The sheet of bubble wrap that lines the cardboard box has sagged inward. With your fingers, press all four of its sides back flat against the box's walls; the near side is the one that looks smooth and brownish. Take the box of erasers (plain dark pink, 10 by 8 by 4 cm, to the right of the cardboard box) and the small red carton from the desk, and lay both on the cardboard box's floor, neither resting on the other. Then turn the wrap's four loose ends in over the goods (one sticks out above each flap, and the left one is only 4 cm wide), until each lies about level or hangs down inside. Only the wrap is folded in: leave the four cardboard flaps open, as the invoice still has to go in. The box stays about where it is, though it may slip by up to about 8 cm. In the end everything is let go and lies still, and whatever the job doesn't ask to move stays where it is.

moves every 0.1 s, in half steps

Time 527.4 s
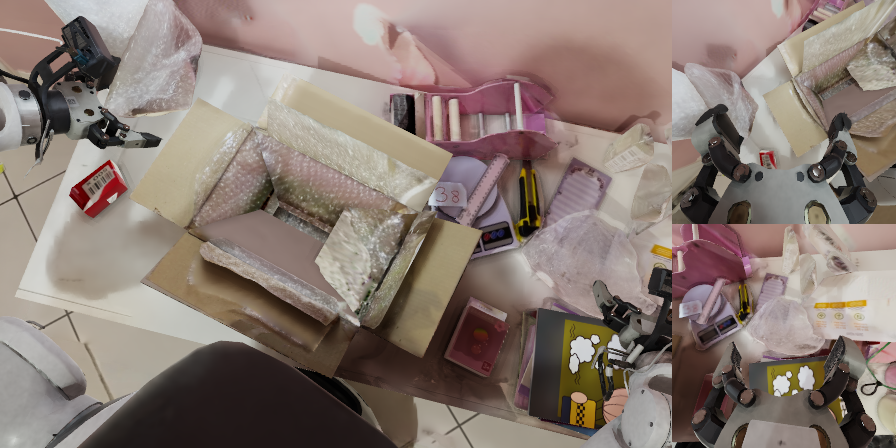C574 R619708284522557579597500474120e554699182 L430675344566561544554501416120e368678254

L523506488499512503500
L548512474499524503500
L560516468498532504500e466458514
L564518466498534504500e459444521
L540520474497522507500
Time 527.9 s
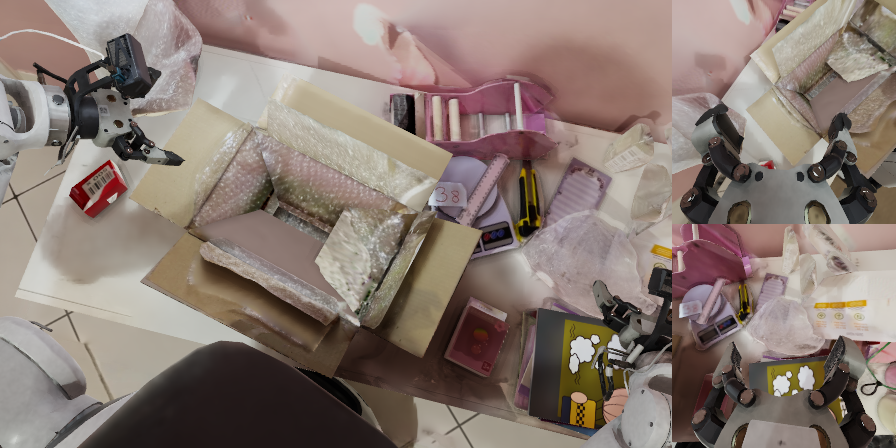C574 R619708284522557579597500474120e554699182 L442678338572563528534502406120e364671258

L540518474498522504500
L554516470499530503500e482458535
L543512477499522503500e481458529
L539518475497522507500
L553518471497530507500
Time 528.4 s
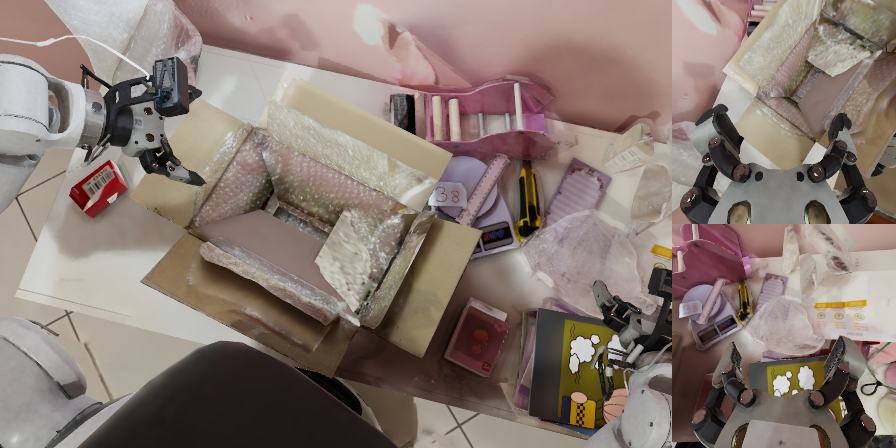C574 R619708284522557579597500474120e554699182 L454681331575566511513502401120e361663265

L541512479498522504500
L541512479499522503500
L553514471499530503500
L539512480500522504500
L539514480499522506500
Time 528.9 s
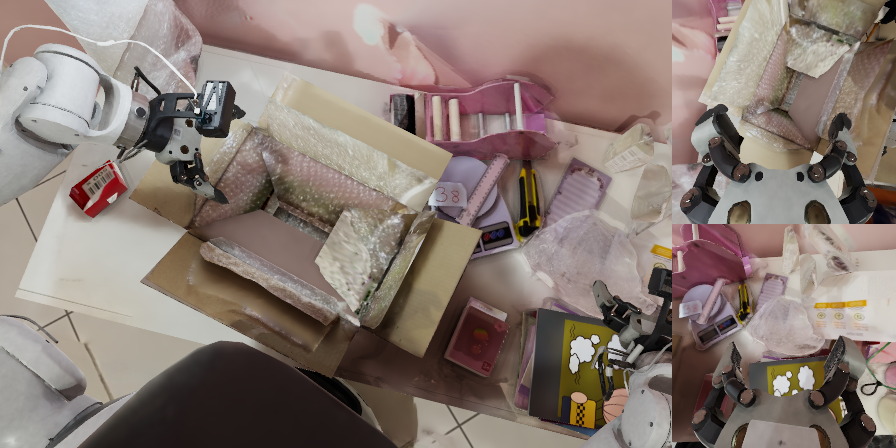C574 R619708284522557579597500474120e554699182 L465685325574567494491501400120e362655277

L554518473498528504500
L541516479500522504500
L540520481500520504500
L552524474499522503500e543524541
L558526472501524502500e552540540
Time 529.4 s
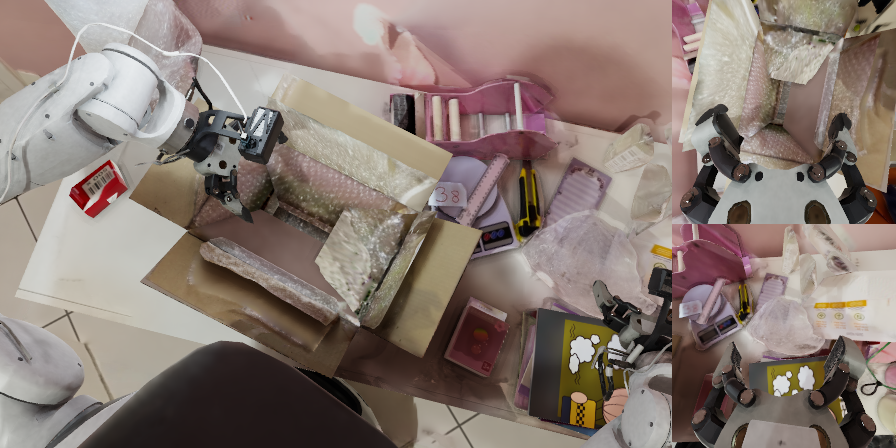C574 R619708284522557579597500474120e554699182 L477691318568570478470499405120e370654288

L558528472501520502500
L557534473501516502500
L555536472500516500500
L534522483500510500500
L534526486500506500500
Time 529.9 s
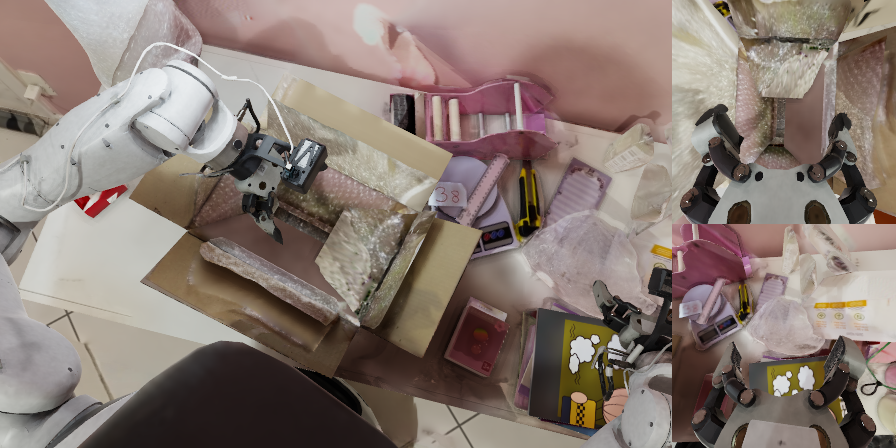C574 R619708284522557579597500474120e554699182 L489698312564571470458500409120e381665293

L541540483500506500500
L548550471498508501500
L530530483
L528532484e515512502
L534546486502500499500e521518499
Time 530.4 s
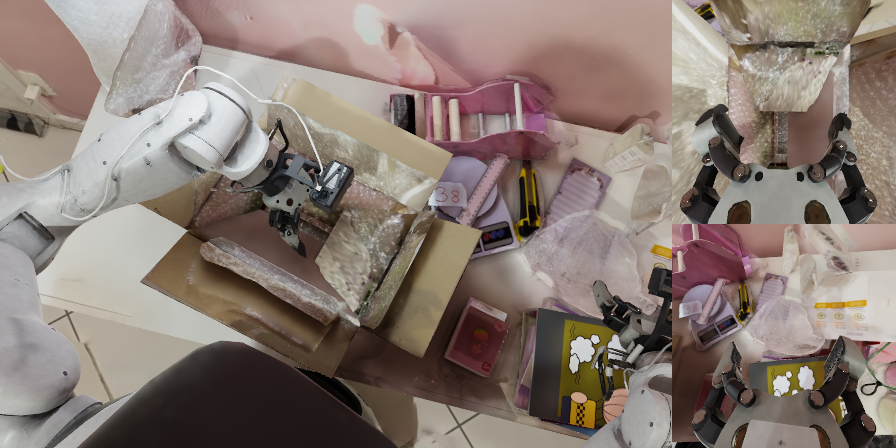C574 R619708284522557579597500474120e554699182 L498708307563571469455500411120e389672293

L540558474
L526534481
L526534481500502500500
L535546485e526516500
L542556473e531516499
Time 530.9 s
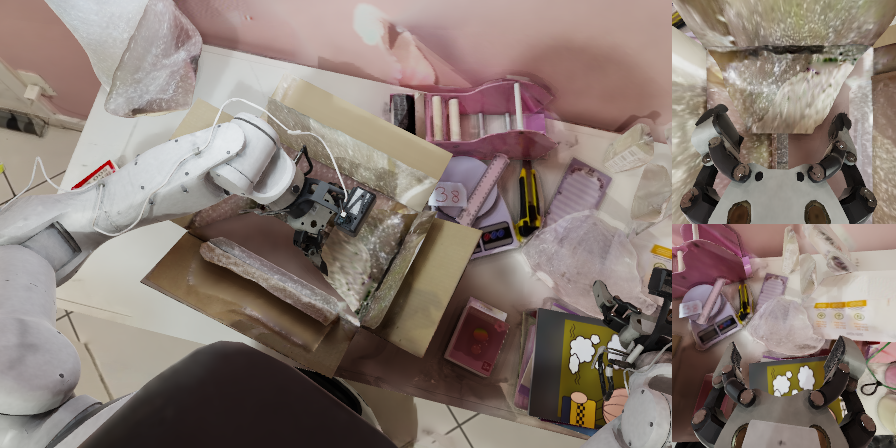C574 R619708284522557579597500474120e554699182 L507720303563571469454501411120e396678291

L543554475
L547550473
L530528481
L529528482e520498509
L540536481e529500512
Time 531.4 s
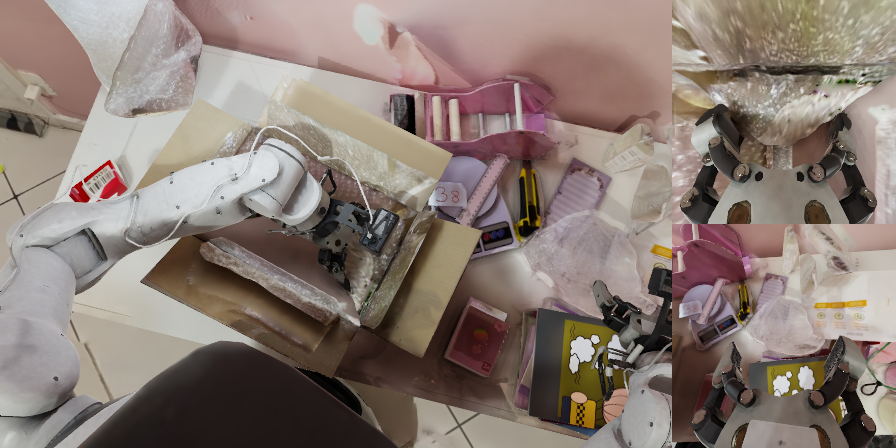C574 R619708284522557579597500474120e554699182 L517730297563571468454501411120e403682290

L547546473
L551542472
L530524483
L508508495e506496506
L475502521506500506500e482480516
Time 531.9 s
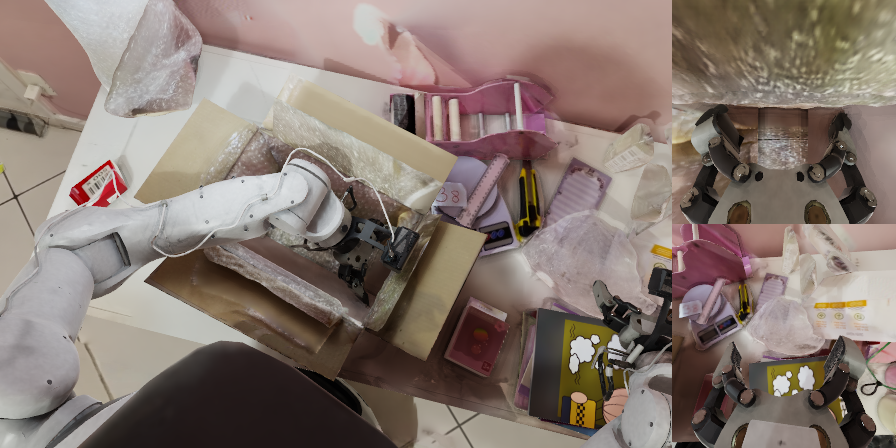C574 R619708284522557579597500474120e554699182 L523736294562572468454501411120e409683290

L450504537512500511500
L443502544513498513500
L447500543513498513500
L449500550515498512500
L459498543511498510500e476466522
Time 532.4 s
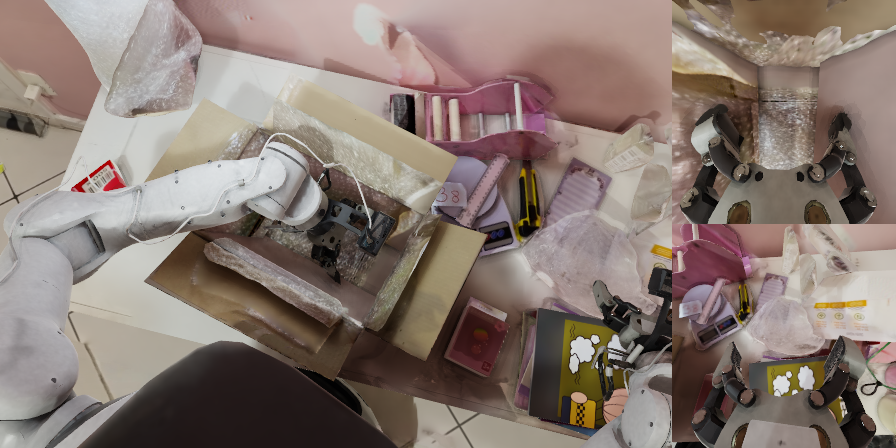C574 R619708284522557579597500474120e554699182 L510738304554581478455505411120e402678294

L461498546511498510500e480464525
L459498555512498511500
L473498539510498508500
L475500542510498508500
L466502555511498510500
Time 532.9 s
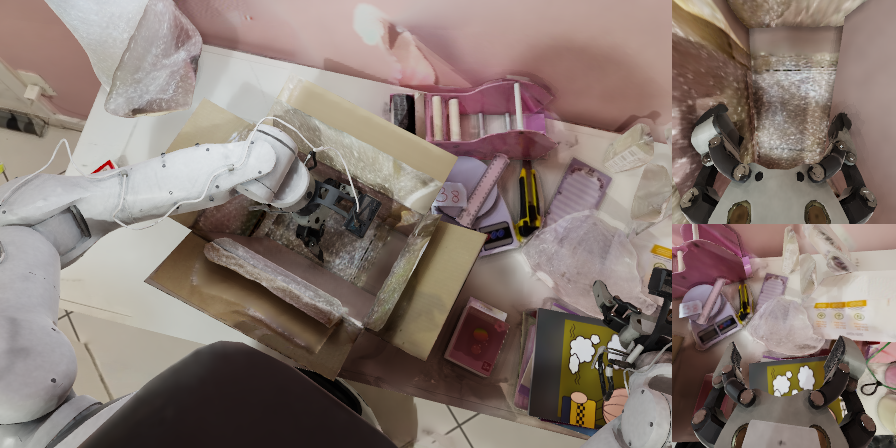C574 R619708284522557579597500474120e554699182 L502738315547587486455510411120e399672298

L474500545508498509500e495472518
L491498523e497480514
L499498506
L478500481498500508500
L457500459496502519500
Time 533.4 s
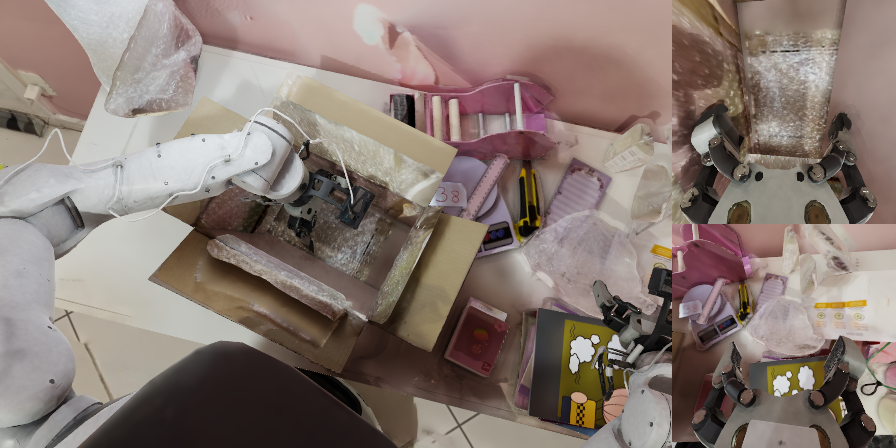C574 R619708284522557579597500474120e554699182 L496738317540591487455508411120e398668300

L468500466497504514500
L471498466497504514500
L456500457494502520500
L471500469497502514500
L470498467497502514500
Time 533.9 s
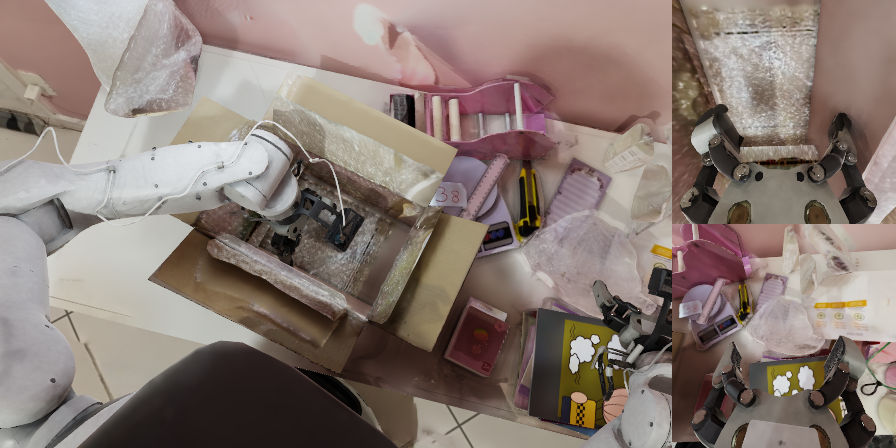C574 R619708284522557579597500474120e553699182 L487738308527595483453498412120e396666301

L456498454496502519500e494480509
L470500467497504514500e496478512
R474504488492502503488 L489500490499504506500
R449506476484502505488 L500498500
R433506474481502507493 L490488528508498505500
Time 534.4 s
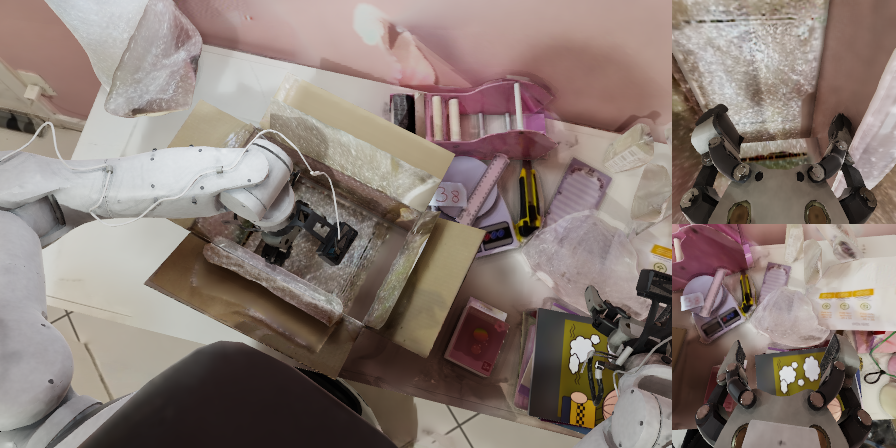C574 R613709280521564574596500472110e552700181 L482737304518597482452493413120e395663302

R433506474481502507500 L481480555515498509500
R433506474483502506500e500500474 L478472569518498510500
R456504483489502505500e514494470 L487480546512500507500e501466516
R455506479486500504500 L477492538509500506500e495466515
R441508471480502506500 L462500541511500510500
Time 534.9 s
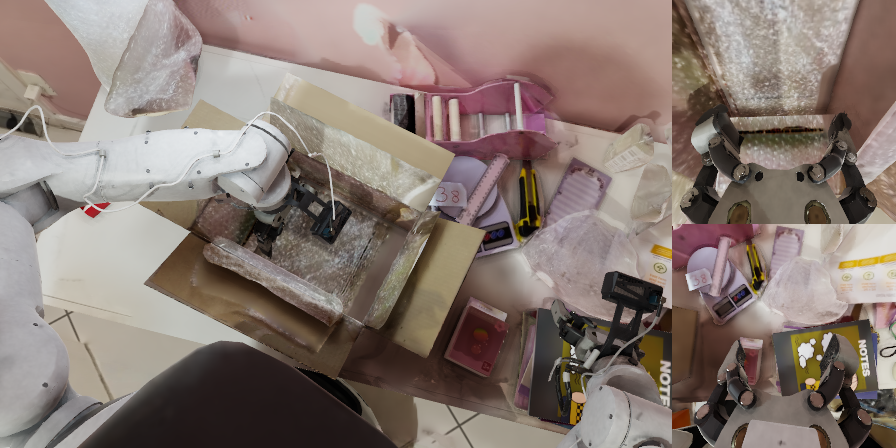C574 R599711274519576563595502469109e553700176 L477734315511599493453499412120e395657305

R431506470480502506500e524488470 L455500548513498513500
R454502484489500505500e537482465 L472500530508500509500
R460508478485498503500 L470506524504500507500
R444512472480502506500 L460514526505500508500e489476505
R435510468479502504500e601418454 L448518531508498512500e489474505
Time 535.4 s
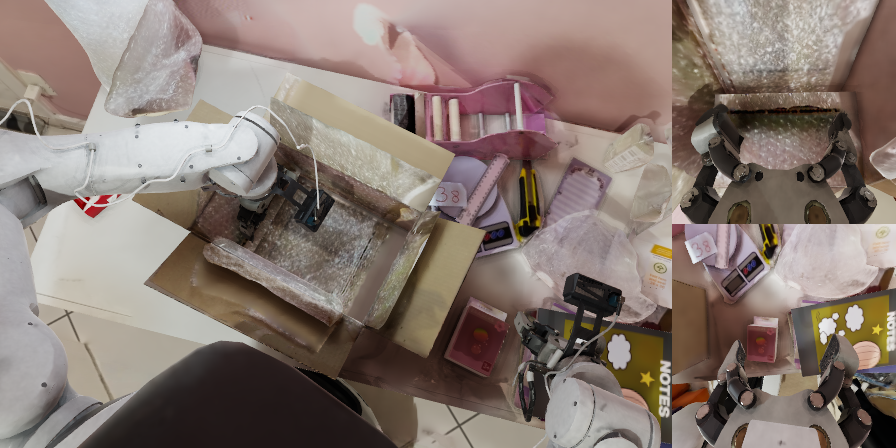C574 R584713268515585550594504466109e564692168 L467736323503600499453501412120e392653305

R463506479486500500500 L466510522505500508500
R466516484484498501500 L468510521504500507500
R449528483481502507500e554446506 L459516524506500510500
R441534478478502507500 L446520527506498513500
R470518486487500501500 L466512514503498508500
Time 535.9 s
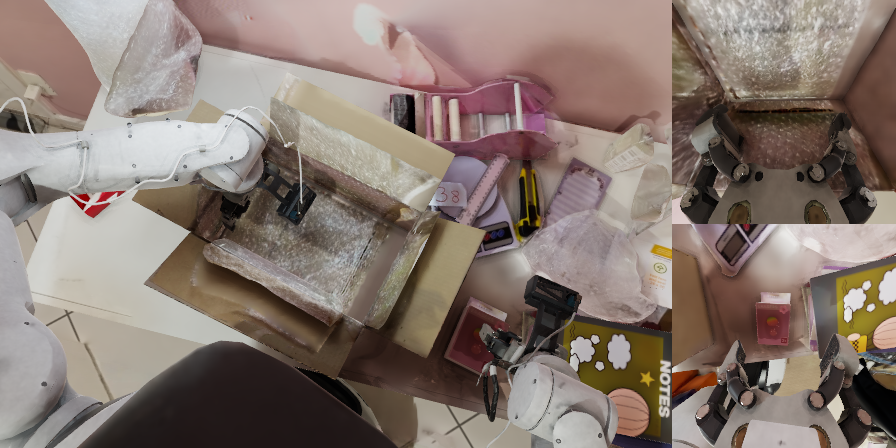C574 R572718263511592536593503463109e578679167 L458739328495600504453501412120e390651305

R472530494488498503500e522478519 L485504507e502482506
R469548496483502506500e518482531 L497502502e504480509
R463562495480502506500 L498500504
R477536501488502503500 L498498504
R488514500e516480514 L509472496498500497500
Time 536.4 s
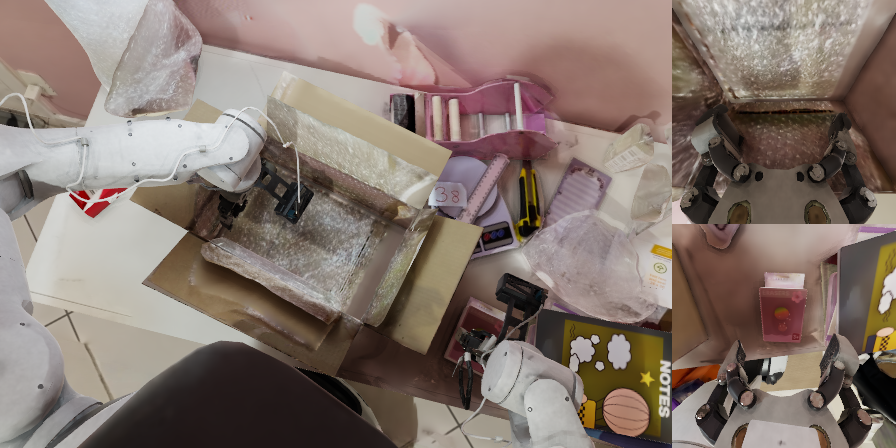C574 R565728262507597525592503462109e580677172 L457739328494600504453501412120e390649306

Re519472504 L520444490495500492500
R506498498 L525442494498500489500
L517440501499496491500
L513432501496490493500e491460504
Re515476502 L512436507498490494500e493460504
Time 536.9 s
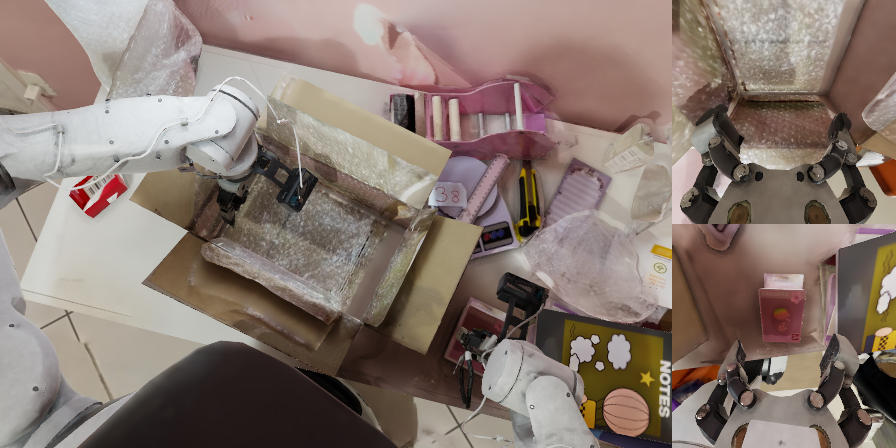C574 R565728262507597525592503462109e583674173 L461724327501600499458500409120e387643306

Re519470504 L506438513501490494500
R507498500 L502438511498488494500
L503440512498488494500
L503464508501494497500
Re514476503 L503472505499494498500
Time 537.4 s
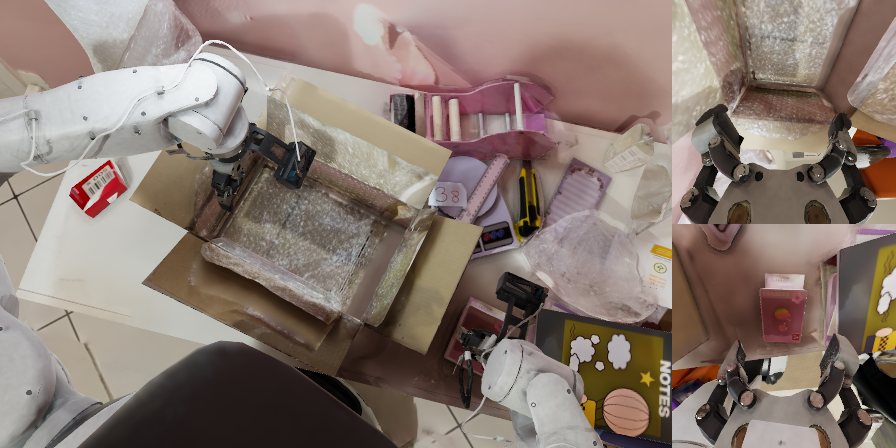C574 R565728262508597525592503462109e584671173 L461711329505600498465500406120e385637306

Re515474502 L503470501498494497500e498472501
R506500498 L503470508501494497500e496468500
L500476507500494500500
L500480504
L500484504501496497500
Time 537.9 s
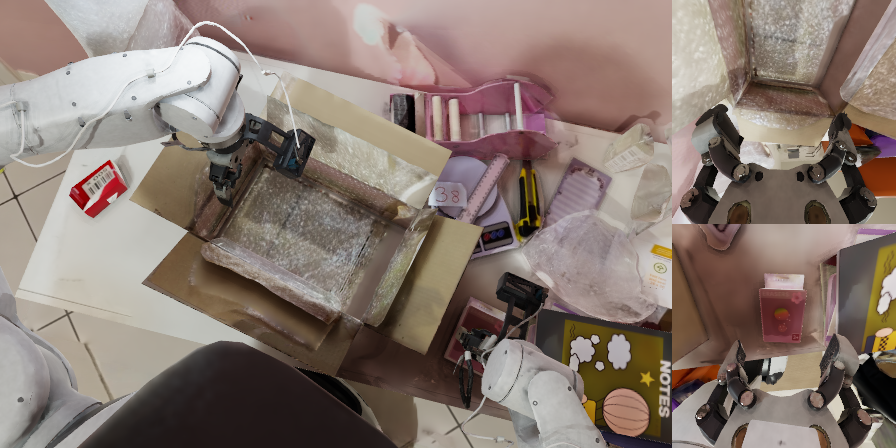C574 R566728262508597525592502462109e586668174 L461705330506600497470499405120e385633306

Re511480502 L501488502
Re511478502 L503488501e500478500
L502488499499498498500e501476502
L499488503
L501490502499496498500
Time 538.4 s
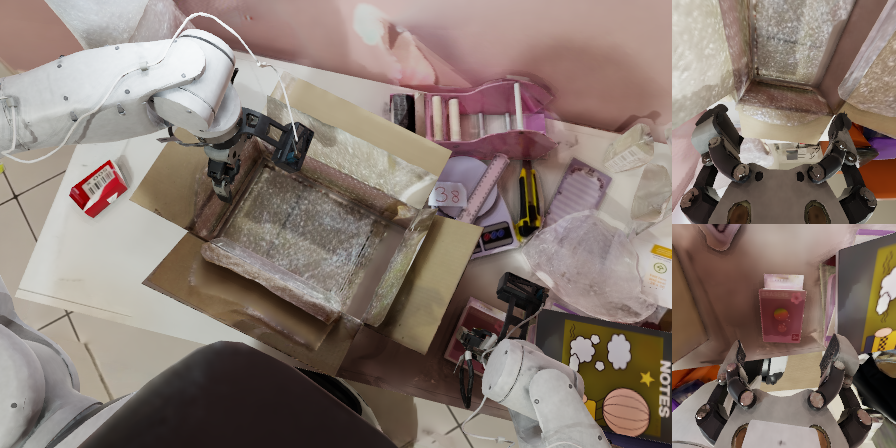C574 R566728262508597525592502462109e587666174 L462703330508600497471500404120e384630306

L500494500
hold
hold
hold
hold
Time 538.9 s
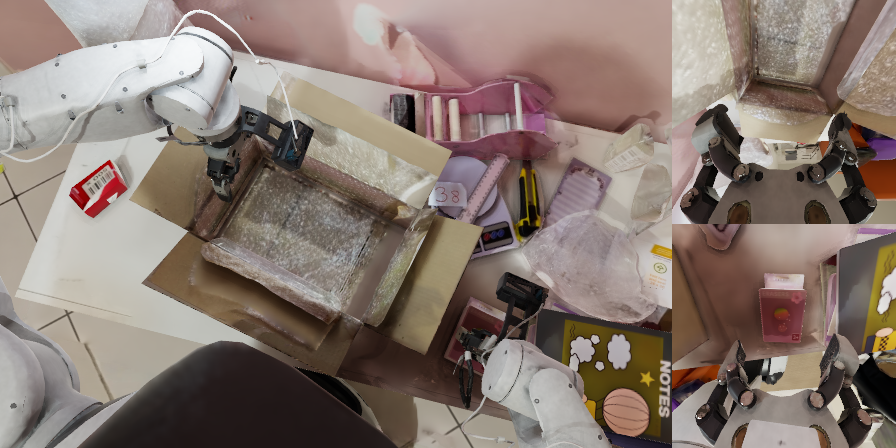C574 R566728262508597525592502462109e587666174 L462702331508600497472499404120e384629306

hold
hold
hold
R497522502500502500500 L476500503500490500467
R492544505499506498500 L448500507501480497467
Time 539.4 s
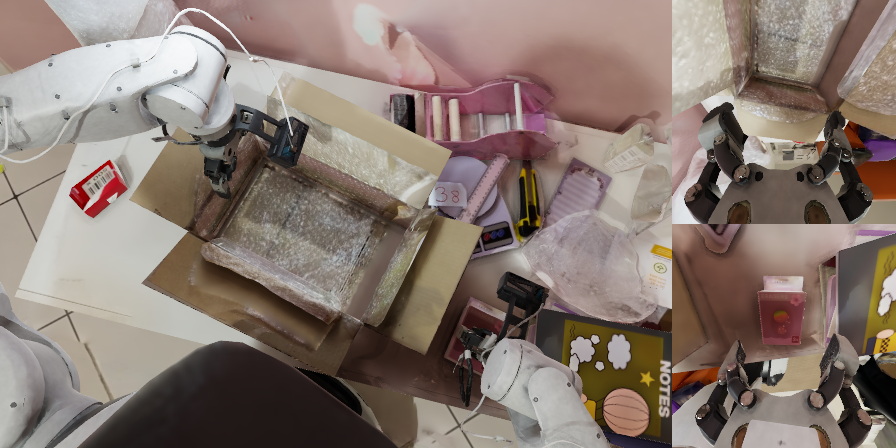C574 R566731263509596525592502460109e587666174 L458702331509600498477500403101e381629304

R488552503 L432502508501476497478
R488548503497502499500 L427502509501474497495
R494540502 L438502507501478497500
R493538500 L438502507503478498500
R496538500 L432502505503476498500
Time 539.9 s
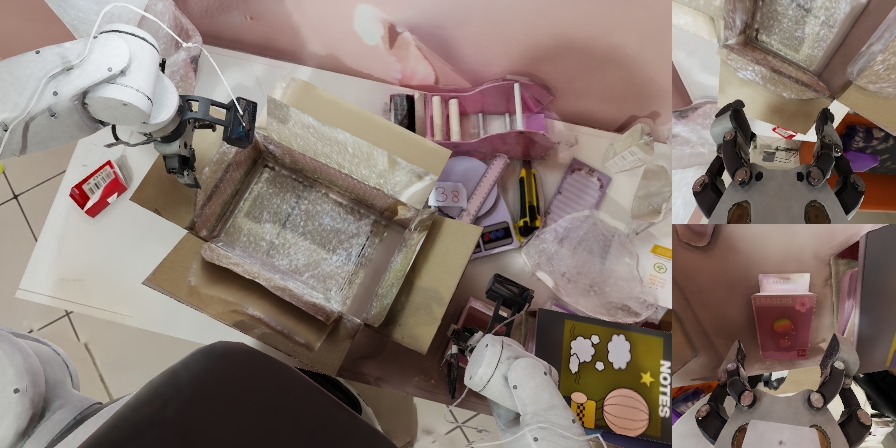C574 R565741264510597524591500458109e584671176 L442702334512599501499501400088e369628293

R494534499 L437502505501478497500
R494534499 L438500507501478497500
R496538498 L432500508501474497500
R496536498 L438502507501476497500
R496520498500500500460 L439504506501478497500
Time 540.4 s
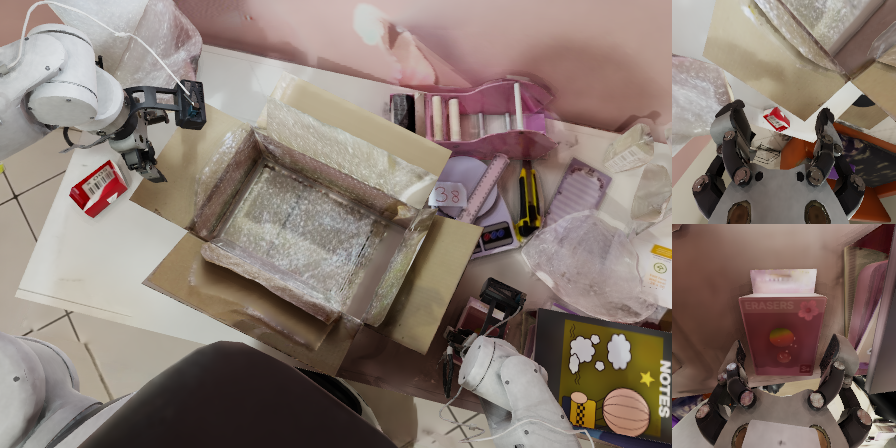C574 R565749264511597524591500458103e582674176 L426702336515599505521502402088e359627281

R496506500500500500460e490516495 L432506505501476497500
R496502500500500500460e490516495 L437506505501478497500
R493502500501500502460 L437512505501476497500
R494502499501500502460 L432520505501474497500
R494502499498500501460 L431522504502476499500e487480465
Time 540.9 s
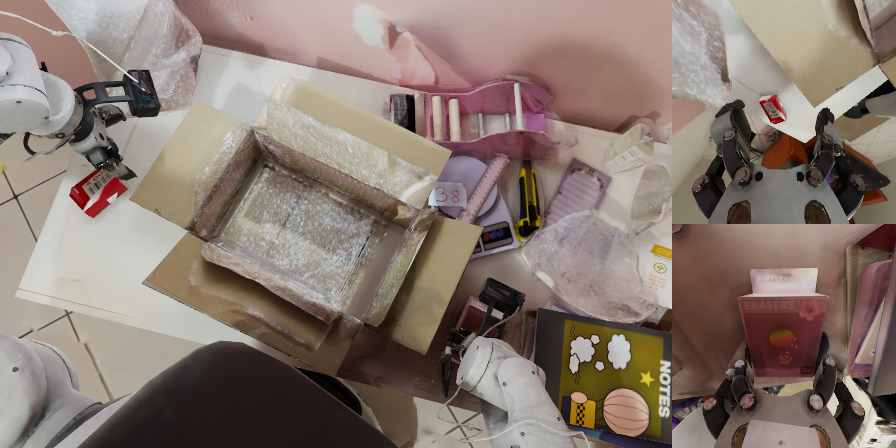C574 R564749264511596524591501458088e581676176 L410705337517598509541501409088e354626270

R499502498 L436528501502478499500e489476469
L435536499502478499500
L434540497502478499500
R499488498 L439546494500480500500
R500476500e500500496 L442552492501480497500
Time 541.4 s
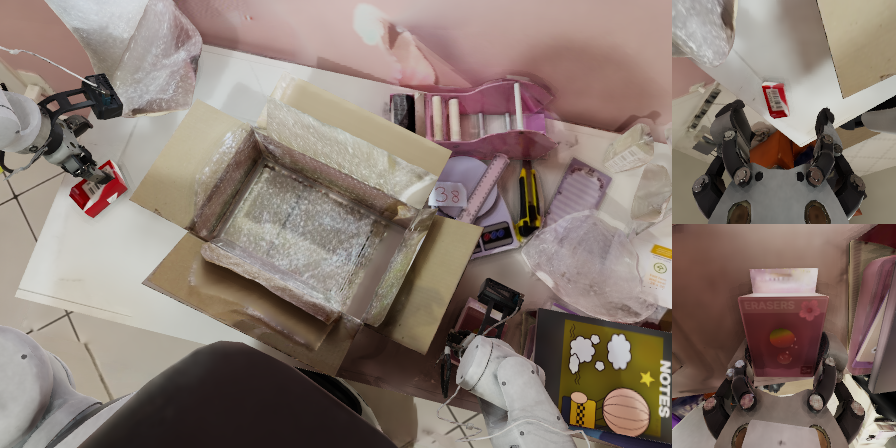C574 R564749263510597523591500458088e581676176 L396714338518597515558502419088e352622264

R502468503e502496496 L447556491501480497500
R502460506502498499490 L444556491500480500500
R500454504 L447556491502482499500
R504450507500498500490 L446556490502482499500
R504438507498498501490 L466534491500490500500e504490507
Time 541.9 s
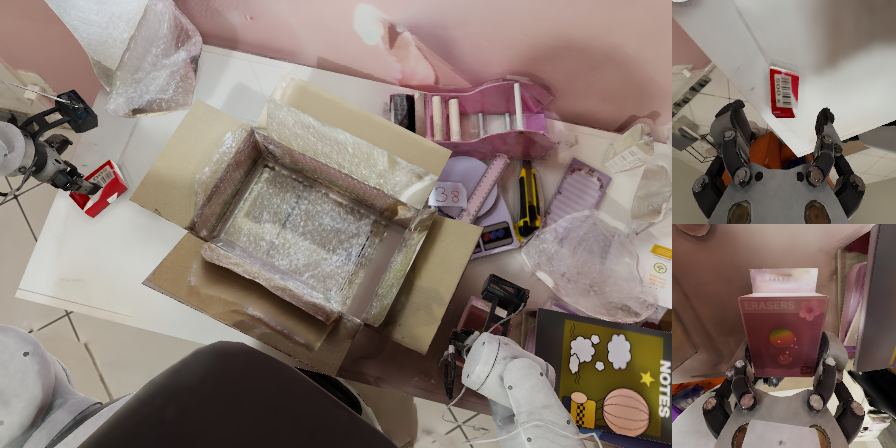C574 R563739263509597521591500459088e583673177 L383727336517597519571502429088e352622262

R505424508497498499490 L487512494e503490508
R505424511499498498490
R505424511500496500490
R504424507498496501490e527442520
R505422508497498499490e532424524
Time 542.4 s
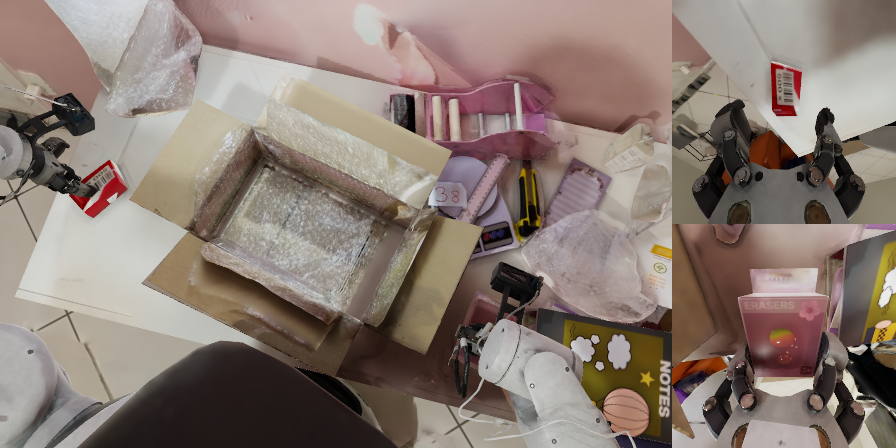C574 R562722263506598517592501462088e588663181 L382728336517597519571502429088e352621263

R511420510498498497490
R507420507499496498490
R507426507499498498490
R507450507
R509460506501500497490
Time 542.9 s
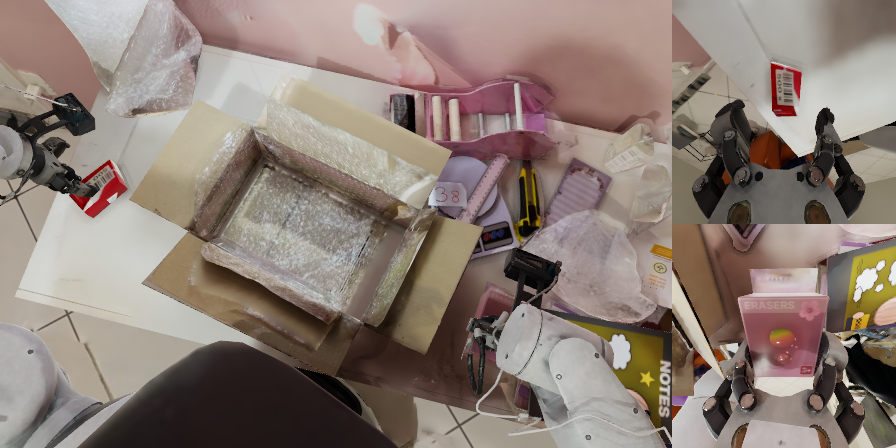C574 R563707264506599515593500464088e593648185 L383728336517597519571502429088e352621263

R504462502497498499490
R505462504
R504468507
R500474504
R500478504
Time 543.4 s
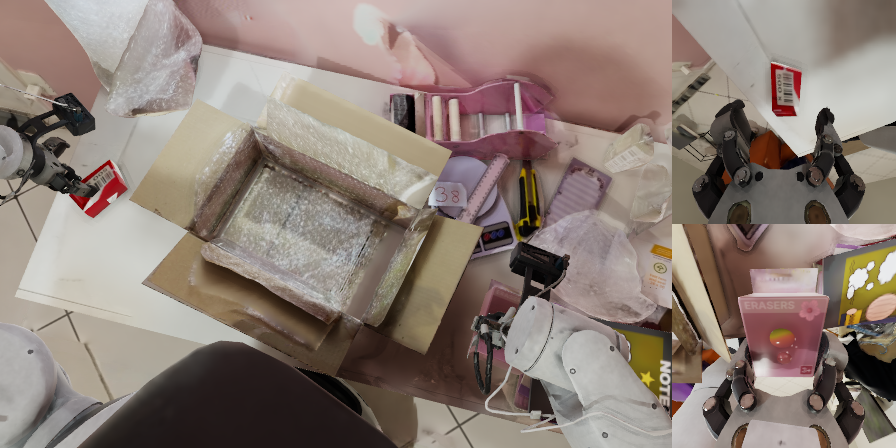C574 R563700265506599513593499465088e593640187 L383728336517597519571502429088e352621263

R502482503500498500490e502466503
R501484502e502464503
R505482504
R503484505
R501486502
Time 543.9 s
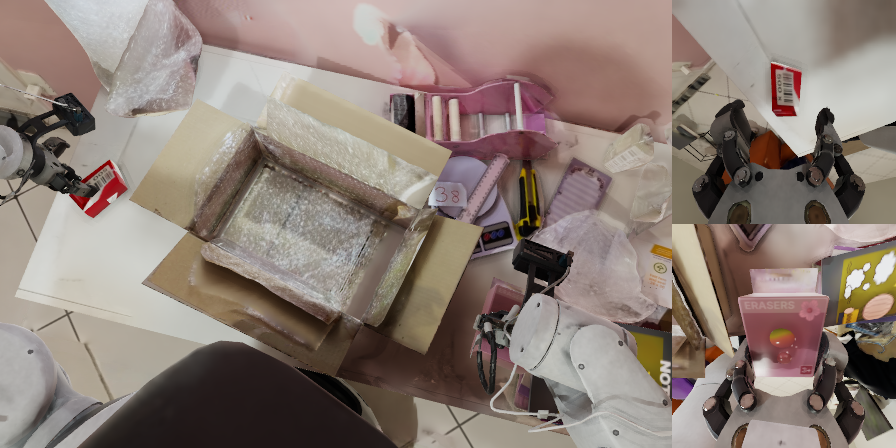C574 R563697265505599513594499465088e594635187 L383728336517597519571502429088e352621263

R501488502e499468503
R501492502e499470503
R505492504
R502496503
hold
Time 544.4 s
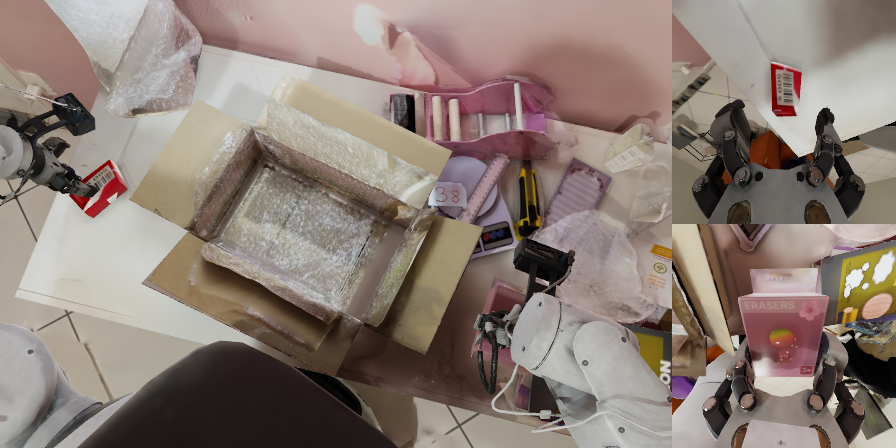C574 R563696265505599513594499465088e593631188 L383728336517597519571502429088e352621263

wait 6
R476490515497498502490 L501522502498502501500
R452480533494496506490 L501546502497506499500
R439478542496494505490 L499552498497506499500
R440482541496496505490e479470563 L495544496498504501500
R438484540496496505490e476466563 L496540498
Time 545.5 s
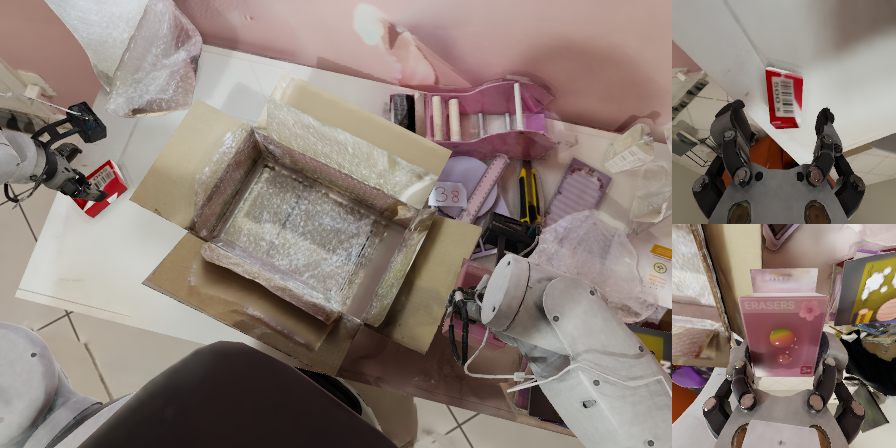C574 R551692273500600509595503468088e590627200 L384737337519597518568501427088e354623269

R468488528 L496526498
R465496523498500501490 L496524498
R449500528498500504490 L496528500500502500500
R432500534e466472558 L495534496
R456500524e474466538 L495522496
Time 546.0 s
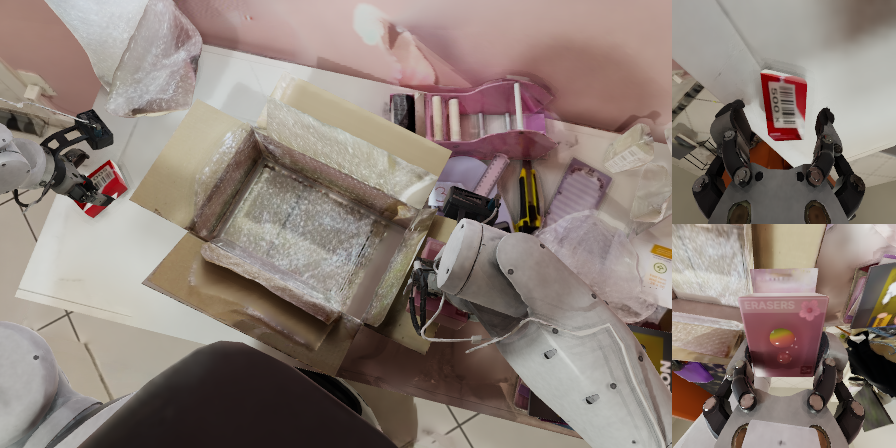C574 R538691280498600508595505470088e584623212 L384744337519596518567500426088e356625274

R466498522497498499490 L495522496
R450500530 L496528500
R434502535497498502490e447456555 L495534496
R465500523 L495522496
R465500523 L495508496498500501460
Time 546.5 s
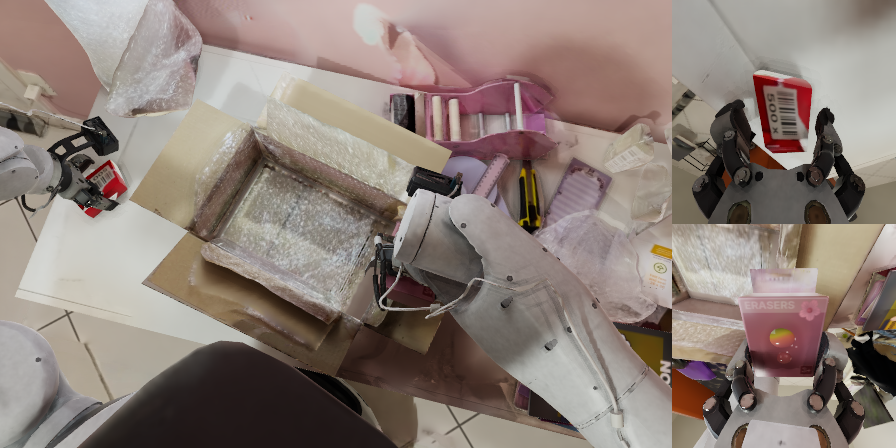C574 R526691287496600507595505471088e575615222 L383749336519597518567501426082e357627278

R447502529498500501490 L497502499498500501460
R436500534 L497500499498500501460
R462500522 L499500498500500500460
R462508522498500501490 L498500501500498500460
R450514530 L498500501500498500464
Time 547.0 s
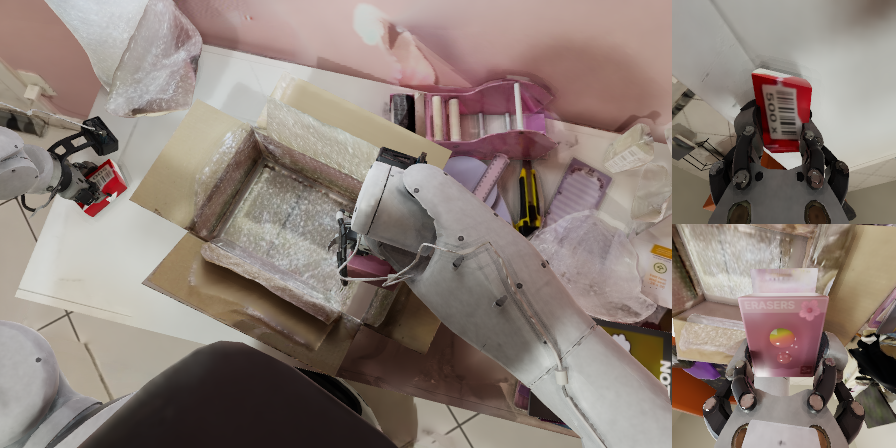C574 R514691294495600506595506471088e566614231 L383749336519597517567500426036e357627278

R435518532 L499500498500500500465
R460512519 L500500500500500500465
R471530514503500498490
R471550518505502497490
R462564515504500495490
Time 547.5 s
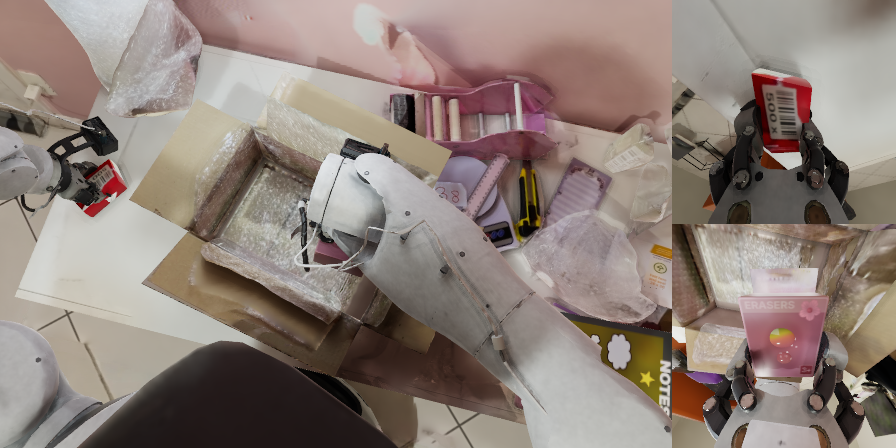C574 R503699300496600509596506471088e556616238 L383749336519597517567500426036e357627278

R477540508
R490544499503500498490
R496560505508504495490e489516509
R492578495507502493490e484524512
R494550494
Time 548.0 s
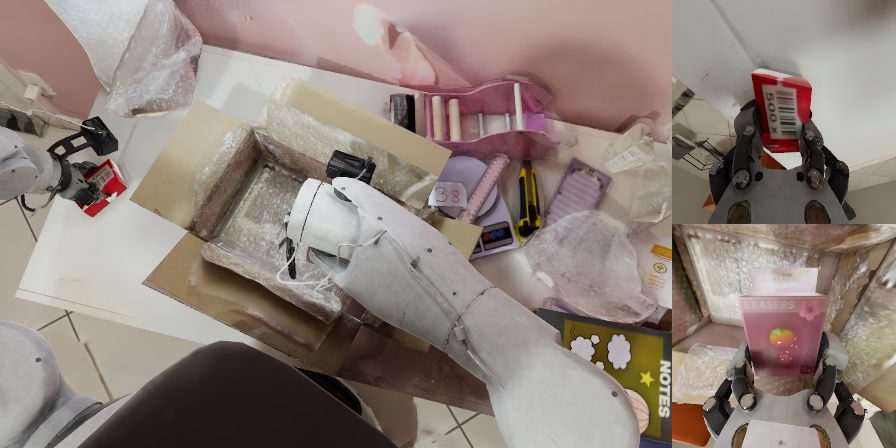C574 R501712301500599515595504470088e552621241 L383749336519597517567500426036e357627277

R497552492503502498490 L500488500
R497564499507504496490 L500476500
R496580491506502494490e486540511 L504470502
R496552493 L504480502
R498550494502502496490 L506472501
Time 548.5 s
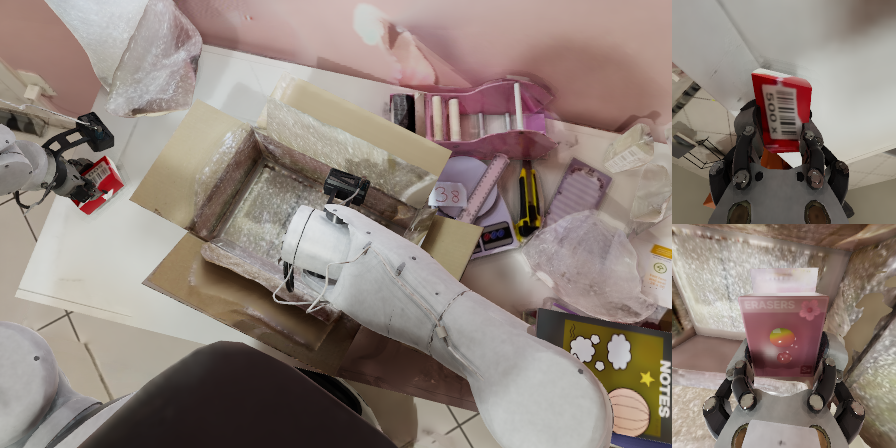C574 R500726302505598522595502469088e550628243 L383744336518597517568500426036e356625274

R499562498505504497490 L504460500500498500490
R496572491502504496490e479534511 L508456505
R496560491e473516510 L510444505502498499490e494476475
R501546497502502496490 L511430502502496499490e492470469
R504540500 L508430502
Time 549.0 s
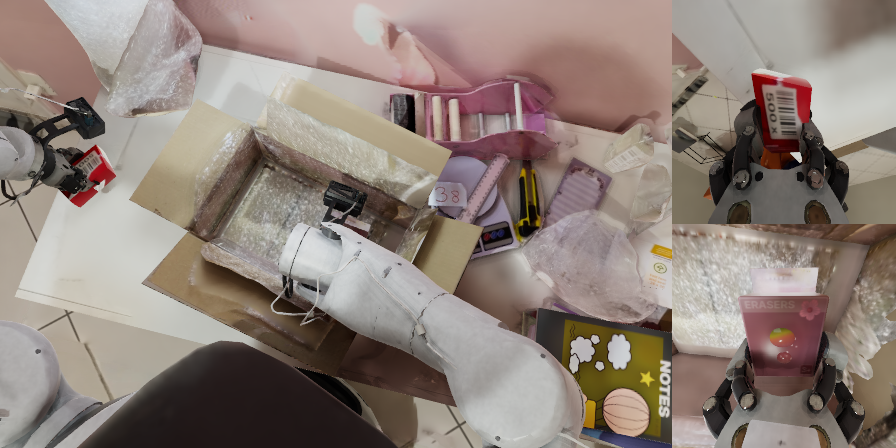C574 R500739302508597525594501466088e546635245 L384731336517597517570500428036e353620267

R498540494e478510507 L508432502502498499490
R498538497e475504509 L511428502502496499490
R504534500 L512426504
R503522501502500499519 L512426504502496499490
R499510498500500500519 L510424505
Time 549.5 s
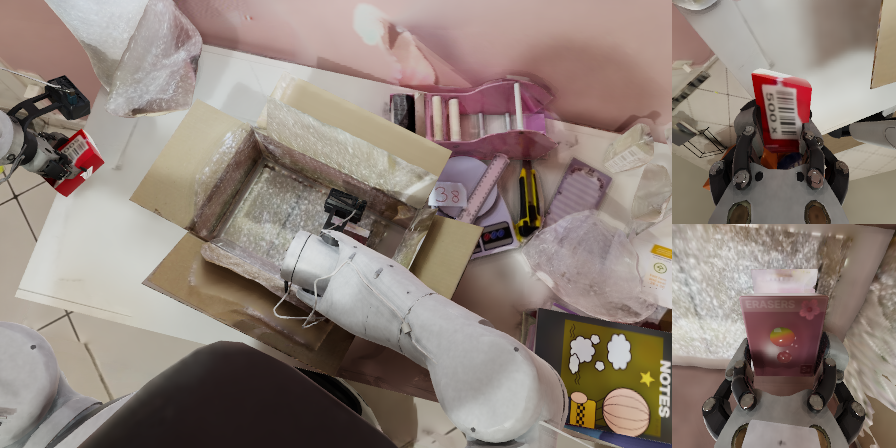C574 R500747302508596525594501466096e543637246 L386713336517597518572500431036e352617259

R498502497498500501516e488488503 L510426505503498501490
Re488488503 L508456505e501482487
L504486502e503486498
R502472499
R499442498
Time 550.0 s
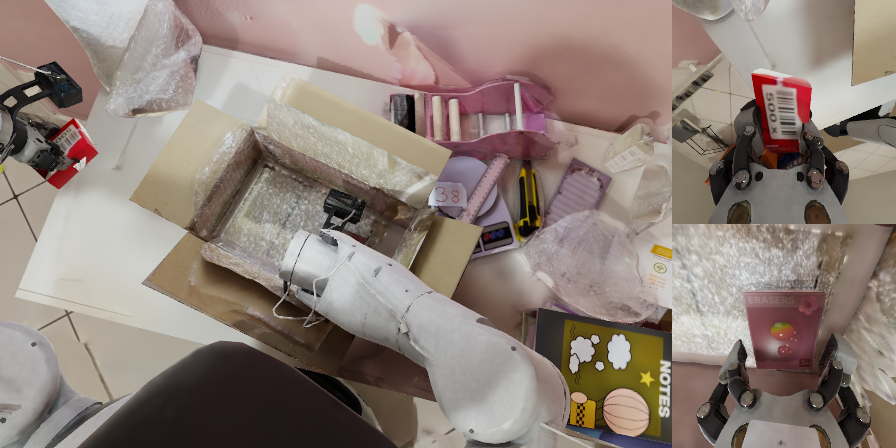C574 R500744301508597524594501466105e542634246 L387706337516597519573501431036e352614257

R499450503
R500450500497498502500
R501438494492498503500e496434493
R504434502497498502500e493432493
R504434502495496503500
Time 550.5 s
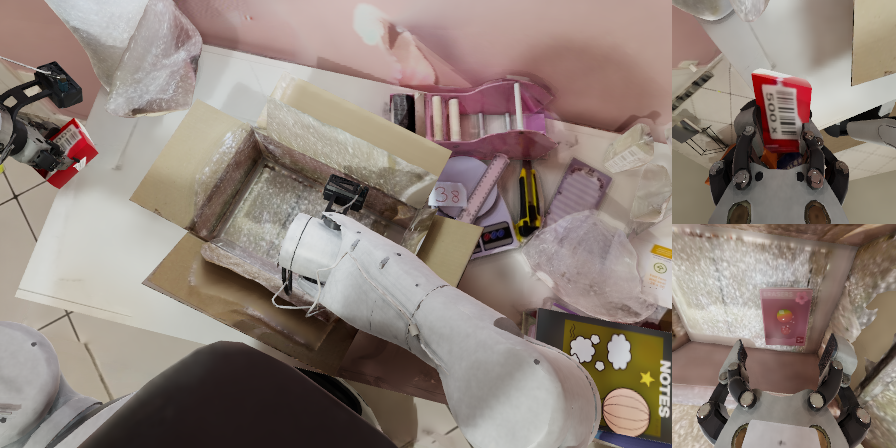C574 R500729300505598521594502467106e543621245 L387706337516597519573501431036e352614257

R501432494490496506500
R502424503492496505500
R502448503495498503500
R501448502493498504500
R501436494485496507500e486450485
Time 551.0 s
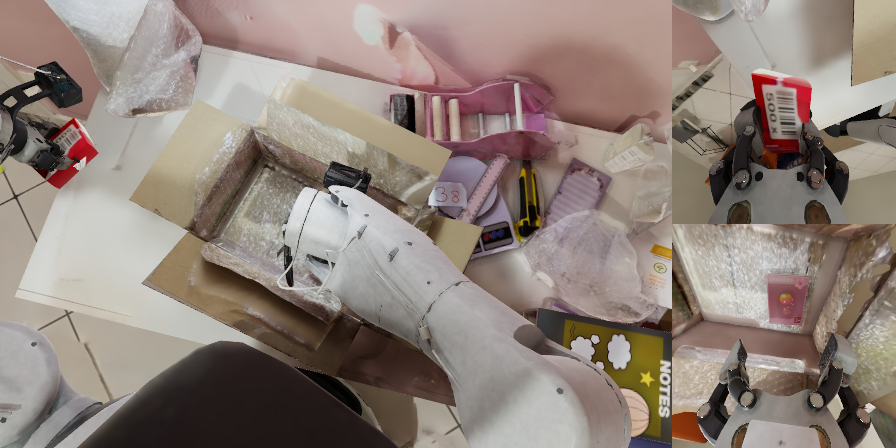C574 R499714299499599511595504470106e543611242 L387706337516597519573501431036e352614257

R501422502488498508500e482446483
R505448504494498502500
R500454488491500504500
R495446470485500507500
R495438470488500508500
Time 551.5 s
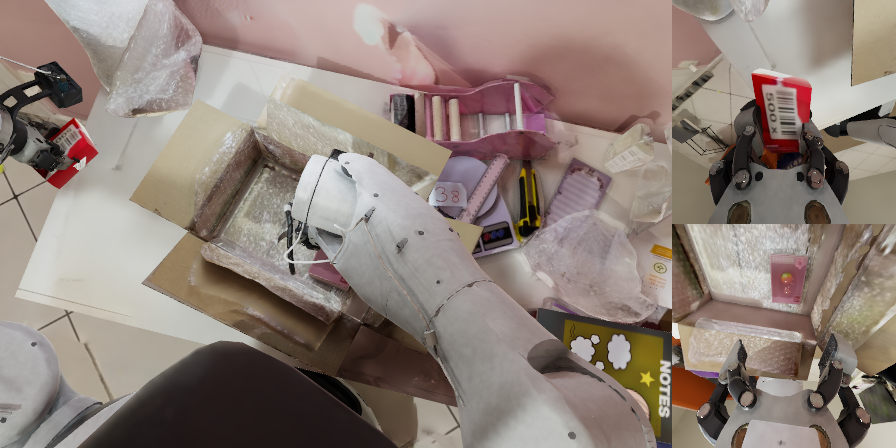C574 R499700295494600500595506471106e542601238 L387706337516597519573501431036e352614257

R497456481493500507500
R495468477494502506500
R496474472493502504500
R495476470493502504500
R497480476495502503500
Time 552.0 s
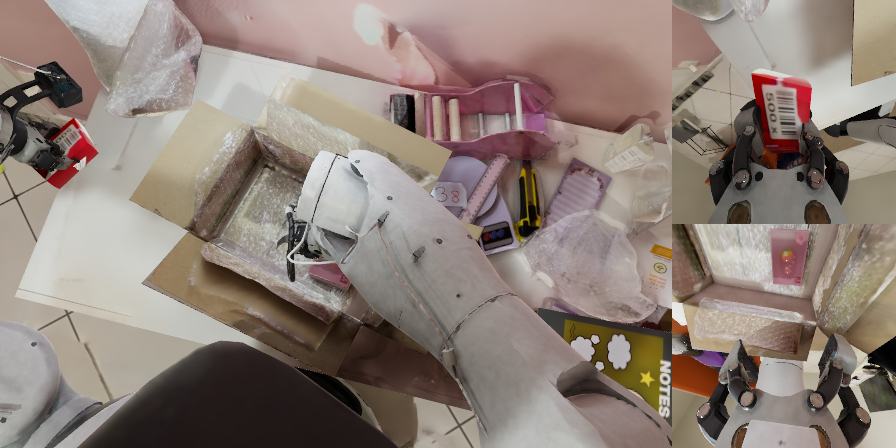C574 R498692289490599495595508469106e544596234 L387706337516597519573501431036e352614257

R497484481495500503500e487474487
R496486483e481474489
R502490489497502499500
R499492491
R499494491497502502500
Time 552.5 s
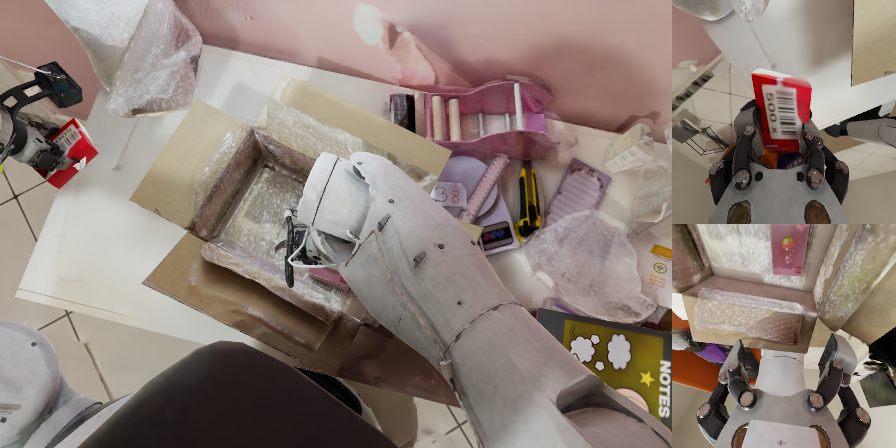C574 R498689286488599493594509469106e542592232 L387706337516597519573501431036e352614257

R500492488
R498492489e486484493
R497492492497500502500e481482493
R502498496
hold
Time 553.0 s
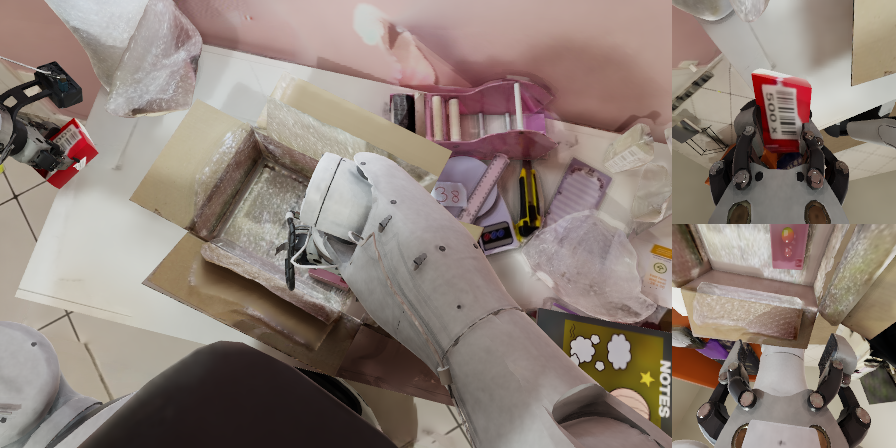C574 R497688284487599491594510468106e541590230 L387706337516597519573501431036e352614257

hold
hold
R488504477502502499500 L529494501500496500490
R475508457502506499500 L555490500
R467508441500506500500 L575488499501498497490
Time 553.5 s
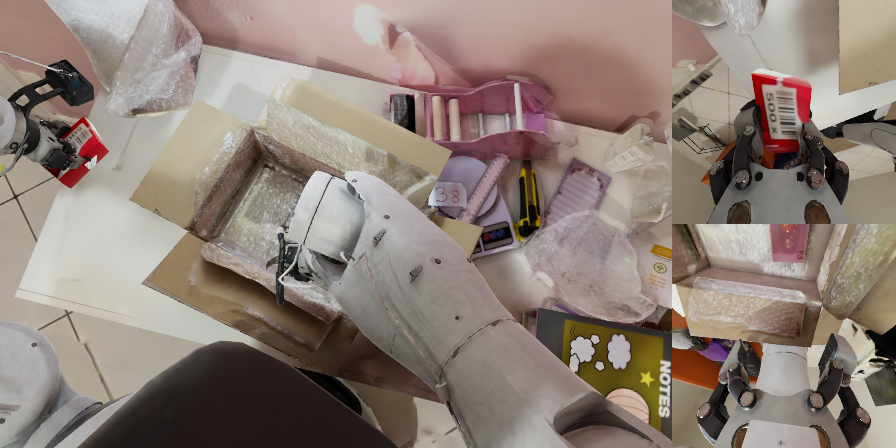C574 R494689279487599492593510465106e541588229 L394705337516597519575501434036e352615259

R467508441502504499500 L575488499499496498490
R467508441502504499500e483470478 L574488497500496500490
R467508441500506500500e473466477 L574488497502496499490
R471510440502506499500 L576488496
R470512438502504499500 L576488496500498500490
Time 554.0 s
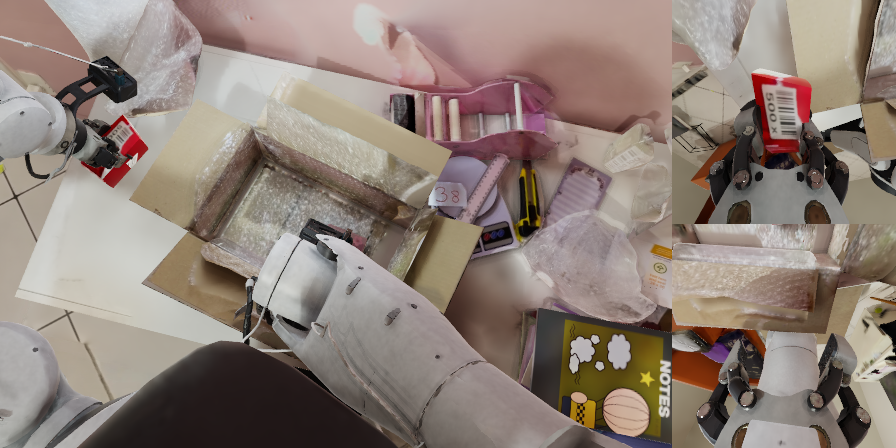C574 R486692264487599495591510460106e539583224 L412702336515597520578501438036e353618266

R482506461 L578490493500496500490
R495500489e476484489 L578490488e515508542
Re475484490 L577492486499498498490e518508543
L572496482500496500490
L573498477
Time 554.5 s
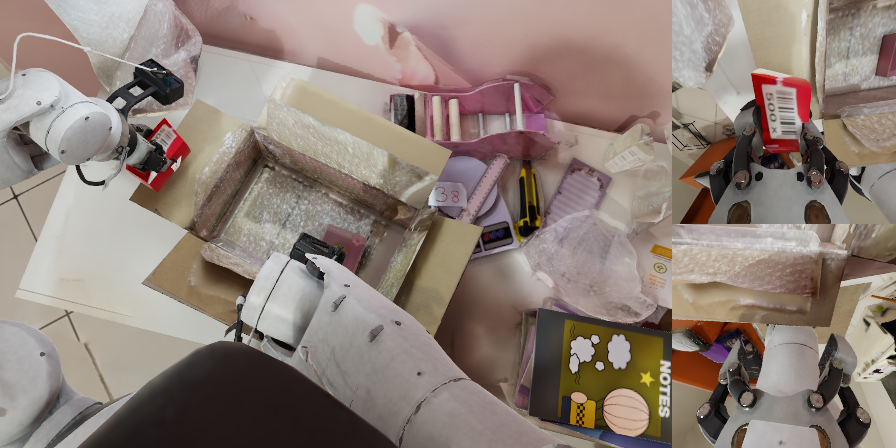C574 R484692261487599495591510460106e536580222 L430700333514597521581501442036e358622277

L573498477500498500490
L573498477
Re487492494 L572498475500498500490
Re484492494 L572500475
L574500474501500497490
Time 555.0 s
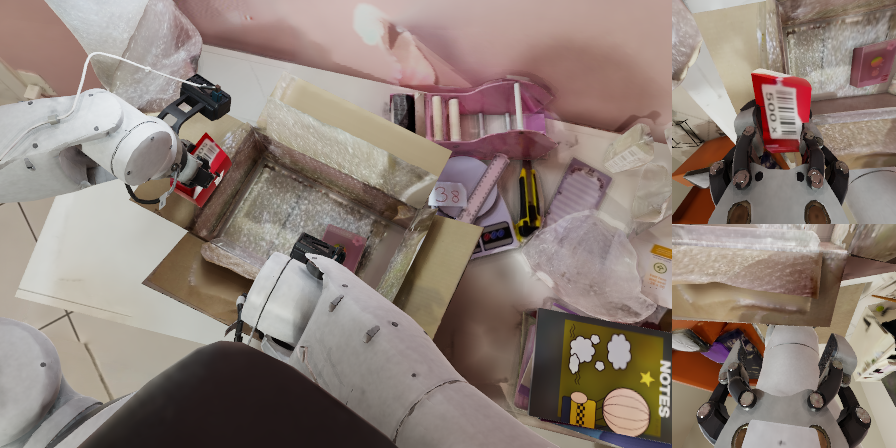C574 R484692261487599495591510460106e534580222 L448700327513597522583501445036e365629289

L574498474501498497490
L571498474
L571508474500498500490
L569520475
L565526475498498501490
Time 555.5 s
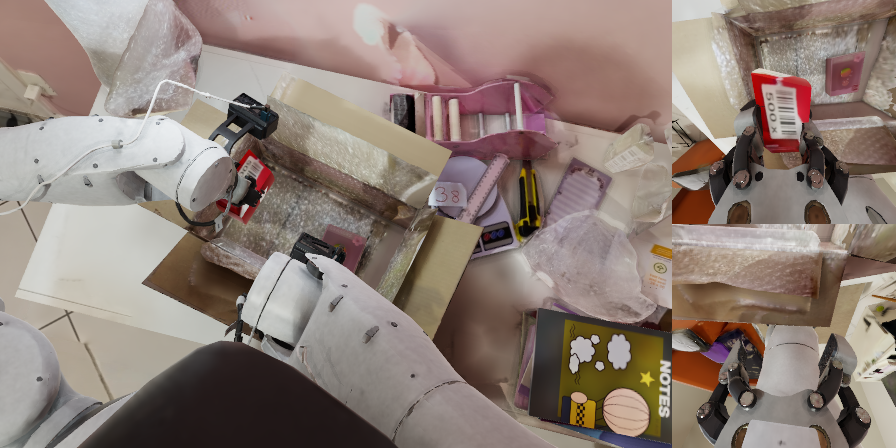C574 R484692261487599495591510460106e534579222 L466703321513597522585501447036e377638300

L542544485
L524564489
L515572490e516592485
L509576487e513576482
L504580488
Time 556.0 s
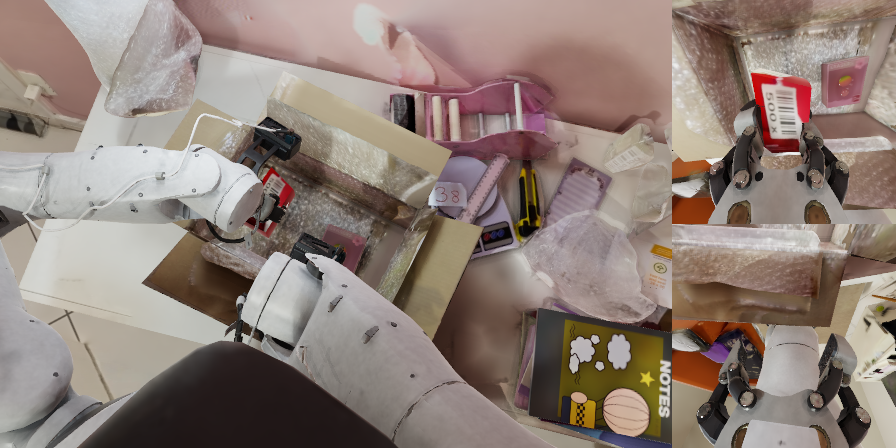C574 R484692261487599495591510460106e534579222 L471718319513596523585501447036e384654300

L497578495
L497578495
L495578496
L496566498
L496558498
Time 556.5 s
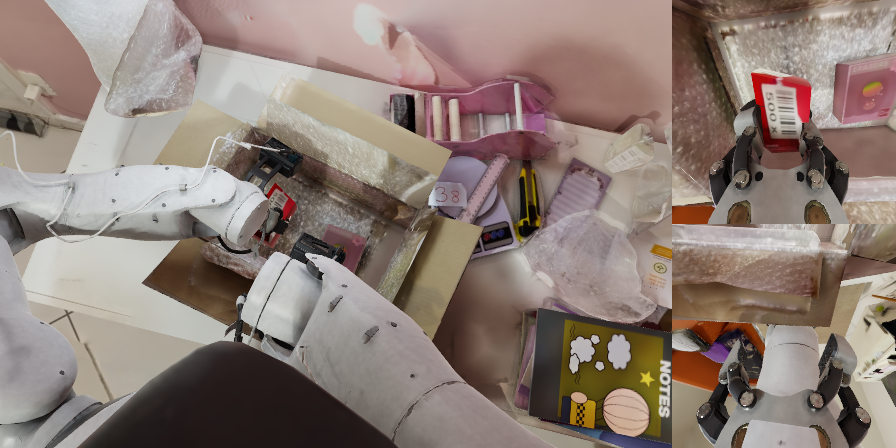C574 R484692261487599495591510460106e534579222 L471735319513597522585501447036e385662297

L499556498e505538478
L498558497e505542475
L498556494
L499534498500498500540
L498512501500498500540
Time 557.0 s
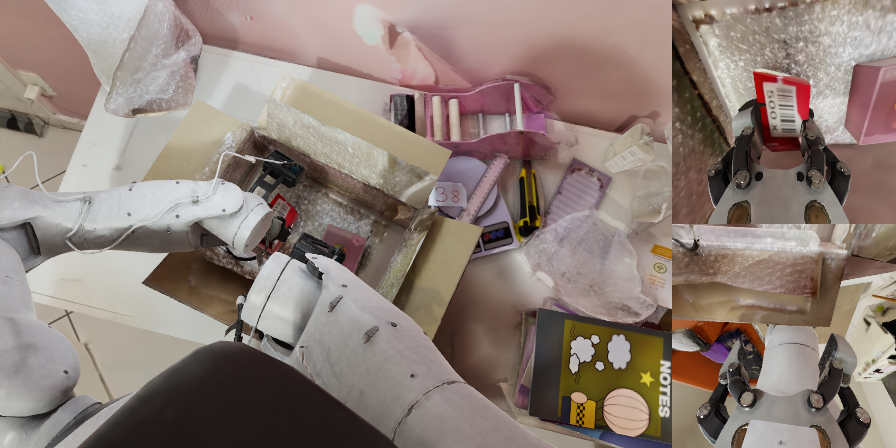C574 R484692261487599495591510460106e534579222 L471746319513597522585501448051e386668293

L500502500500500500540
L500502500500500500524
L500502500500500500509
hold
hold
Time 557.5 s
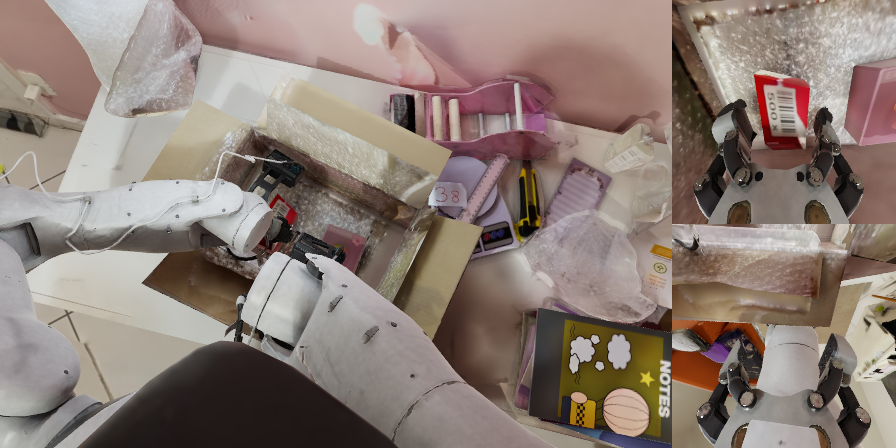C574 R484692261487599495591510460106e534579222 L471746319513597522585501448084e386668294

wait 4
L500472500
L498444501
L502424503
L504422502
L504448502e496488505
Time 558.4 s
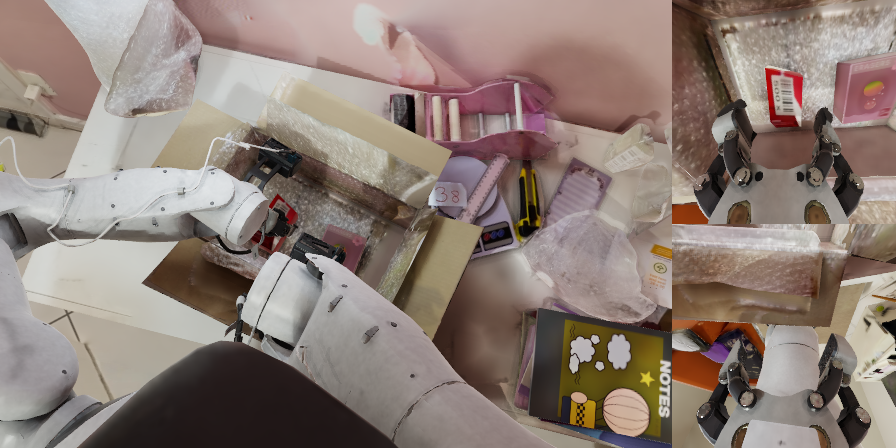C574 R484692261487599495591510460106e534579222 L471733319512597522585501448084e384663296

L502448503e497488507
L502438499
L504428502
L503428505
L504426507500502500500
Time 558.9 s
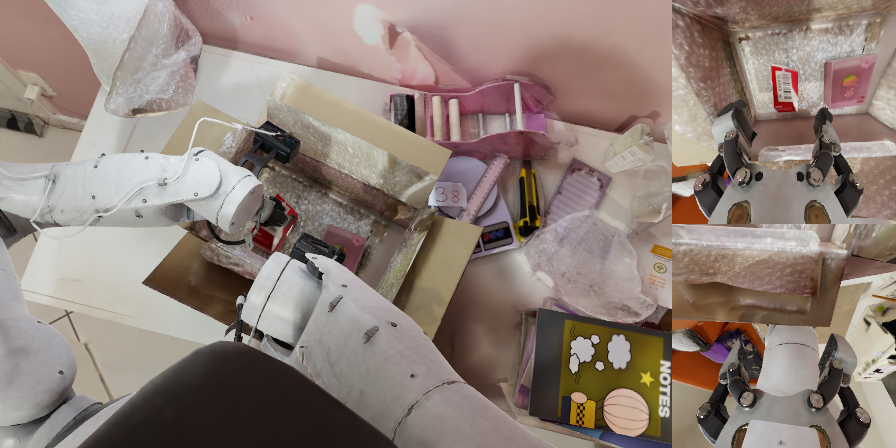C574 R484692261487599495591510460106e534579222 L471718319512597521585501448084e384657299

L504428509
L504428514501504502500e507450526
L504428517500506504500e509434530
L504434521500506504500
L502458518
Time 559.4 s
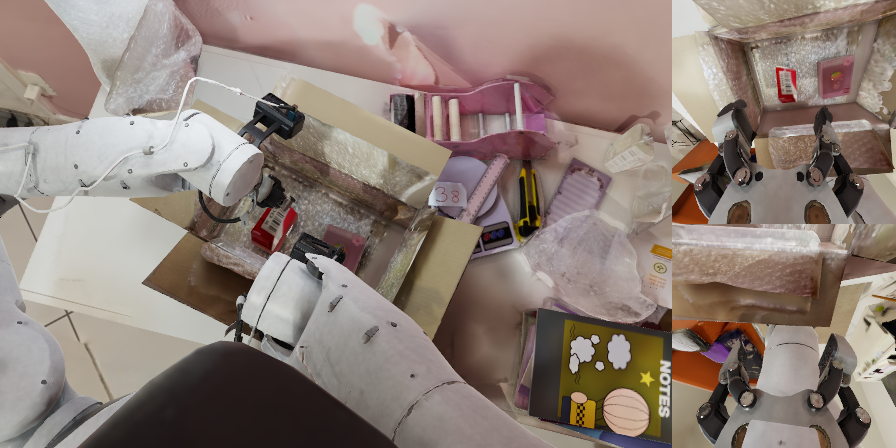C574 R484692261487599495591510460106e534579222 L472701322511597520583502444084e386645305

L501466516501502502500
L499468510499504503500
L500468512
L499474510499502503500
L498480508
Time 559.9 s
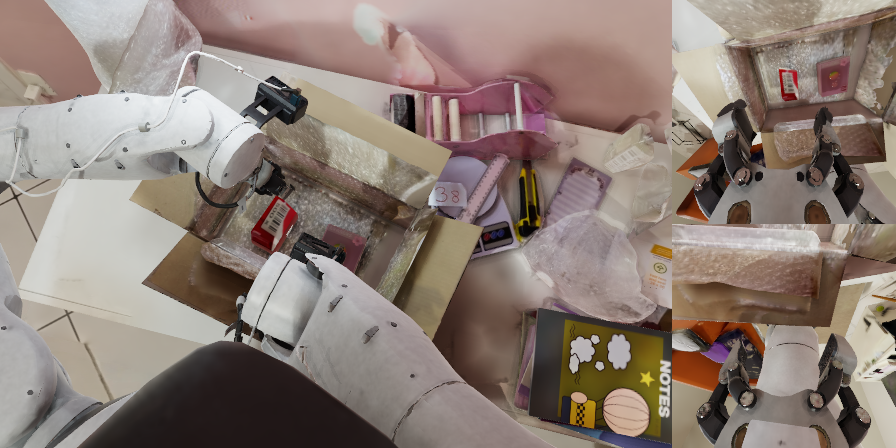C574 R484692261487599495591510460106e534579222 L472694324510598519581503442084e387638307

L499482510
L499486506499502503500
L499490503
L499490503
L501490502e500474500
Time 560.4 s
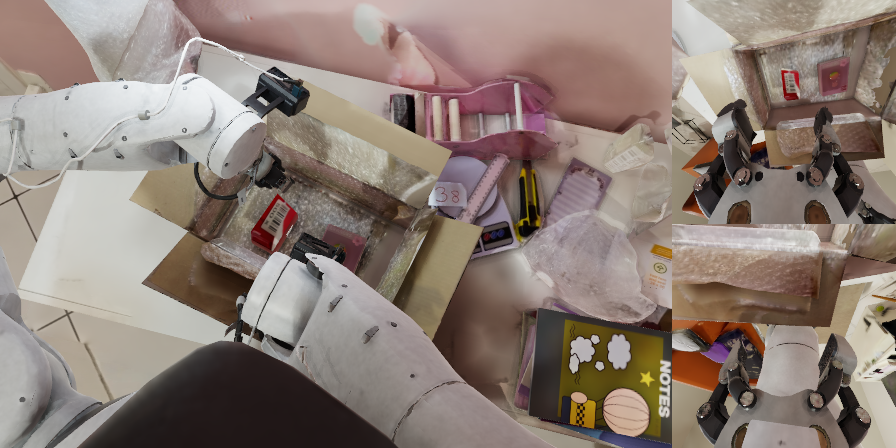C574 R484692261487599495591510460106e534579222 L473691326509598519581504441084e388634307

L499490503e500470500
L497490507
L498496504
hold
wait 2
L508490523497502502500
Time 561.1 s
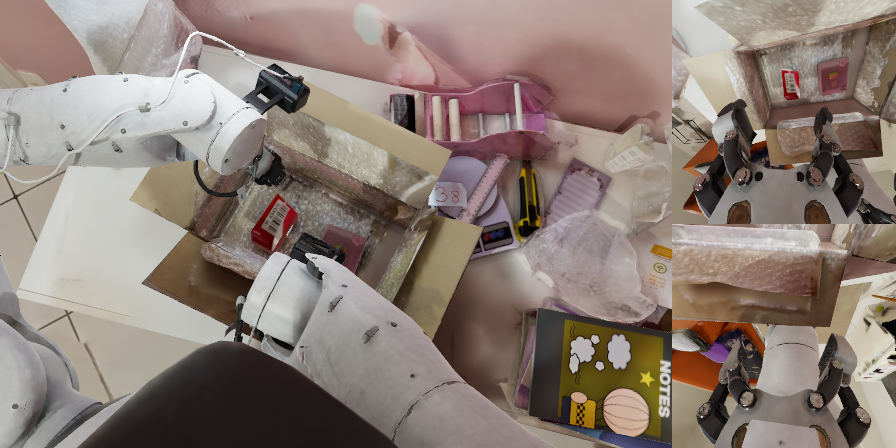C574 R484692261487599495591510460106e534579222 L473690327508598519580505441084e389630308

L519480547
L527478564497500502500
L529482564
L528484563497498502500e543474515
L528490563e545472514
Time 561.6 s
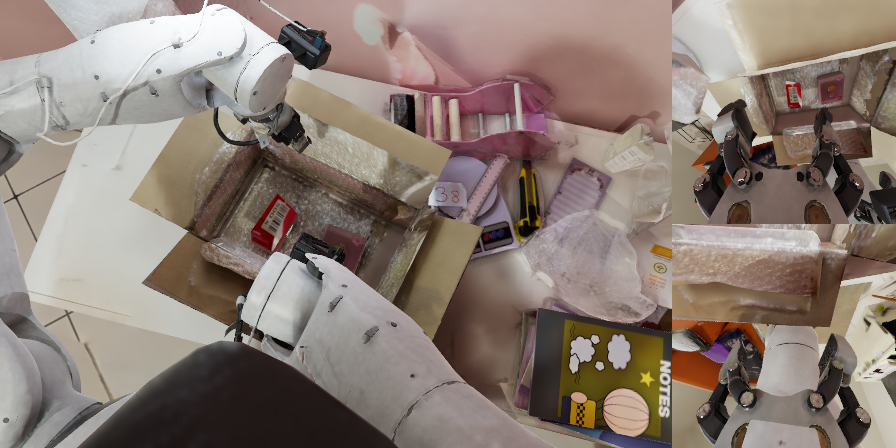C574 R484692261487599495591510460106e534579222 L479686342507599515580504440084e398627312

L531494570
L532498568
L532502565
L532508565
L533512562e556484507
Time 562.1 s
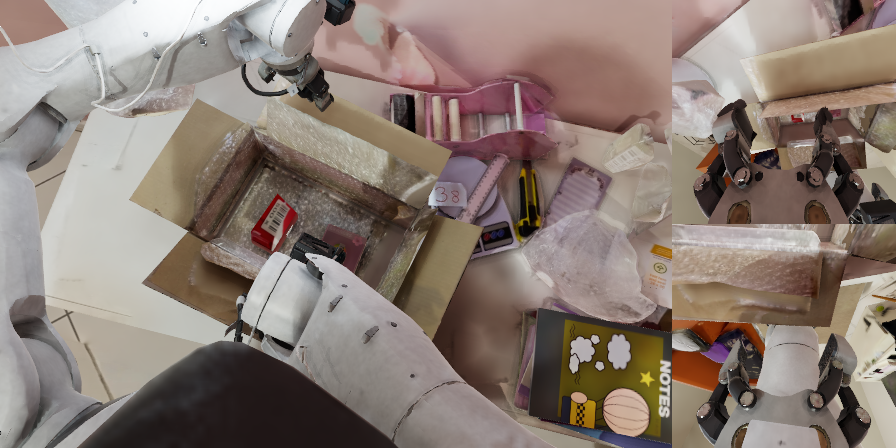C574 R484692261487599495591510460106e533580222 L488687359507599515580504440084e411626315

R500516500501500497500 L518538536e535492503
R500530500500500496500 L502558518
R500536500497500495500 L498572501
R502542506496500493500 L485542469
R503552508496500493500 L472510442
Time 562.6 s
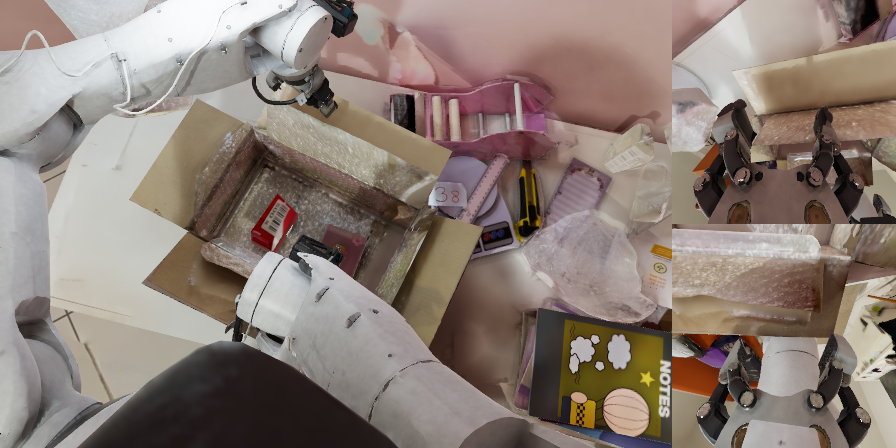C574 R484700262491599493591505460106e530583227 L487698359506599516580505441084e412627315

R504550507496500493500e499540539 L472496442
R510538515e513538535 L474504441e453484490
R511530524499500498500 L472512437e452486488
R513524525 L471512443
R518506536503498498500 L474524445
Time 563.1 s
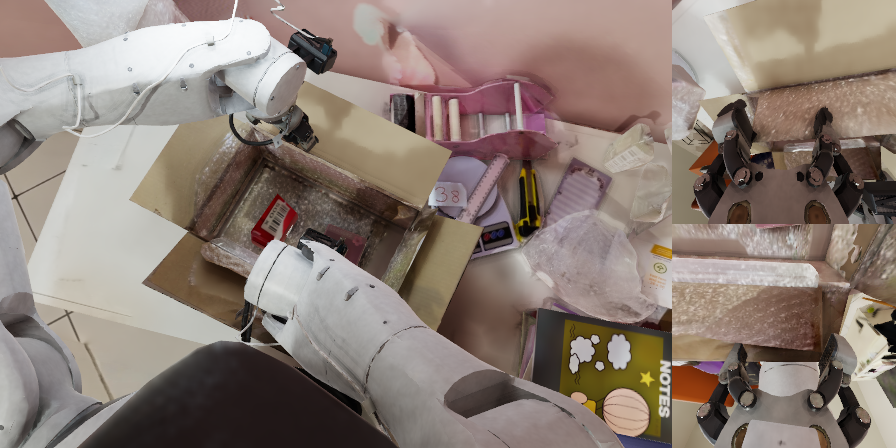C574 R487708267495600492592502460106e530590233 L480699345506598516580504441084e401626313

R526490552510498501500e529512505 L474536445
R525484553511498502500e535510503 L474540448
R522500550510500501500 L479548456
R525518553512500500500 L483558463
R527522549509500499500 L483558466
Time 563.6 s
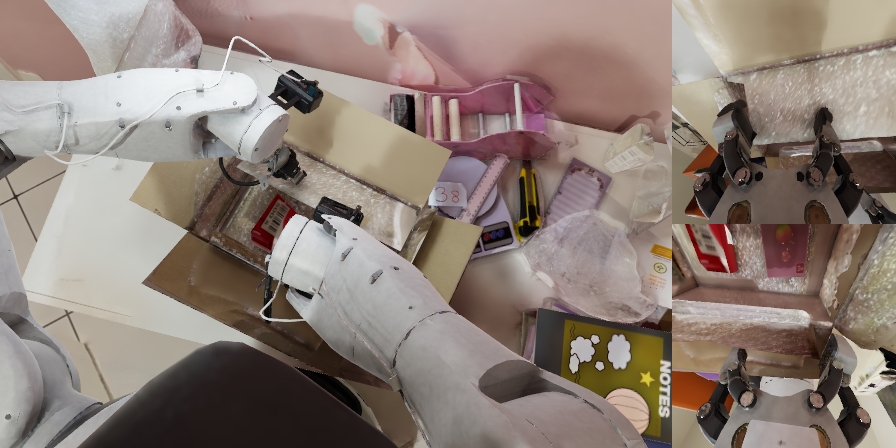C574 R494708281495600502592506462106e535594235 L475711335507598516580504440084e395630311

R525532543509502499500e522536519 L487562475
R523544543511502498500e525546524 L492568484
R518540531506502498500 L491560487
R512548523505500497500 L496562493
R509560521505500497500 L500570500
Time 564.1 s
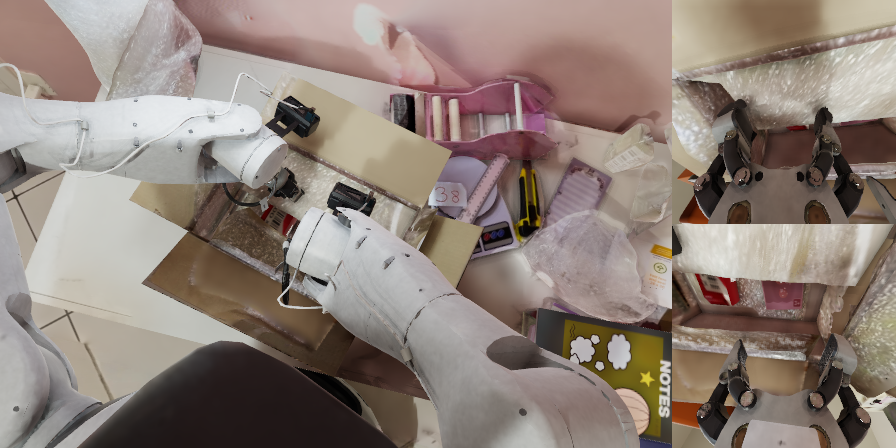C574 R498718290497599510592507462106e538603240 L474726332507598516580504440084e395636311

R505552508e517550520 L498560497
R504548507503500498500e522550516 L492500491495498496500
R500550507 L487448487492496491500
R502556503501500497500 L489426490492494488500
R504494507503500501500 L482412487490492485500
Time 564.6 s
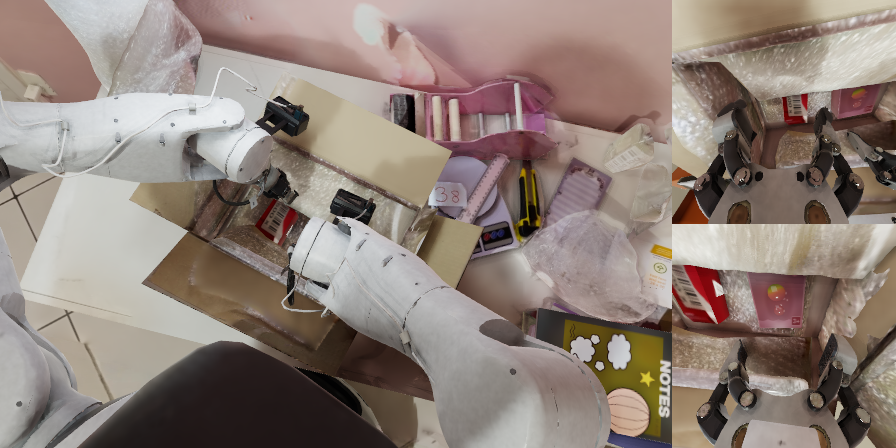C574 R500729292499599512592505462106e540612243 L471721330512599510582496443084e388635307

R502432506502500506500e536468479 L474400488488492481500
R505398516504502509500e543450467 L451410505487490475500e411482443
R504396514502502511500 L431428515484490472500e407486429
R514410510504502509500 L423454521483488478500
R522424512505502508500 L430468524485490481500
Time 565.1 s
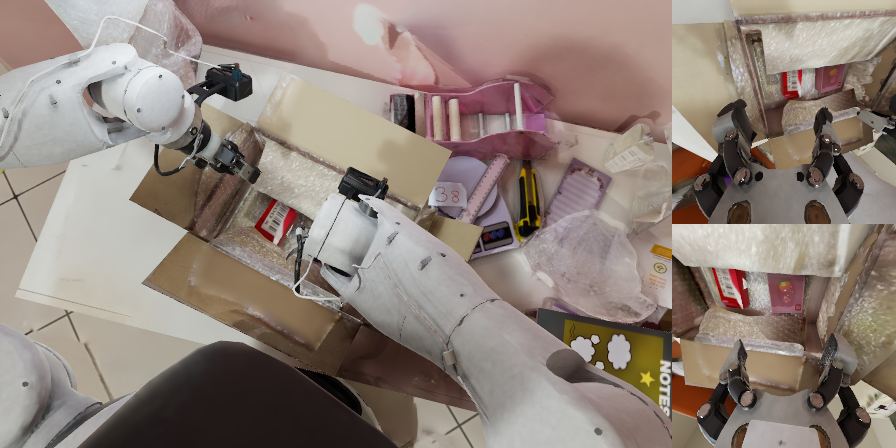C574 R501708294491599513591513461106e547601236 L457703331532595498582471452084e370630294

R524438508504502509500 L439476523488492481500
R539448508508502512500 L462488515494494490500
R552458507509504513500 L487498506
R555468505508506512500
R534482502505502508500
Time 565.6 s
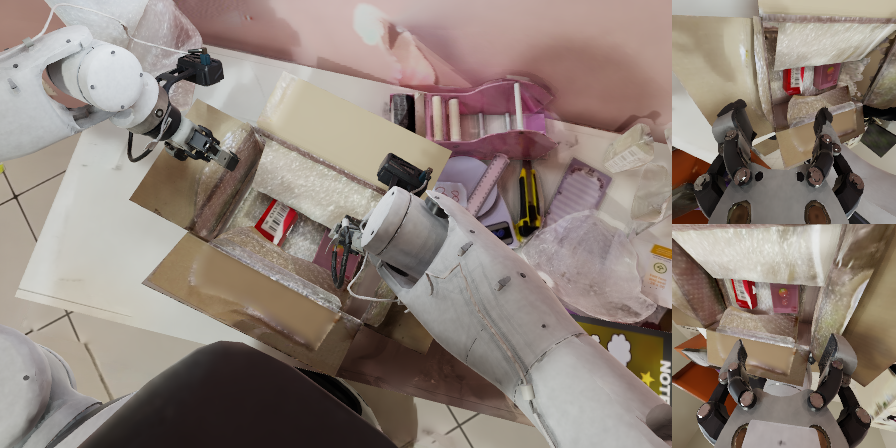C574 R511697296481596519588525460106e557596227 L451700334538592495582464456084e365628289

R529488501504502507500
R529488501504502507500
R533488503504502507500
R524490501503502505500
R520492501
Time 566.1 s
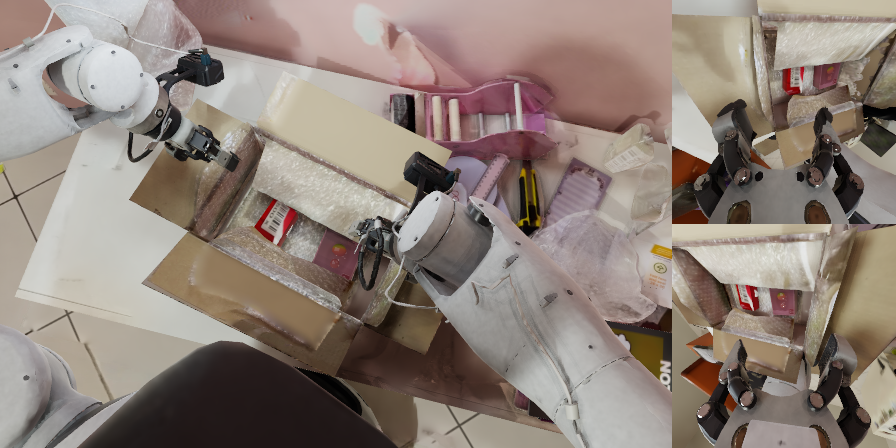C574 R517694297476595523586531460106e563596222 L451700334538592495582463456084e365628289

R514494500502502503500
R513494501
R514496500502500503500
R512496500
R512496500501502502500
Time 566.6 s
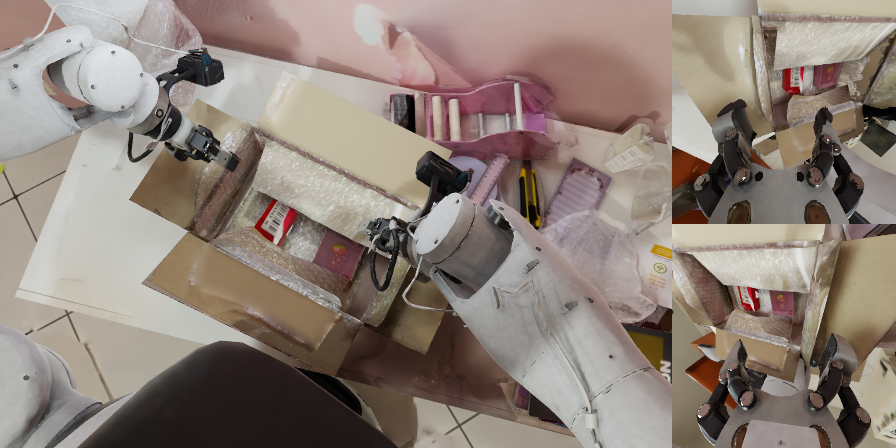C574 R520693297474594524585534460106e565596220 L451700334538592495582463456084e365628289

R510496501
R507498500
R504498500
hold
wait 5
L500518500
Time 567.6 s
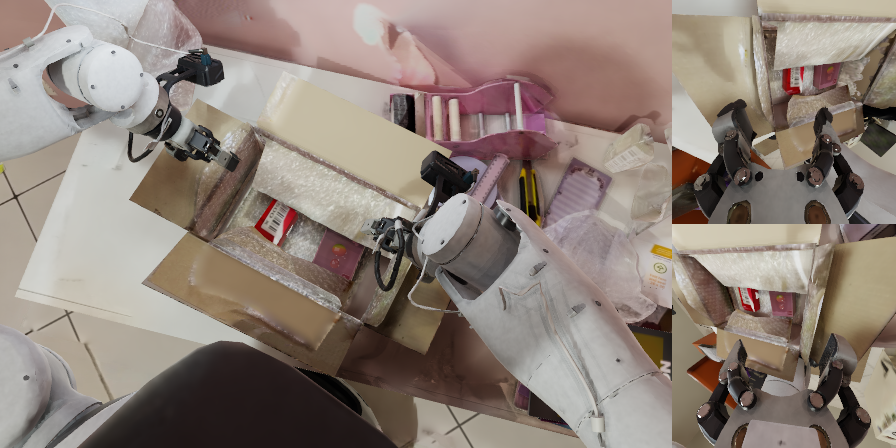C574 R521692297474593525585534460106e566596219 L451701334539592495582463456084e365629289

L502536499
R504526500501500502500 L504546495
R508552497 L507544493
R504568495 L515536490
R493566500 L520528487
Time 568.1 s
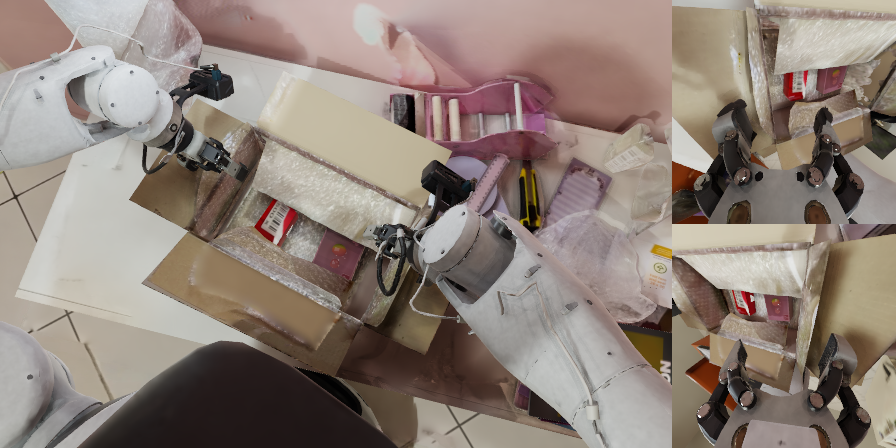C574 R522702297473593526585535460106e567600222 L454710333539592495582463456084e367630292

R472536511e498534527 L526512485502500503500
R455510519e490526525 L529500482503502508500
R443498529 L531492482504502507500
R440504529501500497500 L531490485505502504500
R443518527498500494500 L530502488505502508500
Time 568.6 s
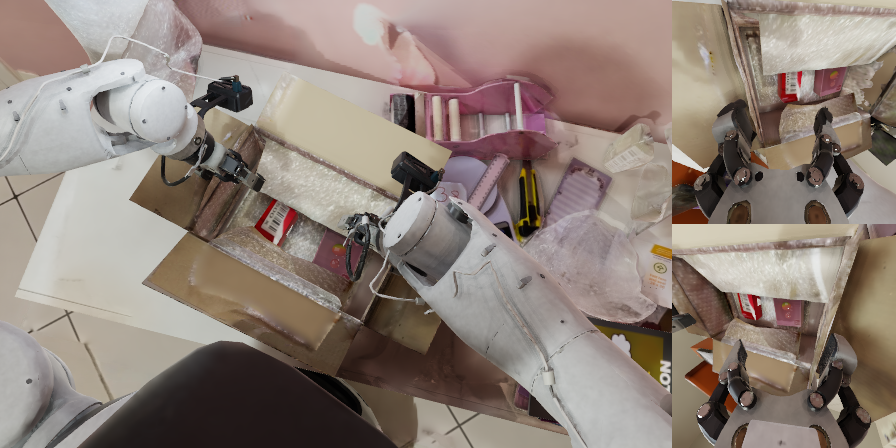C574 R511705302475594525585533460106e562606229 L460711329533594497584470456084e371631296

R445530526496498493500 L530512488509500513500
R458548520496500493500 L531516485509502513500
R466558514497500495500e473550536 L528518484509502513500
R482564505e485552529 L520528490509500513500
R489564502496500498500 L512538492506502513500
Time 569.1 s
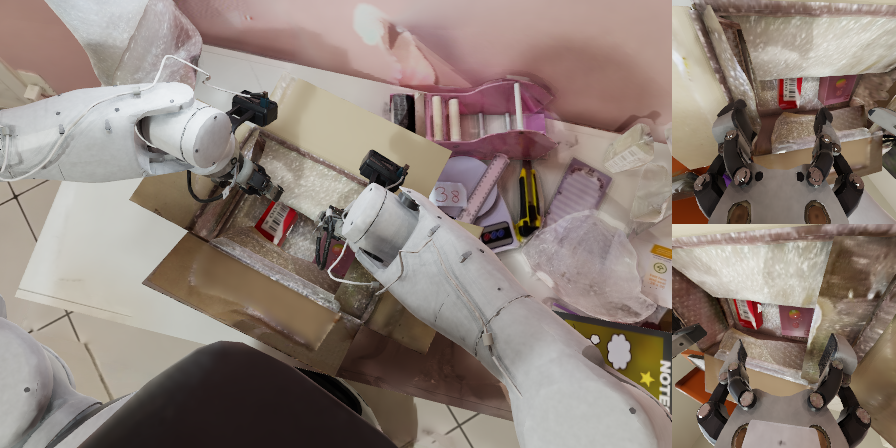C574 R504717306480595523587528459106e555615238 L466716327521598505588484455084e379634302

R497564499497500495500 L504546495506502513500
R497562499497500495500 L502546496506500513500e526528514
R497508499 L502542496505500511500e525528513
R496454500e508480490 L504540495504500509500
R496440505e510472486 L502530499505500508500
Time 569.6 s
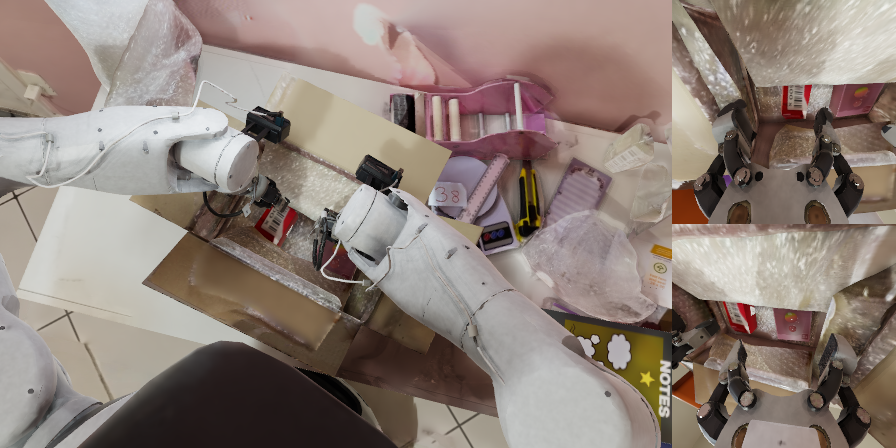C574 R503720306482596521588525459106e553617240 L467726326511599509589495454084e385639306

R496432505 L502480499
R496420500 L504432500
R496406505 L509408503
R496406505 L509406503
R498444504 L508428505
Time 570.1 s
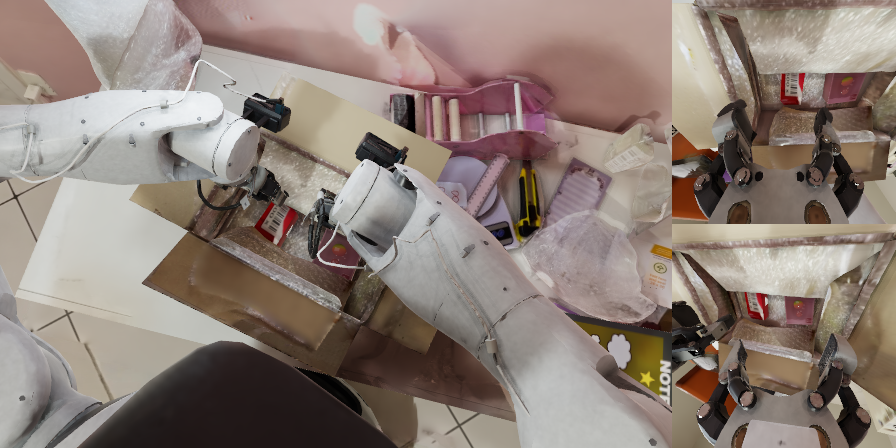C574 R503700307482596521587525459106e553606236 L468710325509599509589496454084e385634306

R498480504 L506452506
Re486484500 L504470502
Re483480499 L502476503
L501480502
L501482502
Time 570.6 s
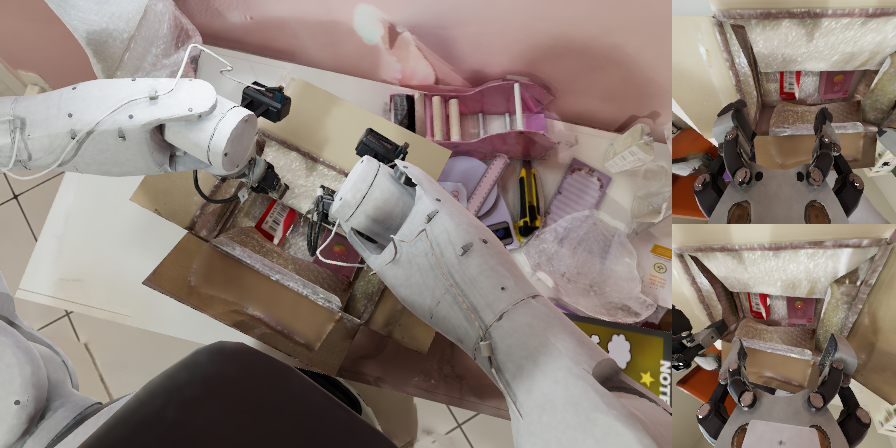C574 R503699307482596521587525459106e551603235 L469703325509599509589496454084e385631306

L501486502
L501488502
Re485484498 L501488502
Re485484498 L501488502
R506500501 L501490502
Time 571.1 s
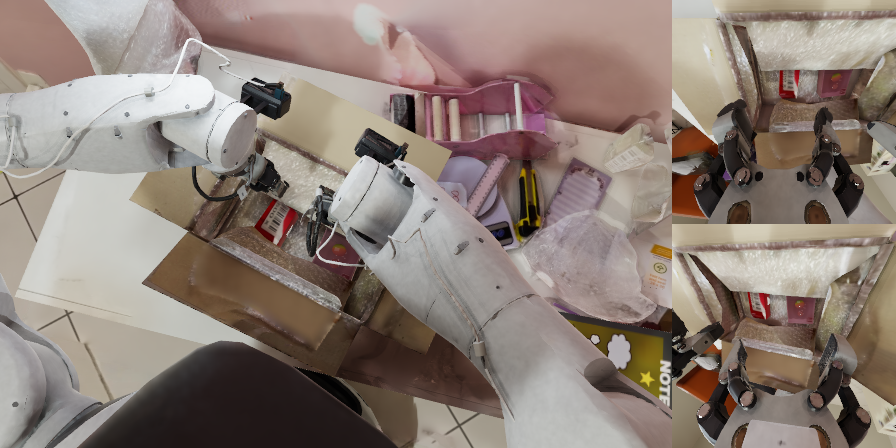C574 R502699307482596521588525459106e550602235 L469701325509599510589496454084e385630306

L501494502
L499496503e500488500
Le500488500
hold
hold
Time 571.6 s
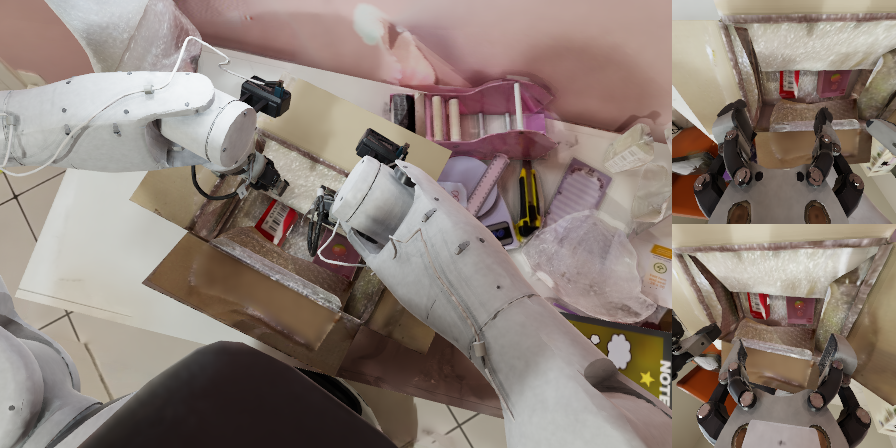C574 R503699307482596521587525458106e550601235 L469700325509599510589496454084e385629306

hold
hold
R515484490504502500515 L489486516502506499536
R533468481508502497515 L479470535504512500536
R552450474512502497509 L467454557506516498524
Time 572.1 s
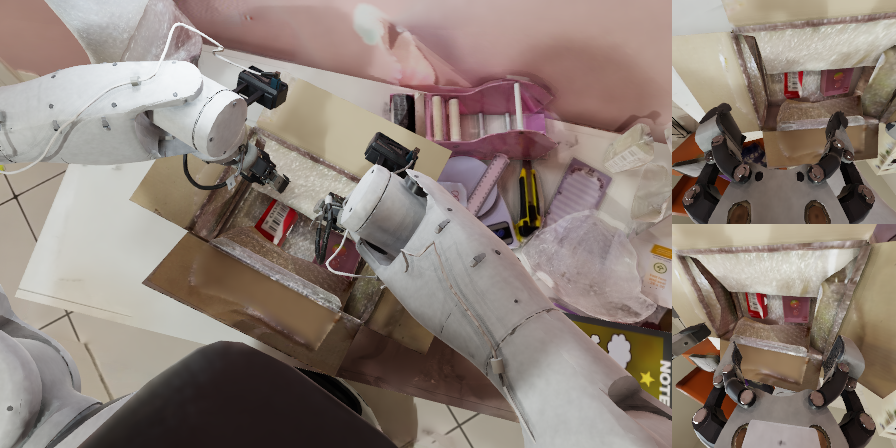C574 R507696304483596524587526459119e553598230 L466696329511599511585497447117e382627304

R562440470516502495500 L461444565508522497506
R567434464516502495500 L457438573508522497500
R569432463516502495500 L458436572508522497500
R570434465516502495500 L458436575509522496500
R570434465517502494500 L458436575509522496500
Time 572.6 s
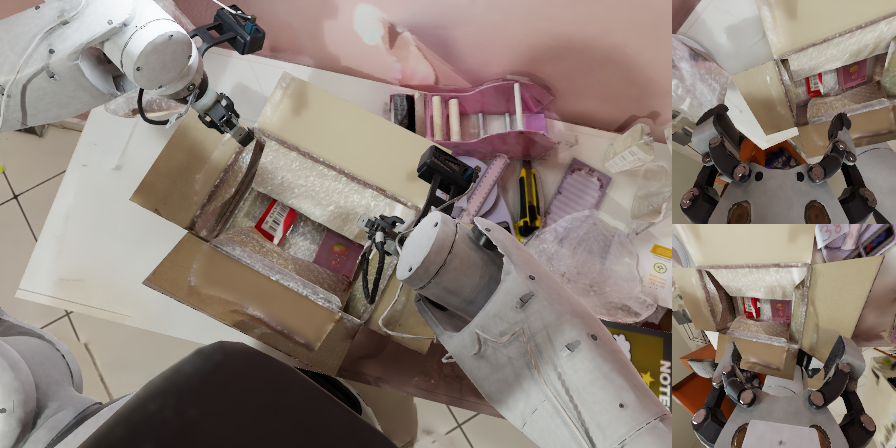C574 R524680295488592537588527461120e564587212 L456681346515598514570499429120e376624300

R543460477511502498500 L475460547506510498500
R515486493 L492486517
hold
hold
hold
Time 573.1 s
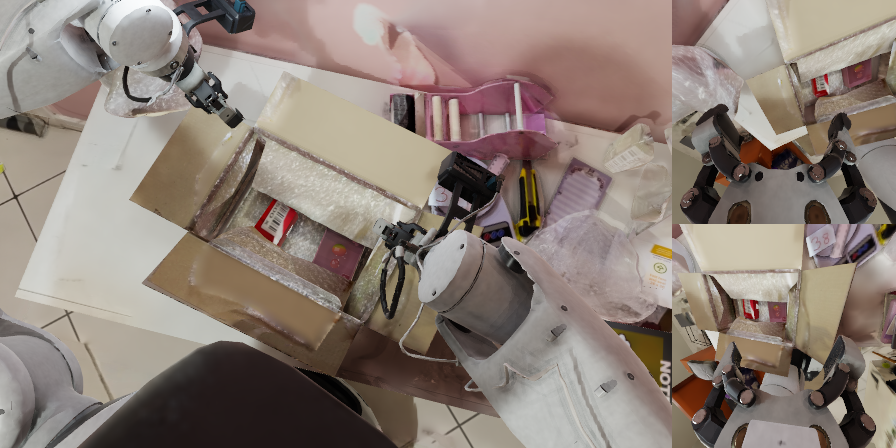C574 R527676293489591540588528461120e567585205 L454678350516597516568500427120e376624300

hold
hold
hold
hold
hold
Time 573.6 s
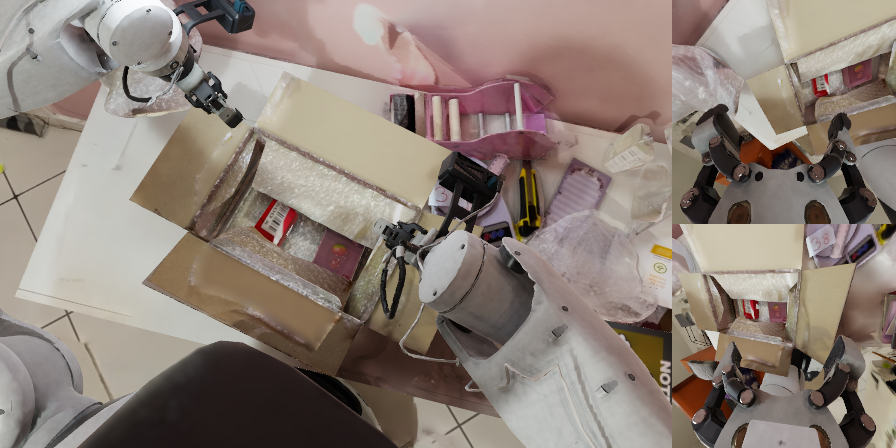C574 R527676293489591540588528461120e567585205 L453678350516597516569500427120e376624300

hold
hold
hold
hold
hold
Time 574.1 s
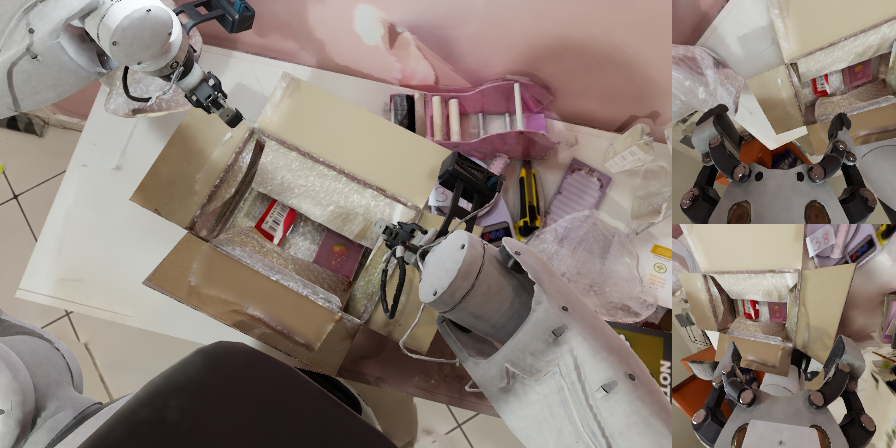C574 R527676293489591540588528461120e567585205 L453678350516597516569500427120e376624300

done
